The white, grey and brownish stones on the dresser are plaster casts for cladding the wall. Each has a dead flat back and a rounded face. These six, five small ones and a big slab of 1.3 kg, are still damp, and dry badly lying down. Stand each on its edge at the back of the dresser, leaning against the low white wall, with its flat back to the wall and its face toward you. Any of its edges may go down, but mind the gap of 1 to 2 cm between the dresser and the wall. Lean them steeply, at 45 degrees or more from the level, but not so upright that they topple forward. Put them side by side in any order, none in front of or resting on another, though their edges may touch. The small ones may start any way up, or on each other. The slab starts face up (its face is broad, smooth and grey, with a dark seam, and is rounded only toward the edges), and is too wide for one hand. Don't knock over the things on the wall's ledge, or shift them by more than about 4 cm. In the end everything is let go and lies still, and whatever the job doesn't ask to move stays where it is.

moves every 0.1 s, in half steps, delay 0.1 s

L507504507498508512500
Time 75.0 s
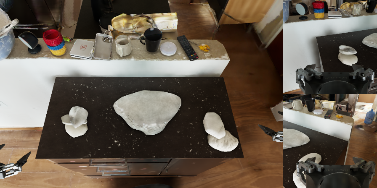C561 R618672319459555573587500549102e631639178 L392673294522558578596500473102e410641154

L512506512495516521500
L527508522493526535500e460430514
L531512527491532549500e452420523
L540516528488540553500
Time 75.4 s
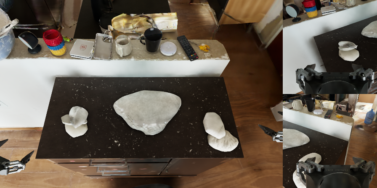C561 R618672319459555573587500549102e631639178 L394675297519566573590518460102e404634157

L544514533488544553500
L544514535486546553500
L544514533485548550500
L542514532483548548500e430492593
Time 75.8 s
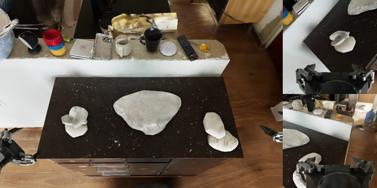C561 R618672319459555573587500549102e631639178 L401679304511579561560544433102e391624169

L542514532483550546500e432506605
L541510536484552542500
L540514534480552542500
L537516536478552539500
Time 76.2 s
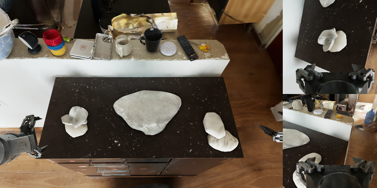C561 R618672319459555573587500549102e631639178 L408682310502588547514546412102e378622192

L537514536478554537500e466512641
L533514535477554535500e480510641
L535512535475554533500
L533514535473554531500
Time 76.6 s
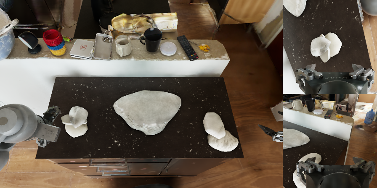C561 R618672319459555573587500549102e631639178 L416685317492595531466527410102e372621221

L531514535471554530500
L525512536467560534500e535390634
L523510538465558529500e550398628
L523514538466554523500
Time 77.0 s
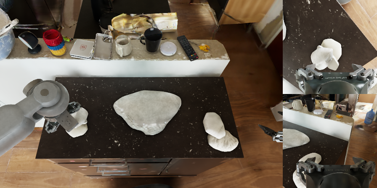C561 R618672319459555573587500549102e631639178 L424689324482597515428497431102e377607248

L525514538467554521500
L526514532465552519500e578436602
L523512534465548517500e585440595
L516510533472538514500
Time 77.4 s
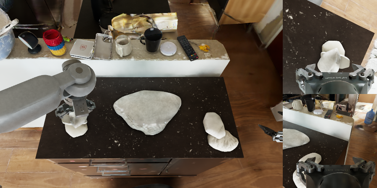C561 R618672319459555573587500549102e631639178 L431692330471596500409472470102e391594271

L512514528476532511500
L502526512485518506500e546478535
L493532505494506501500e530474516
L486516502
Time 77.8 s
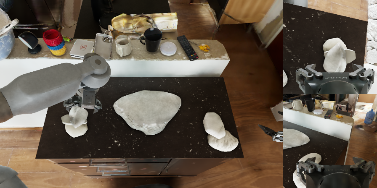C561 R618672319459555573587500549102e631639178 L433696334465593492407464493102e402589282

L494502501
L500496502
hold
hold
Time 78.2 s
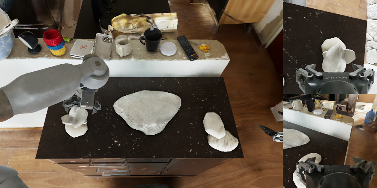C561 R618672319459555573587500549102e631639178 L432697334464593492407464493102e403587282

hold
L492512499500502500500
L484524496498504500500
L481534491e510488501
L485534494e520478505
L486520498
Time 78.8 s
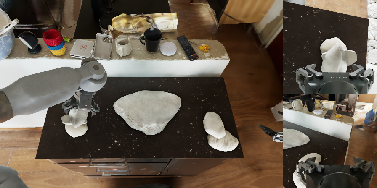C561 R618672319459555573587500549102e631639178 L429703334465593492407464495102e404587282

L490516497
L494514497e518482505
L497512495e521476505
L496500501
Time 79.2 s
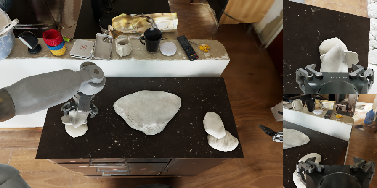C561 R618672319459555573587500549102e631639178 L428706333465593492407464495102e406584283

hold
hold
hold
L500500502500502500460
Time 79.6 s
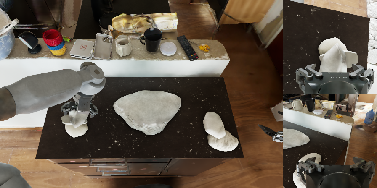C561 R618672319459555573587500549102e631639178 L428706333464593492407464495102e407583283

L500500502500502500460
L500500500500500500460
L500500498500500500460
L500500498500500500460
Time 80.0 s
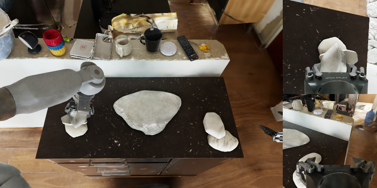C561 R618672319459555573587500549102e631639178 L427706334464593492407464496071e407583283

L500500498500500500460
L500500500500500500460
hold
hold
L500482500
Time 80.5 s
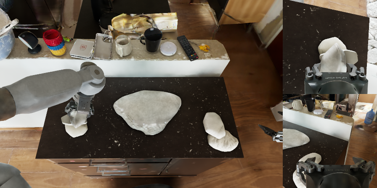C561 R618672319459555573587500549102e631639178 L427706333464593492407464496071e407583283

L500464500
L497452504
L497448504e517454480
L499468504e518464488
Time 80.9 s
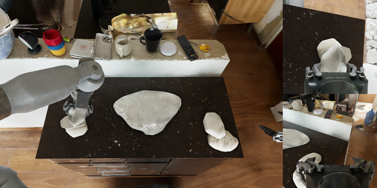C561 R618672319459555573587500549102e631639178 L428699333464593491407464496071e407579281

L497486506
hold
hold
hold
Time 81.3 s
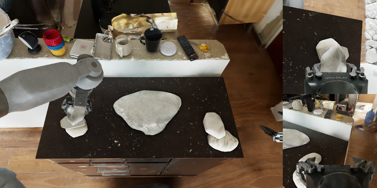C561 R618672319459555573587500549102e631639178 L428696333464593492407464496071e409575279

L495498509508488499490
L492498517517474496490
L484498526527456492490
L479496535534444491490
L474496539536438489490e476496472
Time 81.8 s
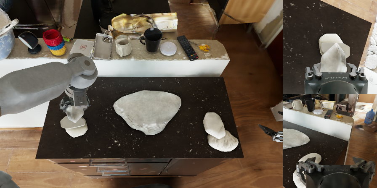C561 R618672319459555573587500549102e631639178 L425696337469595498410470468071e406576276

L474496541538436487490e474500470
L472494542536434485490
L476496539535434483490
L474494543535432481490
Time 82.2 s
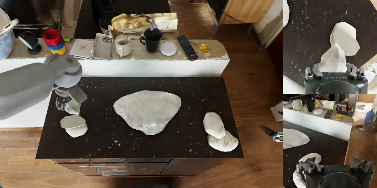C561 R618672319459555573587500549102e631639178 L421695345477597511436493424071e399577270

L474494543534434477490
L474492543532434474490
L476494543530434472490
L476496543529434470490
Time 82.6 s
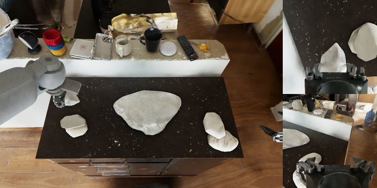C561 R618672319459555573587500549102e631639178 L415694354485596525482523404071e390584263

L474496541527434469490
L474494543525436467490
L476496543525438463490
L472496542524436461490
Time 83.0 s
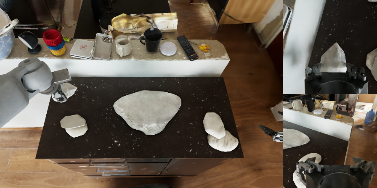C561 R618672319459555573587500549102e631639178 L412694362494592538536538415071e383594256

L462492539521436465490e500484484
L462492543520438462490
L466494542520440458490
L466498540519442454490
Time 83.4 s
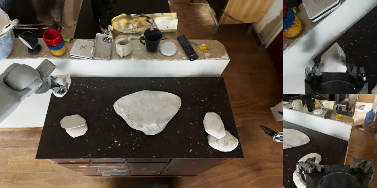C561 R618672319459555573587500549102e631639178 L407693371500586551581530449071e381595253

L474496541517444450490e488526484
L470494542517446452490e493512491
L466492540514450456490
L474510539509460465490
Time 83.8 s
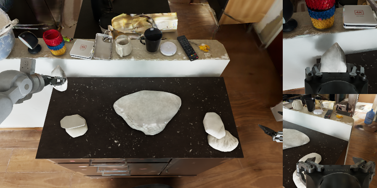C561 R618672319459555573587500549102e631639178 L402692380508576564600495494072e378602250

L480522544508472475490
L491528537506486487490
L492528529
L499520522
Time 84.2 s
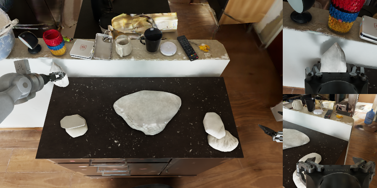C561 R618672319459555573587500549102e631639178 L399697387508573568598484506072e378604253

L497510520
L496506516e511490520
L498504512e510490518
L497502506
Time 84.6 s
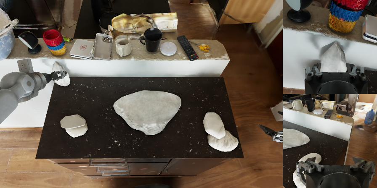C561 R618672319459555573587500549102e631639178 L399700390508573568598483506072e380604258

L498500502
L498500502
hold
L498502502500500502516
L498502502500500502516
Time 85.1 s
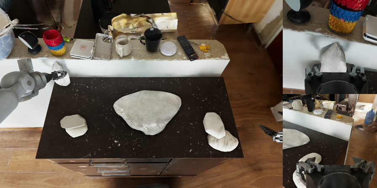C561 R618672319459555573587500549102e631639178 L399700390508573568598484506072e381603258

L498500500500500500514
L500502498500500500505
hold
hold
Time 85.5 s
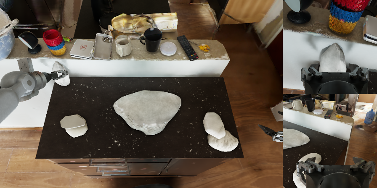C561 R618672319459555573587500549102e631639178 L399700391507573568599484506087e380603258

hold
L498484484
L496468469
L497454461
L502452458
L504470474
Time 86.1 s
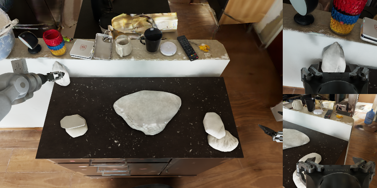C561 R618672319459555573587500549102e631639178 L397693384507573568599485507087e378603251

L507490493
hold
hold
hold
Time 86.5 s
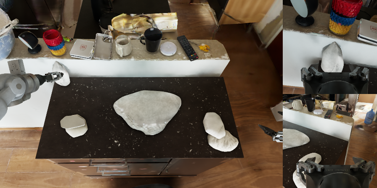C561 R618672319459555573587500549102e631639178 L398691382507573568599484506087e376603247

L506500487495510507494
L514502472490520515494
L527502455484532524500
L537504443479542531500
L542502435477548531500e523436511
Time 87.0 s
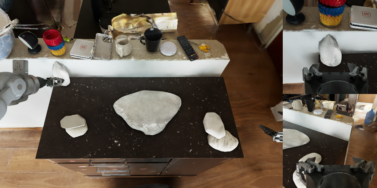C561 R618672319459555573587500549102e631639178 L401692374508580559599499489081e377600246

L542502429477552531500e530422516
L535504426475554531500
L539508425474556529500
L538506429476556527500
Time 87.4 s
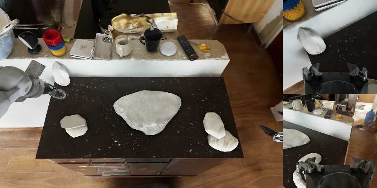C561 R618672319459555573587500549102e631639178 L410693357507592538582516445081e385584250

L539504427475558523500e566412534
L539506427475558519500e577408539
L531504428475558521500
L533508426473556516500
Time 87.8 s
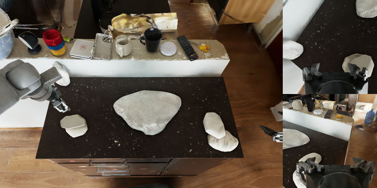C561 R618672319459555573587500549102e631639178 L417694344505598520552514416081e395571256

L536504432474554510500
L529508441479546507500
L525514451483540508500e535482525
L516526470489522505500e521496523
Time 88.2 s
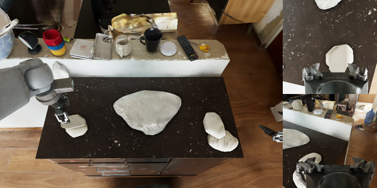C561 R618672319459555573587500549102e631639178 L423695331501600502517502401081e404564261

L508532487494508501500
L501522494
L502506500
hold
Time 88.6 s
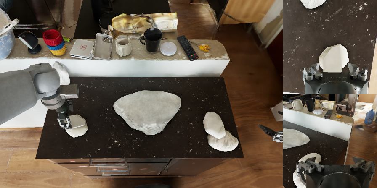C561 R618672319459555573587500549102e631639178 L424700328500600498510498401081e406565265

hold
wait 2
L500518500502500498500
L500534500
L501534492
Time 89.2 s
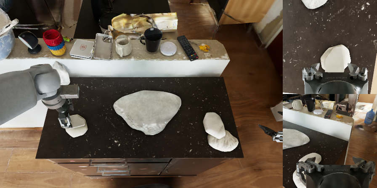C561 R618672319459555573587500549102e631639178 L424702329500600499510499400081e406566265

L499522494
L500514498
L500510498
L500504498
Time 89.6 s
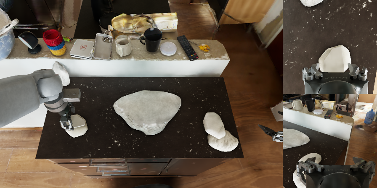C561 R618672319459555573587500549102e631639178 L424706328501600499510499400081e405568267

hold
hold
hold
L498500500500500498460
L498500500500500498460
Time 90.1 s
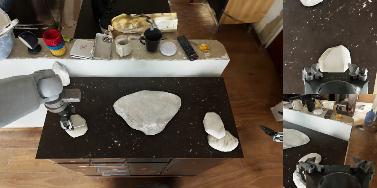C561 R618672319459555573587500549102e631639178 L424706328501600499510499400076e405568267

L498500500500500500460
L500500500500500500460
L500500500500500500460
L500500500500500500460
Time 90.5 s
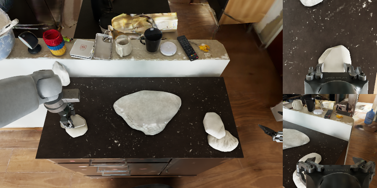C561 R618672319459555573587500549102e631639178 L424707328501600499510499400057e405568267

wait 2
L500482500
L500464500
L502450502
L500448500
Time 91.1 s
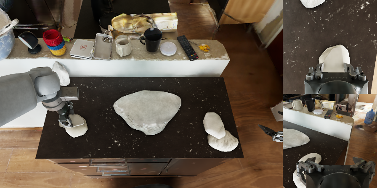C561 R618672319459555573587500549102e631639178 L424702328501600499510499400057e405566265

L500470502
L502492502
hold
hold
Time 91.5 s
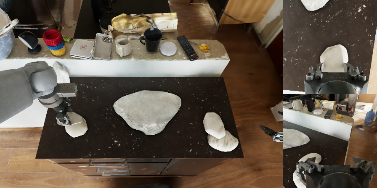C561 R618672319459555573587500549102e631639178 L424696328501600499510499400057e405564262

R478500501500494502481 L516496500501498492490
R455500504499488506481 L530490500502498484490
R416500506499476510486e529470524 L550480501504498474490
R396500507500470514500e537462536 L567474499505496466490
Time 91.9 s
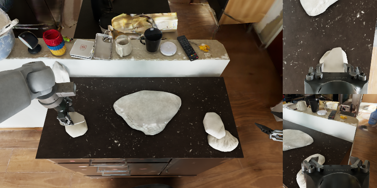C561 R611671320453554570584503554085e633639180 L429695328509600500511499401057e403565260

R384506506498468514500 L573472500505496462490
R378506505498466516500 L575470499506496460490
R374502506499466518500 L577468501506496460490e448548466
R376502506502466516500 L579470499504498460490e451552473
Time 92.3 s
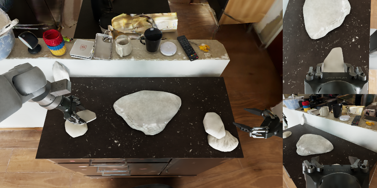C561 R588671322432547557568512572084e641634190 L444689328536593504514499401057e394571253

R376502506502466516500e546484589 L579470499502498460490
R376502504501466518500e546478602 L577472497502498460490
R380506505501468518500 L577470499500500460490
R382506507501470518500 L577472497497500461490
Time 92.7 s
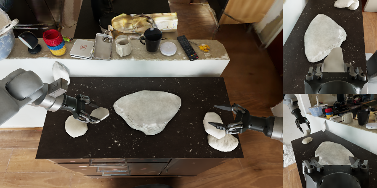C561 R562671323415536539547517587084e650631210 L461683328562578506515496401057e386581249

R382504505501468518500 L573470500499500462490e477552507
R382506505503468521500 L573470500498500459490e480554511
R384508508503470521500 L575470499496500459490
R384514506501470518500 L573472500497502461490
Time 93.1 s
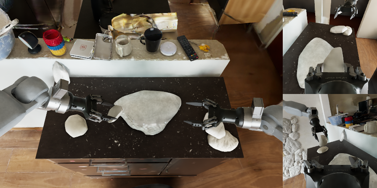C561 R534670325403518517520520596084e653623245 L479676327584554504512489401057e382591253

R388514504501472518500 L569474500497504463490
R394514505504474517500 L567476499495504465490
R411514503502480512500 L557478500496504471490
R423508503501486510500 L547482499495504475490
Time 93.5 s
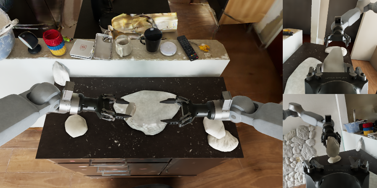C561 R514671326400506501502519598084e647619274 L492671327594533501507484401057e383596259

R443506502501494504500 L534486501497502481490e503528523
R459504502 L524492499498502488490e502524514
R480500499 L512492502501500492490
R493498495 L504498503
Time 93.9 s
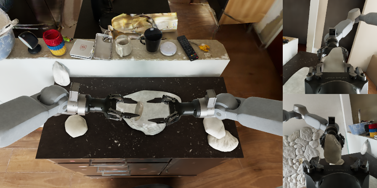C561 R504672327400503497498518598084e640620285 L498668326598521499503481402057e384601264

hold
Re495494505
Re495494505
hold
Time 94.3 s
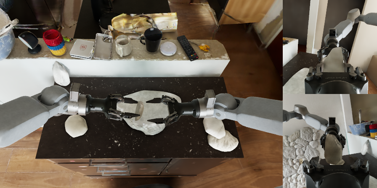C561 R504671327400503497498518598084e640620286 L498668327598521499503482402057e384601265

hold
R482500499
R464502499
R460500494
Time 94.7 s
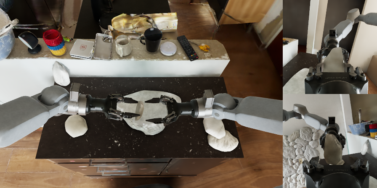C561 R501672327400503497498518598084e638619288 L499668327598520499503482402057e384601265

R464500495
R472498498
R478498497
R486500500
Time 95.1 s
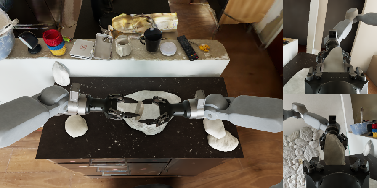C561 R495672326400503497498518598084e635620292 L499668327598520499503482402057e384601264

R490500499
hold
hold
hold
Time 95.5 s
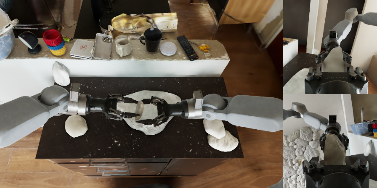C561 R493672326400503497497518598084e634620293 L499668327598520499503482402057e384601264

hold
R500500500500500500460
R502500500500500500460
R502500500500500500460
R500500498500498500460
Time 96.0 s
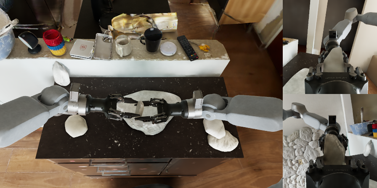C561 R493672326400503497498518598060e634620293 L499668327598520499503482402057e384601264

R500500498500498500460
R500500498500500500460
hold
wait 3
L500500500500500502525
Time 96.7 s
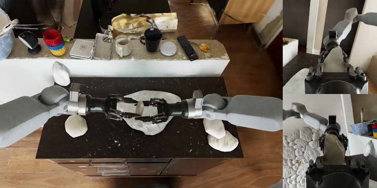C561 R493672326400503497498518598060e634620293 L499668327598520499503482402057e384601264

L500500500500500502525
L500500500500500500521
R501500506 L500502498498500500506
R501500506
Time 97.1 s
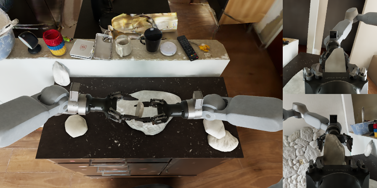C561 R493672325400503496497518598060e634620293 L499668327598521500503482402080e384601264

R501500506
R501500504
L488498498
L474494498
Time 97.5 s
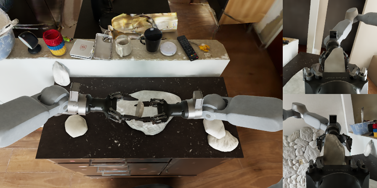C561 R493672326400503497497518598060e634620293 L498668327598521499503482402080e384601264

L455490504
L443488504
L447490506
L457490506
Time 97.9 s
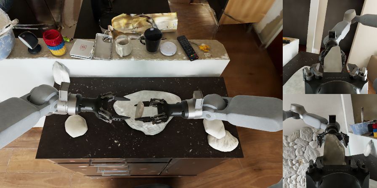C561 R493672326400503497497518598060e634620293 L489666326598520499503481402080e381602259

L477494505
L493498505
hold
hold
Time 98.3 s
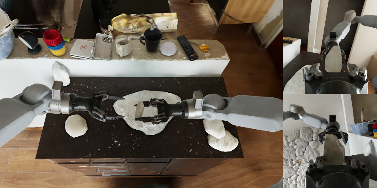C561 R493672326400503497497518598060e635619291 L485665327598521500503481402080e380602257

R518504513499506494490
R537510523498512488490
R566518534495522479490
R585522542494528473490
R596520548494532473490
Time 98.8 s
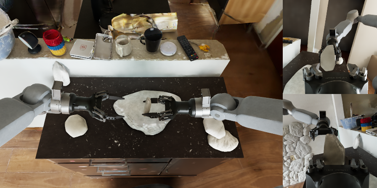C561 R504675333402515509512520597060e641617284 L485665327598521499503481402080e380602257

R598520550494534473490
R600522551494536473490
R598520552494536473490
R598520550495536475490
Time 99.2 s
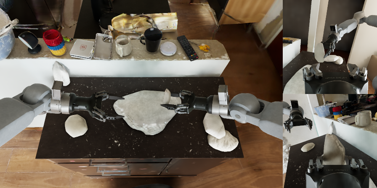C561 R525681345413537533542519589060e650615266 L485665327598521499503481402080e380602257

R598518552497536477490
R598522550495538477490
R598522552497540477490
R596518552499538478490
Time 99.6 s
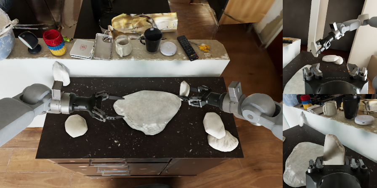C561 R547687358434552554569512572060e653618254 L485665327598521499503481402080e380602257

R596520552499538478490
R596520552501540478490
R596522552503538478490
R592524552503538480490
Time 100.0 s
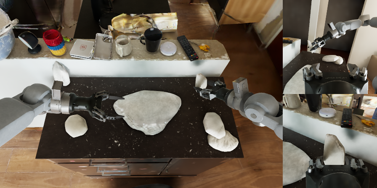C561 R569691370464561571588498547060e654619252 L485665327598521499503481402080e380602257

R597528554503540480490
R594528550503538480490
R590530549505536480490
R562536545504524486490
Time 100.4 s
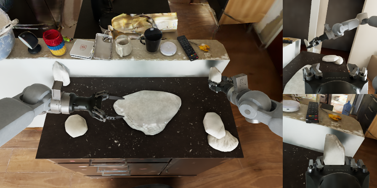C561 R590696381495561579597484518060e652616260 L485665327598521499503481402080e380602257

R538544542501514490490e480502558
R521542533499508494490
R504534527
R499522522
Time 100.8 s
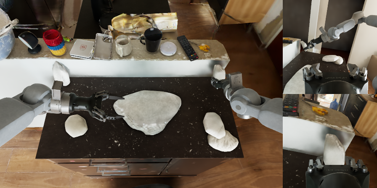C561 R598703389507560580597478508060e648615271 L485665327598521499503481402080e380602257

R500516516
R498510512
R499508510
R497504506
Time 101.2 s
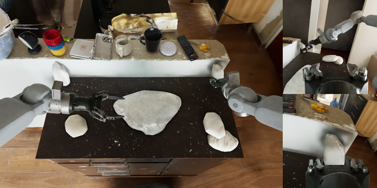C561 R598706392507560580597478508060e646616274 L485665327598521499503481402080e380602257

hold
hold
hold
hold
R498500500500498500516
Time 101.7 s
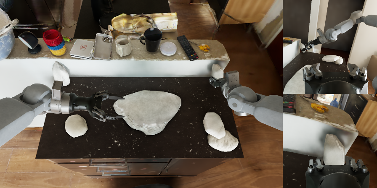C561 R598706392507560580597478508060e646616275 L485665327598521499503481402080e380602257

R500500500500500500516
R502500500500500500514
R500500500500500500505
hold
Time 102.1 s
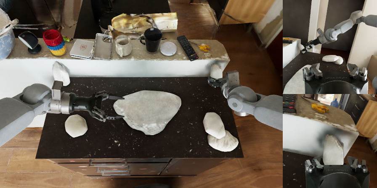C561 R597706393507560580597478508075e646616275 L485665327598521499503481402080e380602257

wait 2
R498488484
R497476467
R492468454
R491466450
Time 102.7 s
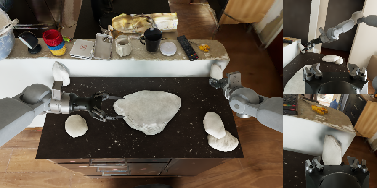C561 R598703389507560580597478508075e648616271 L485665327598521499503481402080e380602257

R492480469
R493494489
hold
hold
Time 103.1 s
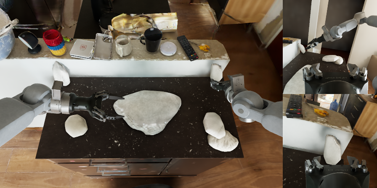C561 R597699384507560580597478508075e650616265 L485665327598521499503481402080e380602257

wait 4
R495498477492498503526
R488496454483496504526
R479488424475496508518
R471484403468494512505
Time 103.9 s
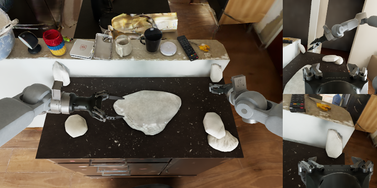C561 R596700376505568573597481512099e652616261 L485665327598521499503481402080e380602257

R469480394464494511500
R468480388462494511500
R467476390462494509500
R470480387460496508500
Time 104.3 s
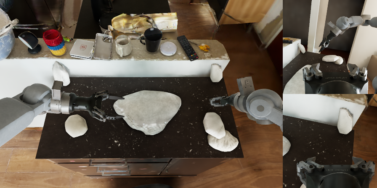C561 R589699353496586551598493520101e653614251 L485665327598521499503481402080e380602257

R483480368453498503500e447280505
R498474358449502501500e417254500
R514478385460504494500e407298499
R511492423473500492500
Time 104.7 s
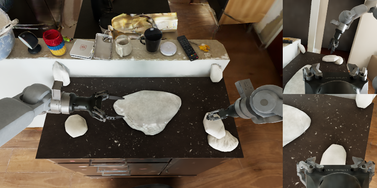C561 R582696329490597523597505523101e644584253 L485665327598521499503481402080e380602257

R496516457484498498500
R500530486494500499500e458460536
R497520495e466468527
R507506497
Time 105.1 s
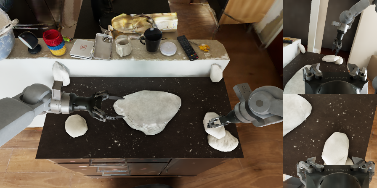C561 R582699321491599513597506523101e634569256 L485665327598521499503481402080e380602257

hold
hold
R501512504
R503520508500498498500
R501522508e465476533
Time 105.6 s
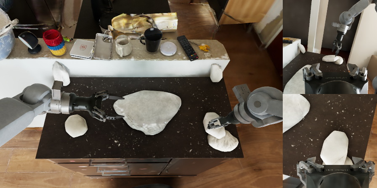C561 R582701321492599512597505523101e632567259 L485665327598521499503481402080e380602257

R499520510e455466534
R509520505503500496500
R505518505
R500516500e468482526
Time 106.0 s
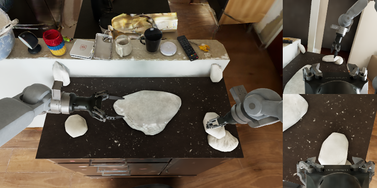C561 R583705323492599514597504524101e627564265 L485665327598521499503482402080e380602257

R498514502e460476529
R506512501
R504510503
R502510502e477492519
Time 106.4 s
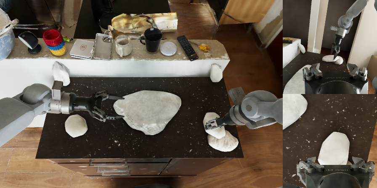C561 R582708323492599514597504524101e622562269 L485665327598521499503482402080e380602257

R501510504e473488520
R504510503
R502510502
R499510504
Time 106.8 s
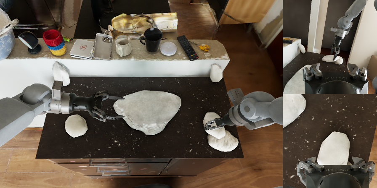C561 R582710323492599514597504524101e619561272 L485665327598521499503482402080e380602257

R499508506e483496518
R497508506e479494517
R502510502
R502510502
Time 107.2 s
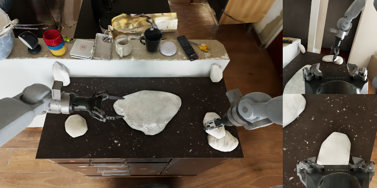C561 R582711323492599514597504524101e617561275 L485665327598521499503482402080e380602257

R501508504
R499504504
R497500504
R497500504
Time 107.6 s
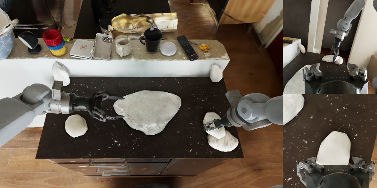C561 R582713323492599514597504524101e617561276 L485665327598521499503482402080e380602257

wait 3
R500498502500498500460
R500500502500498500460
R500500500500500500460
R500500500500500500460
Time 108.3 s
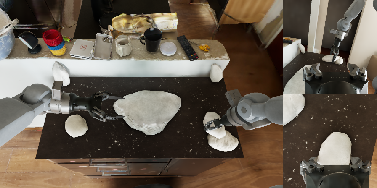C561 R582713324492599514597504524091e617562276 L485665327598521499503482402080e380602257

R500500500500500500460
R500500500500500500460
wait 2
R500482500
R500464500
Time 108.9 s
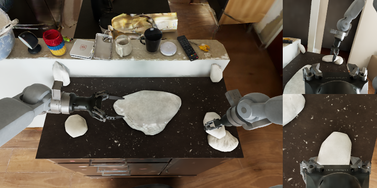C561 R582712324492599514597504524091e616561275 L485665327598521499503482402080e380602257

R500450500
R500446498
R500468500e475470478
R500490500e478484497
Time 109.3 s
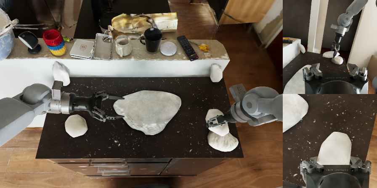C561 R582703324492599514597505524091e615556269 L485665327598521499503482402080e380602257

R503500494
R499500494
R499500496
hold
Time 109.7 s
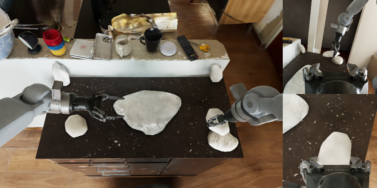C561 R582703324492599514597504524091e613555268 L485665327598521499503482402080e380602257

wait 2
R499498508506486499490
R497496518510474497490
R492496531517458496490e500500500
R490494543523444495490e502502500
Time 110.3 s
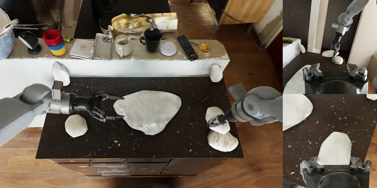C561 R582702327492598519592501539091e614555268 L485665327598521499503482402080e380602257

R492494543523438491490
R491492545523436491490
R491492551524436487490
R494492554527438484490e505508509
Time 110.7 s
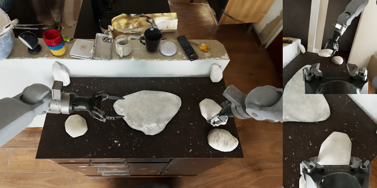C561 R579701336486594531563484576091e614555269 L485665327598521499503482402080e380602257

R493490551525436481490e498506514
R490490553523436479490
R492490555524438473490
R492490557524438471490
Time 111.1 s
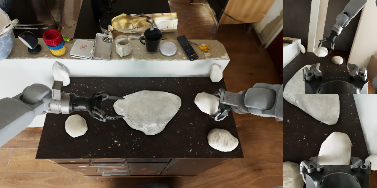C561 R578699346483590540516462591091e611555272 L485665327598521499503482402080e380602257

R490490555523438469490e470498528
R492490557523440465490e468500528
R490490557522440463490
R490490555520442460490
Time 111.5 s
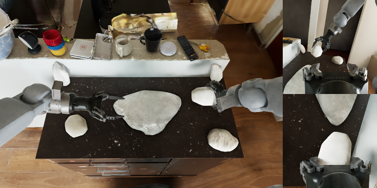C561 R576697357485587547464451579091e603554278 L485665327598521499503482402080e380602257

R492488557520444456490
R492490557519446454490
R490490555517448452490e451504529
R490490555517448450490e464508525
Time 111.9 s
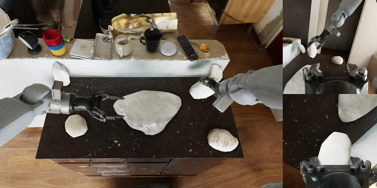C561 R575695368492584554421462548091e588553285 L485665327598521499503482402080e380602257

R486488555515452450490
R488490555514454447490
R488490553514458447490e443514528
R495490550512462447490e462518525
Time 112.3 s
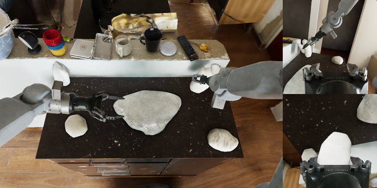C561 R574693378504579562401495512091e574554291 L485665327598521499503482402080e380602257

R487506551509472463490
R488520555508478473490
R494528542502488486490e517538539
R501526533e554534532
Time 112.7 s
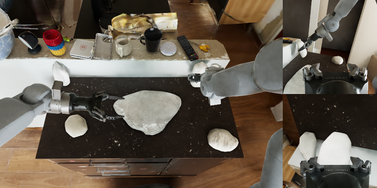C561 R573696387511573567402521493091e567560297 L485665327598521499503482402080e380602257

R498518526
R495514521
R497506518e547520511
R498504514e561520509
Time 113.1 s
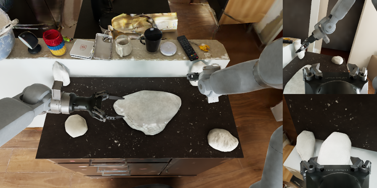C561 R573700391511573567403522493091e574564301 L485665327598521499503482402080e380602257

R497502510
R495500507
R495498505
R495498503
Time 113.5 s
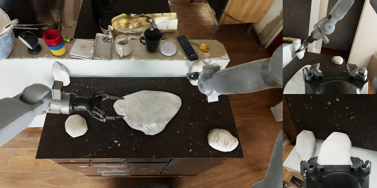C561 R573700392512573567403522493091e580566302 L485665327598521499503482402080e380602257

R495498503
R495498503
hold
R500500502502500500514
R500500502502500500512
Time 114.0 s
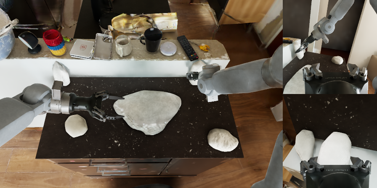C561 R573700393511573567403521493091e580566302 L485665327598521499503482402080e380602257

R500500500500500500510
hold
hold
hold
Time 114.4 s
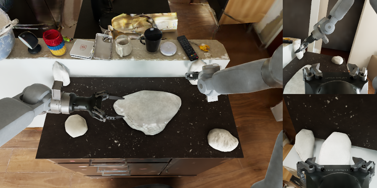C561 R573700393511573568403521493101e581566301 L485665327598521499503482402080e380602257

hold
R496484483
R495466467
R492454454e544466458
R491452448e555468453
R491474466
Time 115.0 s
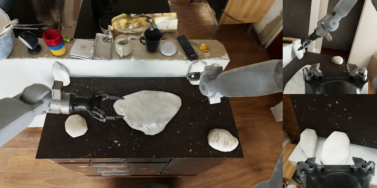C561 R572692387512572568403522493101e584561296 L485665327598521499503482402080e380602257

R494494487
R501502494
R501502496
hold
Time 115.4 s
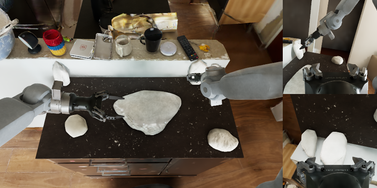C561 R571690384511573568402521493101e588559293 L485665327598521499503482402080e380602257

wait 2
R505502482497510510500
R507504465493518521500
R508506443489530535500
R510506427487538547500
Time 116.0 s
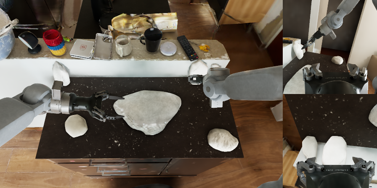C561 R573691378510576564401510503101e595559290 L485665327598521499503482402080e380602257

R512506417485544550500e626522437
R516508413481550550500e625532429
R512506413479552549500
R512504415479552546500
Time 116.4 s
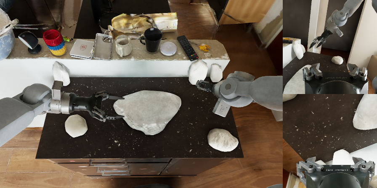C561 R576693361501586551410478538101e617564278 L485665327598521499503482402080e380602257

R516506413476554541500
R518508414474556539500
R518506418475558535500
R518508414471560532500e567558425
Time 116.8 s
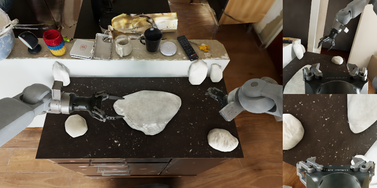C561 R579695342492593535443466575101e634572262 L485665327598521499503482402080e380602257

R518506414469560530500e559558428
R514506417470560528500
R517506422471558520500
R517506422469556516500
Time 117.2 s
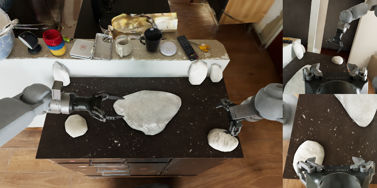C561 R584697322483597516494482598101e644581248 L485665327598521499503482402080e380602257

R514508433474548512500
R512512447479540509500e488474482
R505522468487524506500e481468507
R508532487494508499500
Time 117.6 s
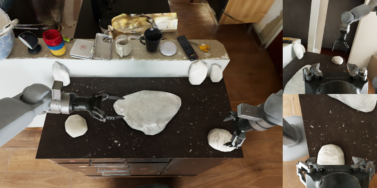C561 R585699311479597507522498598101e645581243 L485665327598521499503482402080e380602257

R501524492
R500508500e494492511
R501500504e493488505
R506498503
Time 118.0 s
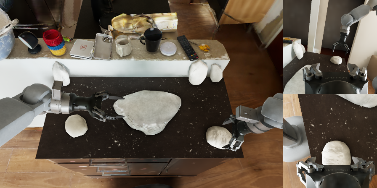C561 R585703310479598505524500597101e644579245 L485665327598521499503482402080e380602257

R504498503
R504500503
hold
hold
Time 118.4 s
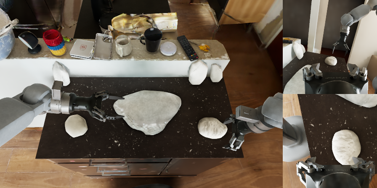C561 R585702310479598505524500597101e643579245 L485665327598521499503482402080e380602257

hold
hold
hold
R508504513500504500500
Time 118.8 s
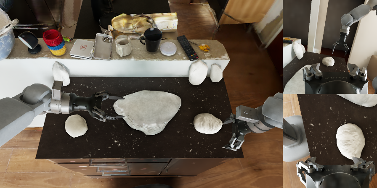C561 R585702310479598505524500597101e643579246 L485665327598521499503482402080e380602257

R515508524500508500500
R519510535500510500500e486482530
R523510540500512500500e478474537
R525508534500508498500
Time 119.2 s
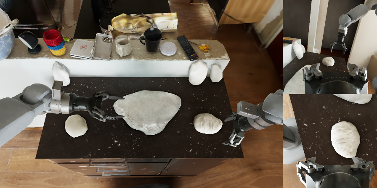C561 R588704315479598506530500595101e642578249 L485665327598521499503482402080e380602257

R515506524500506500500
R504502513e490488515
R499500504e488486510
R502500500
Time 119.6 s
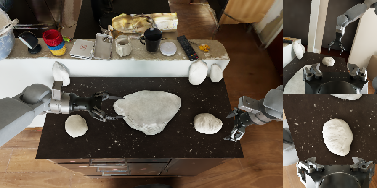C561 R591705319480598507534500594101e640576253 L485665327598521499503482402080e380602257

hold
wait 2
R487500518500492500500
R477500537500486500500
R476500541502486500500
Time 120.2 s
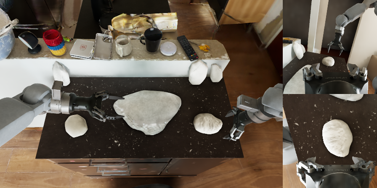C561 R589705321480598506530501595101e639575256 L485665327598521499503482402080e380602257

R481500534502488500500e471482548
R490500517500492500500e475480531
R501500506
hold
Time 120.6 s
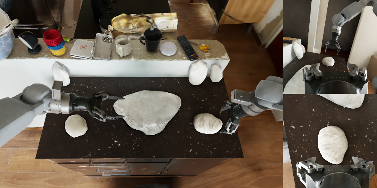C561 R586705326479598505524500597101e636574264 L485665327598521499503482402080e380602257

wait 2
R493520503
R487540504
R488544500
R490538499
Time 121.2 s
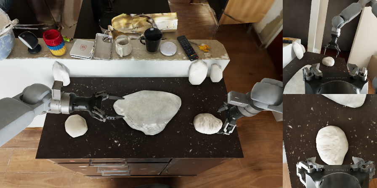C561 R585710327479598505523500597101e635576267 L485665327598521499503482402080e380602257

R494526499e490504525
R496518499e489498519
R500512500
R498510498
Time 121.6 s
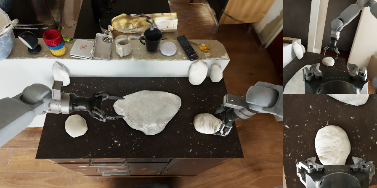C561 R584715327479598505523500597101e634577272 L485665327598521499503482402080e380602257

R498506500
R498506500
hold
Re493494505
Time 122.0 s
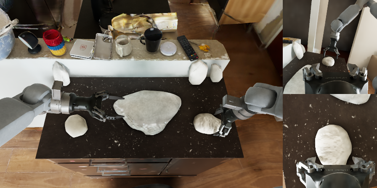C561 R583717327479598505523500597101e634578273 L485665327598521499503482402080e380602257

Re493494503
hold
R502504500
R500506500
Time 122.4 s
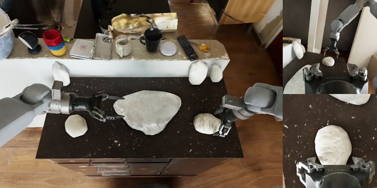C561 R583717327479598505523500597101e633577273 L485665327598521499503482402080e380602257

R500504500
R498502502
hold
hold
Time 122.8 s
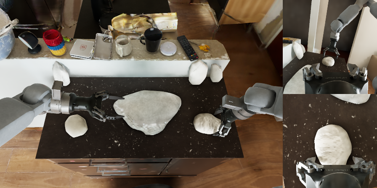C561 R583717327479598505523500597102e633578273 L485665327598521499503482402080e380602257

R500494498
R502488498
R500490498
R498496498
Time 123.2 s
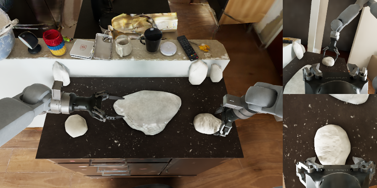C561 R584716328479598505523500597102e633577273 L485665327598521499503482402080e380602257

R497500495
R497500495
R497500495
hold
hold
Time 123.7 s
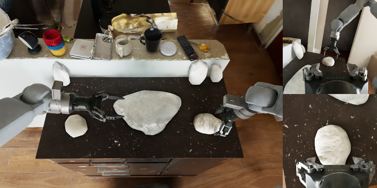C561 R584716327479598505523500597102e633577272 L485665327598521499503482402080e380602257

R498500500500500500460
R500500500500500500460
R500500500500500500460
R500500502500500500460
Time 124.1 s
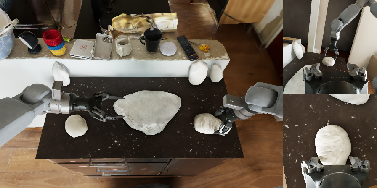C561 R584716327479598505523500597086e633577272 L485665327598521499503482402080e380602257

R500500502500500500460
R500500502500500500460
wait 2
R500482502
R500464502
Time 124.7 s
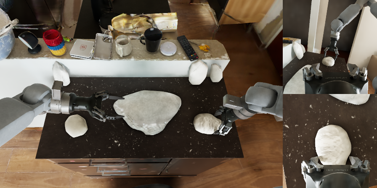C561 R584715327479598505523500597087e633576272 L485665327598521499503482402080e380602257

R500450502
R500446500
R500468500
R500490500
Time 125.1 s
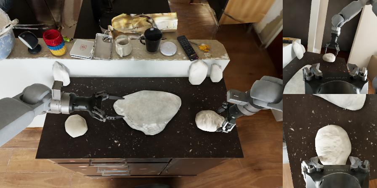C561 R584706327479598505523500597087e632572267 L485665327598521499503482402080e380602257

R501500496
hold
hold
R490488515510490499490
R479478531518480499490
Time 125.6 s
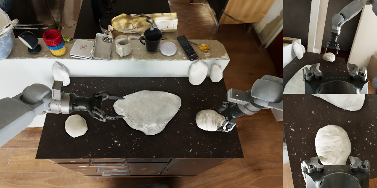C561 R584706328479598506522499598087e632571266 L485665327598521499503482402080e380602257

R460462553531468496490
R450450570541458494490
R441448576546452488490
R440454580547452484490
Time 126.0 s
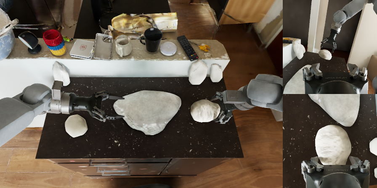C561 R576698340480595525497474596087e630568266 L485665327598521499503482402080e380602257

R438462578545452480490e476490529
R441468576546454476490e470492538
R439474576544458472490
R439478576543460468490
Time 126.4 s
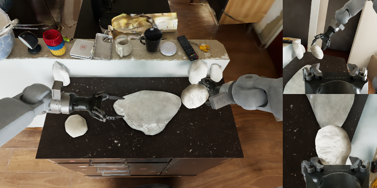C561 R565689358482584551460446574087e623565272 L485665327598521499503482402080e380602257

R439484576544460462490
R441490576542464458490
R441498572538468457490
R443500575537472457490
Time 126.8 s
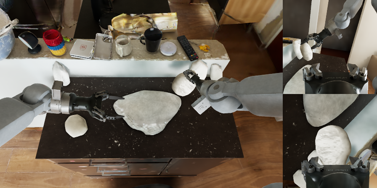C561 R554686375488568572427445541087e604562287 L485665327598521499503482402080e380602257

R458518569527480467490
R467530562520486477490
R487532549510494487490
R495528536503498496490
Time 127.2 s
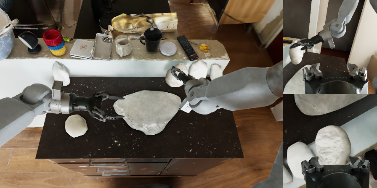C561 R546690387491557582413456521087e584566301 L485665327598521499503482402080e380602257

R504518527e509526520
R501512522e512522514
R499506518
R498502514
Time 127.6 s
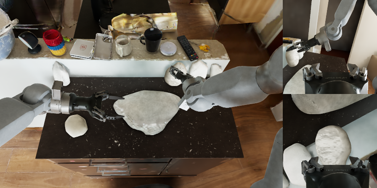C561 R546694391492557582412457521087e582570305 L485665327598521499503482402080e380602257

R499500510
R497498506
R497496504
R497496504
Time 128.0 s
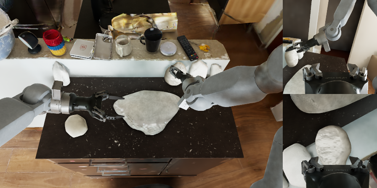C561 R546695392492557582412457521087e582571305 L485665327598521499503482402080e380602257

R497496504
R499496504
R499498504
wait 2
R500500500502500498516
R500500500502500498516
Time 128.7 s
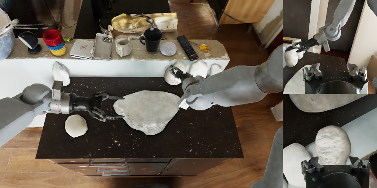C561 R546694393492556582412457521087e582571305 L485665327598521499503482402080e380602257

R500502498498500500513
R503504496498500500505
R504500501
hold
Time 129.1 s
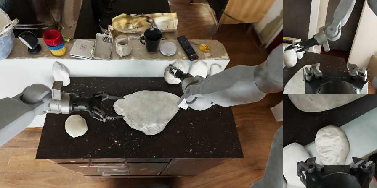C561 R546694393492556582412457520101e582571305 L485665327598521499503482402080e380602257

hold
R502494486
R502486474
R504474458
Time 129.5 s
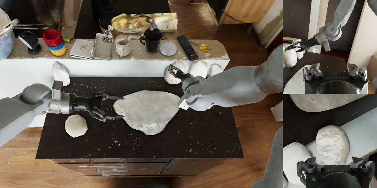C561 R546693392492556583412457521101e581569304 L485665327598521499503482402080e380602257

R504466446
R503468448
R502474456
R503486476
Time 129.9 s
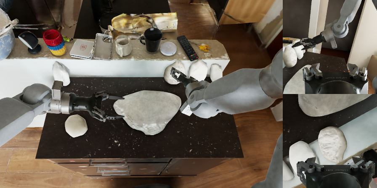C561 R547687383492556583412456521101e576561298 L485665327598521499503482402080e380602257

R501496492
hold
hold
hold
L484510500507502509521
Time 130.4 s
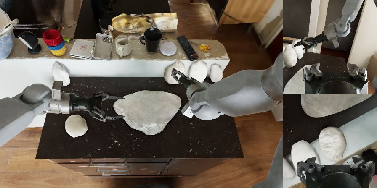C561 R547686381492556582412457521101e575559296 L485665327598521499503482402080e380602257

L465520501512504518521
L443532506520504529515
L426544506525506538500
L418544508526508542500
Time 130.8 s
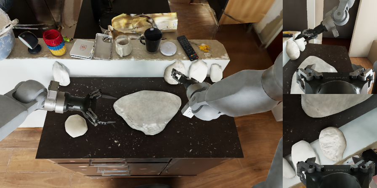C561 R547686381492556582412457521101e575559296 L474673327591541499501496400101e380599253

L414546508526512544500
L414546506524516544500
L414546506522520544500e499492490
L415546504520524543500e504490501
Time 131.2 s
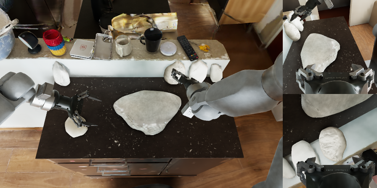C561 R547686381492556582412457521101e575559296 L458683327575567499489511401101e379595249

L416546506516526543500
L415548504512528544500
L415548504510530542500
L419546503506532539500
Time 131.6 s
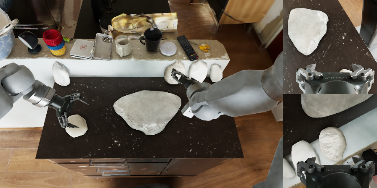C561 R547686381492556582412457521101e575559296 L439693328548588495464514408101e382591252

L421546503503530539500
L435544501499526532500
L450542499499522524500
L474538496498512514500e503510519
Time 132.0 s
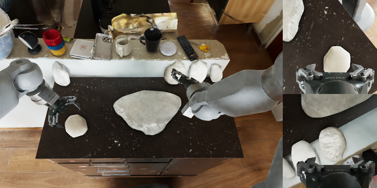C561 R547686381492556582412457521101e575559296 L423702329522597490443504418101e386587259

L495534495
L503520496
L500506498
hold
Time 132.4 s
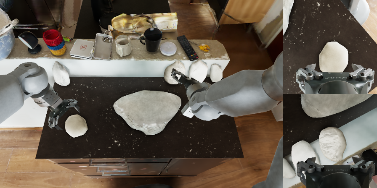C561 R547686381492556582412457521101e575559296 L422708329517598488440501420101e387589262

hold
L500516498
L503530496500502502500
L503536490
L505534491
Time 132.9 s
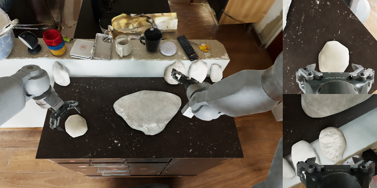C561 R547686381492556582412457521101e575559296 L422711328517598488440501420101e387590263

L503528492
L503520494
L502512498
L502508498
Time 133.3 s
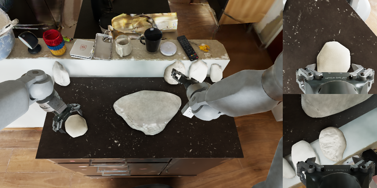C561 R547686381492556582412457521101e575559296 L422716328517598488440501420101e387592265

L500506498
L500506498
L500506498
L500504498
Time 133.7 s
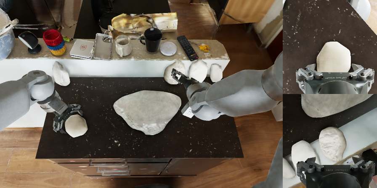C561 R547686381492556582412457521101e575559296 L423717328517598488439501420102e388592265

L500504498
L500504498
L500504498
L500504498
L500504498
L500504498
L498500498
L498496498
L498496498
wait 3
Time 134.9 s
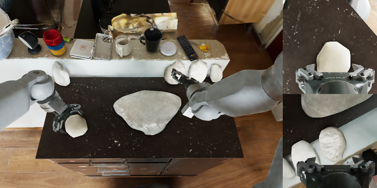C561 R547686381492556582412457521101e575559296 L423717327516598488439501420102e388592265

L500500500500500500460
L500500500500500500460
L500498500500500500460
L500498500500500500460
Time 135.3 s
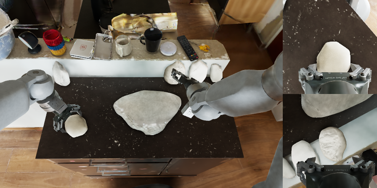C561 R547686381492556582412457521101e575559296 L422716327517598488440500420093e388592265

L502498502500500500460
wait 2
L500480502
L500464502
L501452504
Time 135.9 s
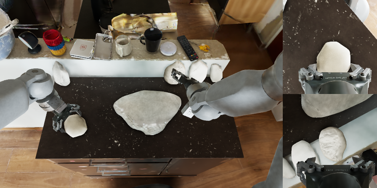C561 R547686381492556582412457521101e575559296 L422712327516598488440500420093e387590264

L502448500
L502468502
L504490503
hold
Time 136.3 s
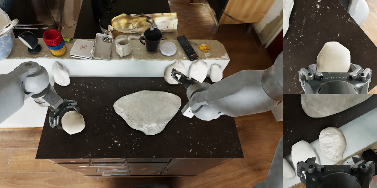C561 R547686381492556582412457521101e575559296 L422706328516598488440500420093e387588261

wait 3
L501496518510504497490
L503492537521506495490
L505486563535508495490
L508482582545512494490
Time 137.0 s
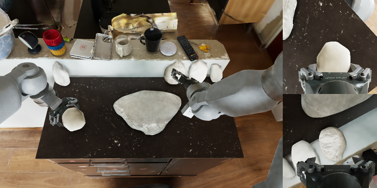C561 R547686381492556582412457521101e575559296 L422705334518598499437510423093e385590258

L512478589551514495490
L511478592555512498490
L513478593554512502490
L513478593554512504490
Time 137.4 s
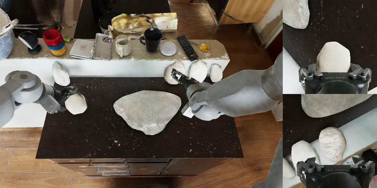C561 R547686381492556582412457521101e575559296 L423701354520591535431539439093e380595250

L513480591553510508490e487538492
L511482591553506512490e493534507
L514482587551504511490
L512484583546504515490
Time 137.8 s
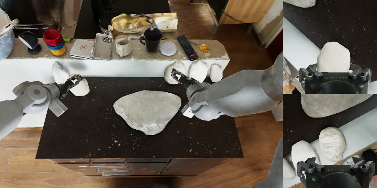C561 R547686381492556582412457521101e575559296 L425696375517571568424553463093e378601250

L510502572535502513490
L505518565523502507490
L497528546512500504490
L493528531
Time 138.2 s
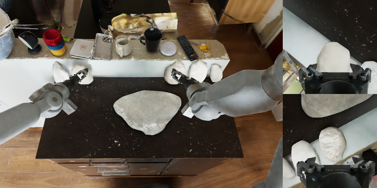C561 R547686381492556582412457521101e575559296 L427697389514555582419555477093e381604260

L497518524
L495510520
L498504516
L498502514
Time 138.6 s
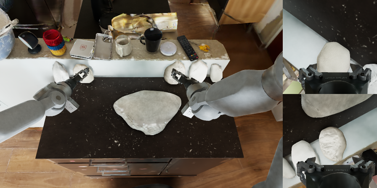C561 R547686381492556582412457521101e575559296 L426701393514555582419554477093e383605265

L499498510
L499498504
hold
hold
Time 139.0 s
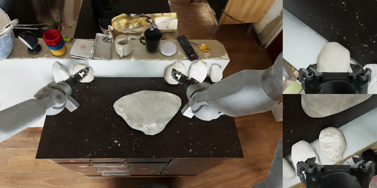C561 R547686381492556582412457521101e575559296 L426701394513555583419554477093e384605266

hold
L502498502
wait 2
L500498502500500500514
L500498502500500500509
L500498500500500500508
L498502498
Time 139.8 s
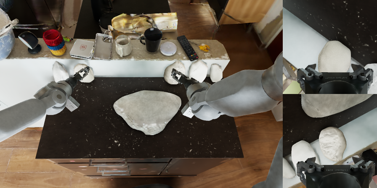C561 R547686381492556582412457521101e575559296 L426701395513554583419555477101e384605266

hold
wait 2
L497490481
L495478465
L497470453
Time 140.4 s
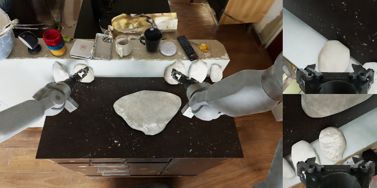C561 R547686381492556582412457521101e575559296 L425699392513554583419554477101e382605263

L497468447
L501482468
L506498489
L504502499
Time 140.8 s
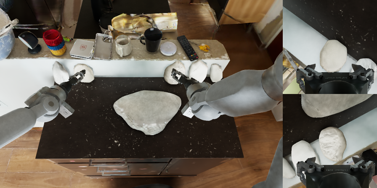C561 R547686381492556582412457521101e576559296 L424694385513554583419555477101e379604254

hold
hold
R499504494493502509500 L513504492491498493500
R500510488485504518500 L525506483482498485500
R503512482473508531500 L542500476475496476500
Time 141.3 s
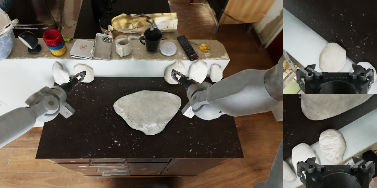C561 R547687379490559580414454523101e579559295 L426696383515558580422556473101e379604254

R501518476466512540500 L551504469466492469500
R507512481464516541500e603510472 L560506464460490468500
R505518477458518540500e598520476 L557504466458488468500
R503512482456522538500 L557504466456486471500
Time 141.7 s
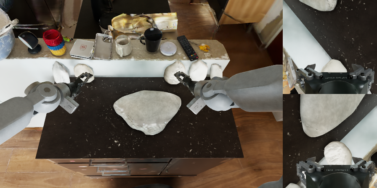C561 R547693372477575562431442544101e595560291 L437699375525574562439562451101e380602256

R501512482457522534500 L553506467455484475500
R500514484455522530500 L557508466455482477500
R503518480452524527500 L554510463452480479500
R503518482450526523500e534542517 L555510466452480485500
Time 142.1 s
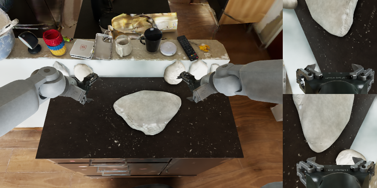C561 R546698364464587533457453578101e607566290 L452701364536587534460547421101e386598266

R503520482451526519500e527546524 L553510467449478487500
R500518486451524515500 L551510469451478491500
R502518484452524511500 L544512472454478495500
R501518490461522506500 L542512478462482497500e539516552
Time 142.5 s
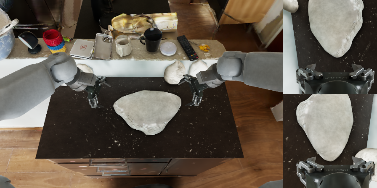C561 R546702358458591508475480595101e610573294 L463703356539592509475520405101e394597277

R501520492467518503500 L535514481468486499500e532520543
R494524497482510501500 L526520490480490499500
R492528503492504501500 L518524499494496499500
R492516501e503520510 L506518499
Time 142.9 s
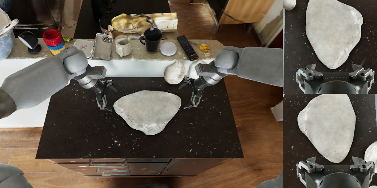C561 R546706355456590494486499599101e608578300 L470706352540591494483501401101e400600285

R497506504e508510503 L504506499
R499498506
R501500504
R501500504
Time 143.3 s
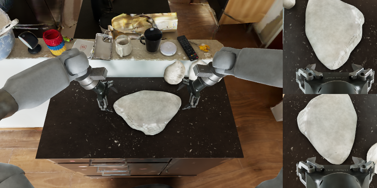C561 R545708355456590493486500599101e608581301 L470708352540591494484501401101e400601286

hold
hold
R495516503 L508516499
R487532504 L514532498
R484538500 L515538496
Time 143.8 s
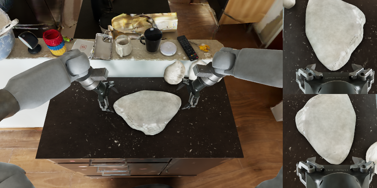C561 R544710356456589494486500599101e608582302 L471710352540591494484501401101e401602286

R484534500 L512532498
R488524500 L508524499
R490516499 L504516499
R492508501 L500512500
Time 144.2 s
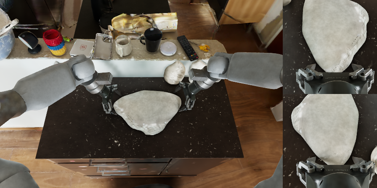C561 R542716356456590494486500599101e606585306 L474716352541591494484501401101e402604288

R494506499 L500508500
R494506501 L500508500
R494506499 L500506500
R496504497 L498504500
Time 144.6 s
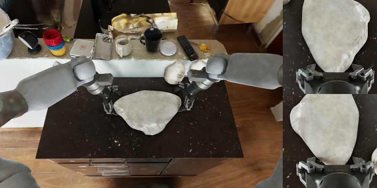C561 R541717356456590494486500599102e605586306 L475717352540591494484501401101e403605289

R498504498 L498504498
R498504498 L498504498
R498504498 L498504498
R498504498 L498504498
R498504498 L498504498
R499504496 L498504498
R499502496 L498504498
R500496498 L496498499
R502490498 L494492499
R496492497 L500494498
R489500494 L510496499
R481502493 L519498497
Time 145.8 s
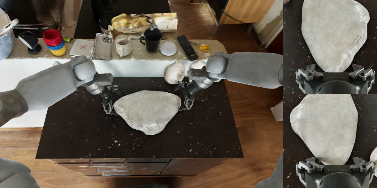C561 R541716357456590494486500599102e605585306 L475717351540591494484501401102e403605289

R479502493 L521496495
R487502494 L512496498
R493502495 L508496499
R493500495 L508496501
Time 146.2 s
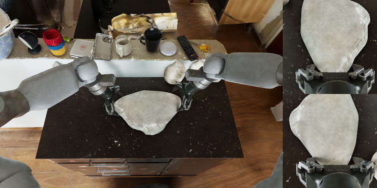C561 R539716356456590494486500599103e604585307 L476717351540592494484500401102e403605289

R493500495 L508494501
R494500497 L508494501
R494500497 L508496501
R494500497 L508496501
R496500497 L508496501
R492496499500498500460 L512492500500500498460
R488494498500498500460 L518490499500500498460
R488494502502500502460 L518490501500500498460
R484490502502500502460 L522486499500500498460
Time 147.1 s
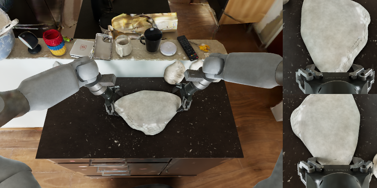C561 R539716355457590493486501599098e604585307 L476717351539592494485500401102e404604290

R478488501502500502460 L528484500500500498460
R475482503 L530478500
R473478502 L534474501501504494490
R473472502501500506490 L534468501501504492490
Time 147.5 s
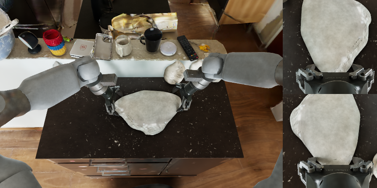C561 R539716355459591493486501599098e603584307 L476717351537593494486499401101e404604290

R473468504501500506490 L532464503501504492490
R473462504501498506490 L532458503501502492490
R473460504503498508490 L532456501503502492490
R471468504503498508490 L532462501503502492490
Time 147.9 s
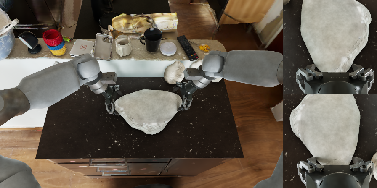C561 R539713355459591493486501599098e603583306 L476713351537593494486499401101e404603290

R471478502501500508490 L532472501501504492490
R473480502501500506490 L532476501501504492490
R473482502501498506490 L532478503501504492490
R473482504501498506490 L532478501501504492490
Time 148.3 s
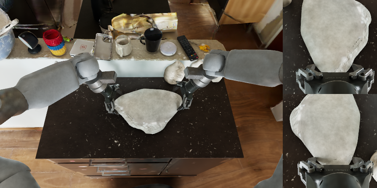C561 R539712355459591493486501599098e603582305 L476713351537593494486499401101e404602289

R473482504501498506490 L532478501501502492490
R473482502501498506490 L532478501503502492490
R471484502501498508490 L532478501503504492490
R454480508503492508490 L519474497501498494490
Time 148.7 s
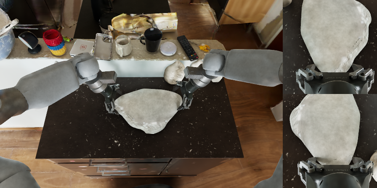C561 R539712355459591493486501599098e602582306 L476713351537593494486499401101e403602288

R437476513503488508490 L503470490501492494490
R423460529511482508490 L494458497511488493490
R417446541521480507490 L493452507521486493490
R425434544527484508490 L501444520529490492490
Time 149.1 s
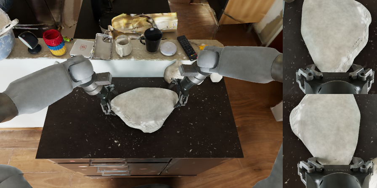C561 R533710360460592494479497598098e599581307 L471710350537593501495503400101e398601283

R432428539531486508490 L509442523534496491490
R437426533531486507490 L513442524534498491490
R439426530532486505490 L515442522533498493490
R437426529532486505490e503470476 L517444525535498493490
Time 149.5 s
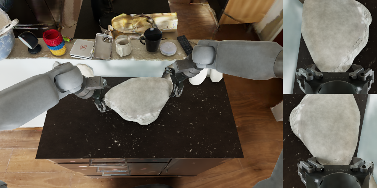C561 R527699370461591512472476593098e596575304 L465703356537590525503526403100e388600271

R438428525532486505490e505474479 L517444525534500491490
R438430521532486505490 L517446525534502491490
R438430521532486503490 L519448525536502491490
R439432519532486503490 L521450525536502489490
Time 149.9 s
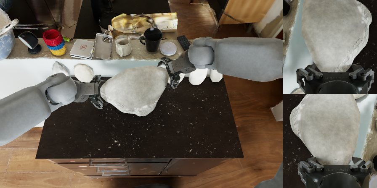C561 R522688378462587531466456583098e596569299 L461697363536581547509547412100e382603261

R439438518530486500490 L521454525536502489490
R439442514530486500490 L523458523536502489490
R439442514532486501490e493486489 L523458525536504489490
R446448510531488498490e497490492 L529460524536506489490
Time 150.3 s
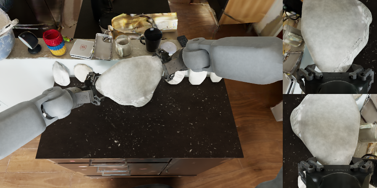C561 R516678385463579549459439568097e593564296 L457693370535566567515566427100e378608254

R448450509531488498490 L531462525536504489490
R454452508531488498490 L539464526536506489490
R460454508531488498490 L544464529536506489490
R465460507533488499490 L548466531536508491490
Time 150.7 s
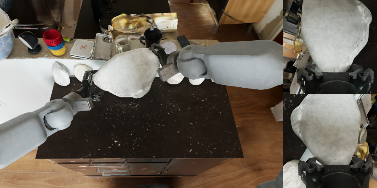C561 R513669391465566566453426549097e592563295 L454690377534544583520582447100e377613253

R469464506533490499490e503506507 L550466531538510491490
R469472502531490498490e503512510 L548468531535510493490
R466476499528492502490 L544470533533510495490
R465484505524492503490 L543472537529510496490
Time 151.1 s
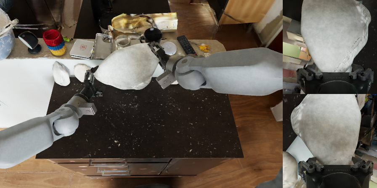C561 R513665394466553578450420532097e591564296 L455689384534526590522591465100e379617259

R466494511520492503490 L543478537525510495490
R470500514514492504490 L546480531517512496490
R470502514508492503490 L547480525511512495490
R469492508506492503490e481500505 L547470513509512495490e518488531
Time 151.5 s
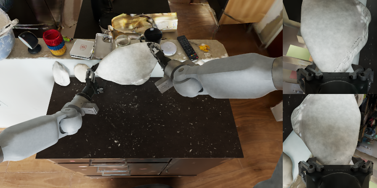C561 R512667397466545583450417524096e590567300 L455692391535517592521594475100e382621266

R468484499504492503490e482492499 L548464503509510495490e513484522
R469482493502492502490 L548462501507510495490
R469484493501492504490 L548462501507510497490
R469484493503492505490 L547462499507510497490
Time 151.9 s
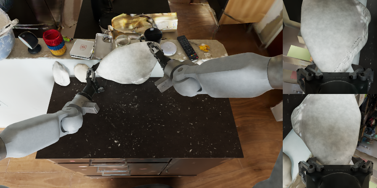C561 R512667398466544583449417523096e588567301 L455693392535516592521595475100e384620269

R469484493503492505490 L547462499507510495490
R469486493501492504490 L549464499507512495490
R469484493501492504490 L549464499507512495490
R472486496504494503490 L548468503507512495490
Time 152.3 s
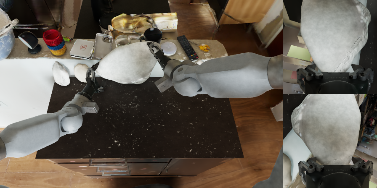C561 R512667398466544583449417523096e588567301 L455693392535516592521595476100e384620269

R476486501504494501490 L549472509509512493490
R478488501506494501490 L549478509509512493490
R478490501506496501490 L545478509509512493490e522492531
R478490499504494501490 L542476504507510493490e520484529
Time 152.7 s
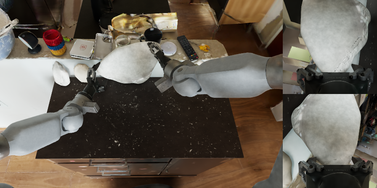C561 R513668399467544584448417523096e587568302 L456694394537514592522595477100e385621271

R476490497502494502490 L538476501507510495490
R476490497503494505490e486494498 L536474501507508497490
R476490497503494505490e484494498 L535476499507508497490
R479494495502494502490 L535480497505508497490
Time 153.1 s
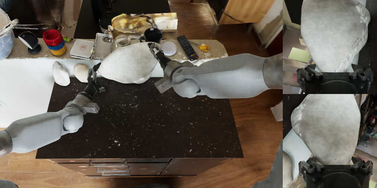C561 R513669399467543584449417522096e586568302 L456696394537513592523595477100e387620274

R479494493502494502490 L533482497505508497490e514486518
R479494493502494502490 L533482497505508497490e514484518
R479494493502494502490 L535480497505508497490
R479494493502494502490 L535480499505508497490
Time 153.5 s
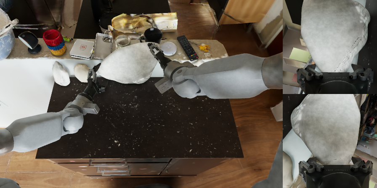C561 R513669399467543584449417522095e585568302 L456696394538512592523595478100e388619276

R479494495 L535480499503508496490
R481494493 L535480499503508496490
R481494493 L535480499503508496490
R481494493 L535480499503508496490
R481494493 L535480497503508496490
R488496496500496500514 L522488499502504498514
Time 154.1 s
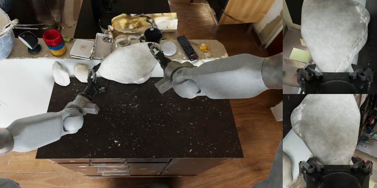C561 R513669399467542584449417521095e585568302 L456696394538512592523595478099e388619276

R496496499500498500508 L510494499502502500500
R504494501500500500506 L500498500
R514490504 L486504500500500500500
R520486503 L478504497e500488500
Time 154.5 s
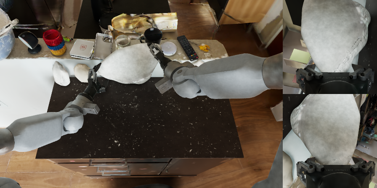C561 R513669399466543584448417522102e586567301 L456696394539511592523595479101e388619276

R524484501 L475506492e500486500
R529480478 L474498472
R533472456 L469492451
R533466440e522456449 L467492433
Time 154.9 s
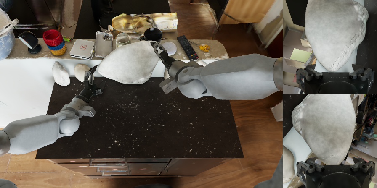C561 R517665396466542584449417521102e589564297 L451696390538511592523595479101e387617273

R534466434e518454442 L472490425
R528474445 L478492440
R524480461 L484494457
R517490482 L493494481
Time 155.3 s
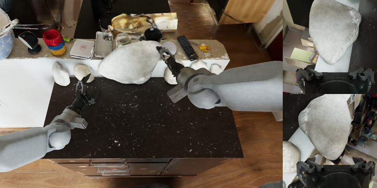C561 R522659384466542584449417521102e593557288 L446695377538512592523595479101e380615262

R510496497e491490491 L495498493
R508500503e488492496
R506498503
R508500503
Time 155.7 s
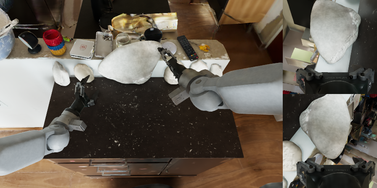C561 R522658383466542584449417521102e593555286 L445694375538511592523595479101e379615260

R506500503
R504498503
R504498503
hold
hold
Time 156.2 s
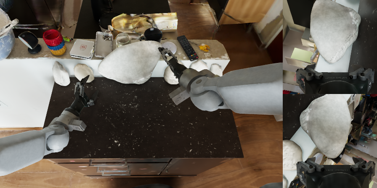C561 R523658383466542584448417521102e593555286 L445694375538511592523595479101e379615259

hold
hold
hold
hold
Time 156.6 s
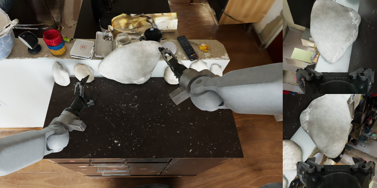C561 R523658383466542584448417521102e593555286 L445694375538511592523595479101e379615259

hold
hold
hold
hold
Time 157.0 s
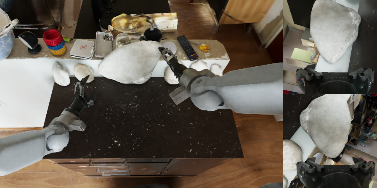C561 R523658383466542584448417521102e593555286 L445694375538511592523595479101e379615259

hold
hold
hold
hold
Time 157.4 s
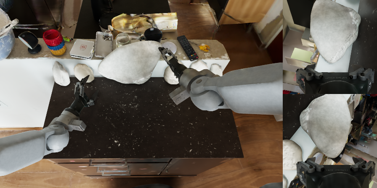C561 R523658383466542584448417521102e593555286 L445694375538511592523595479101e379615259

done
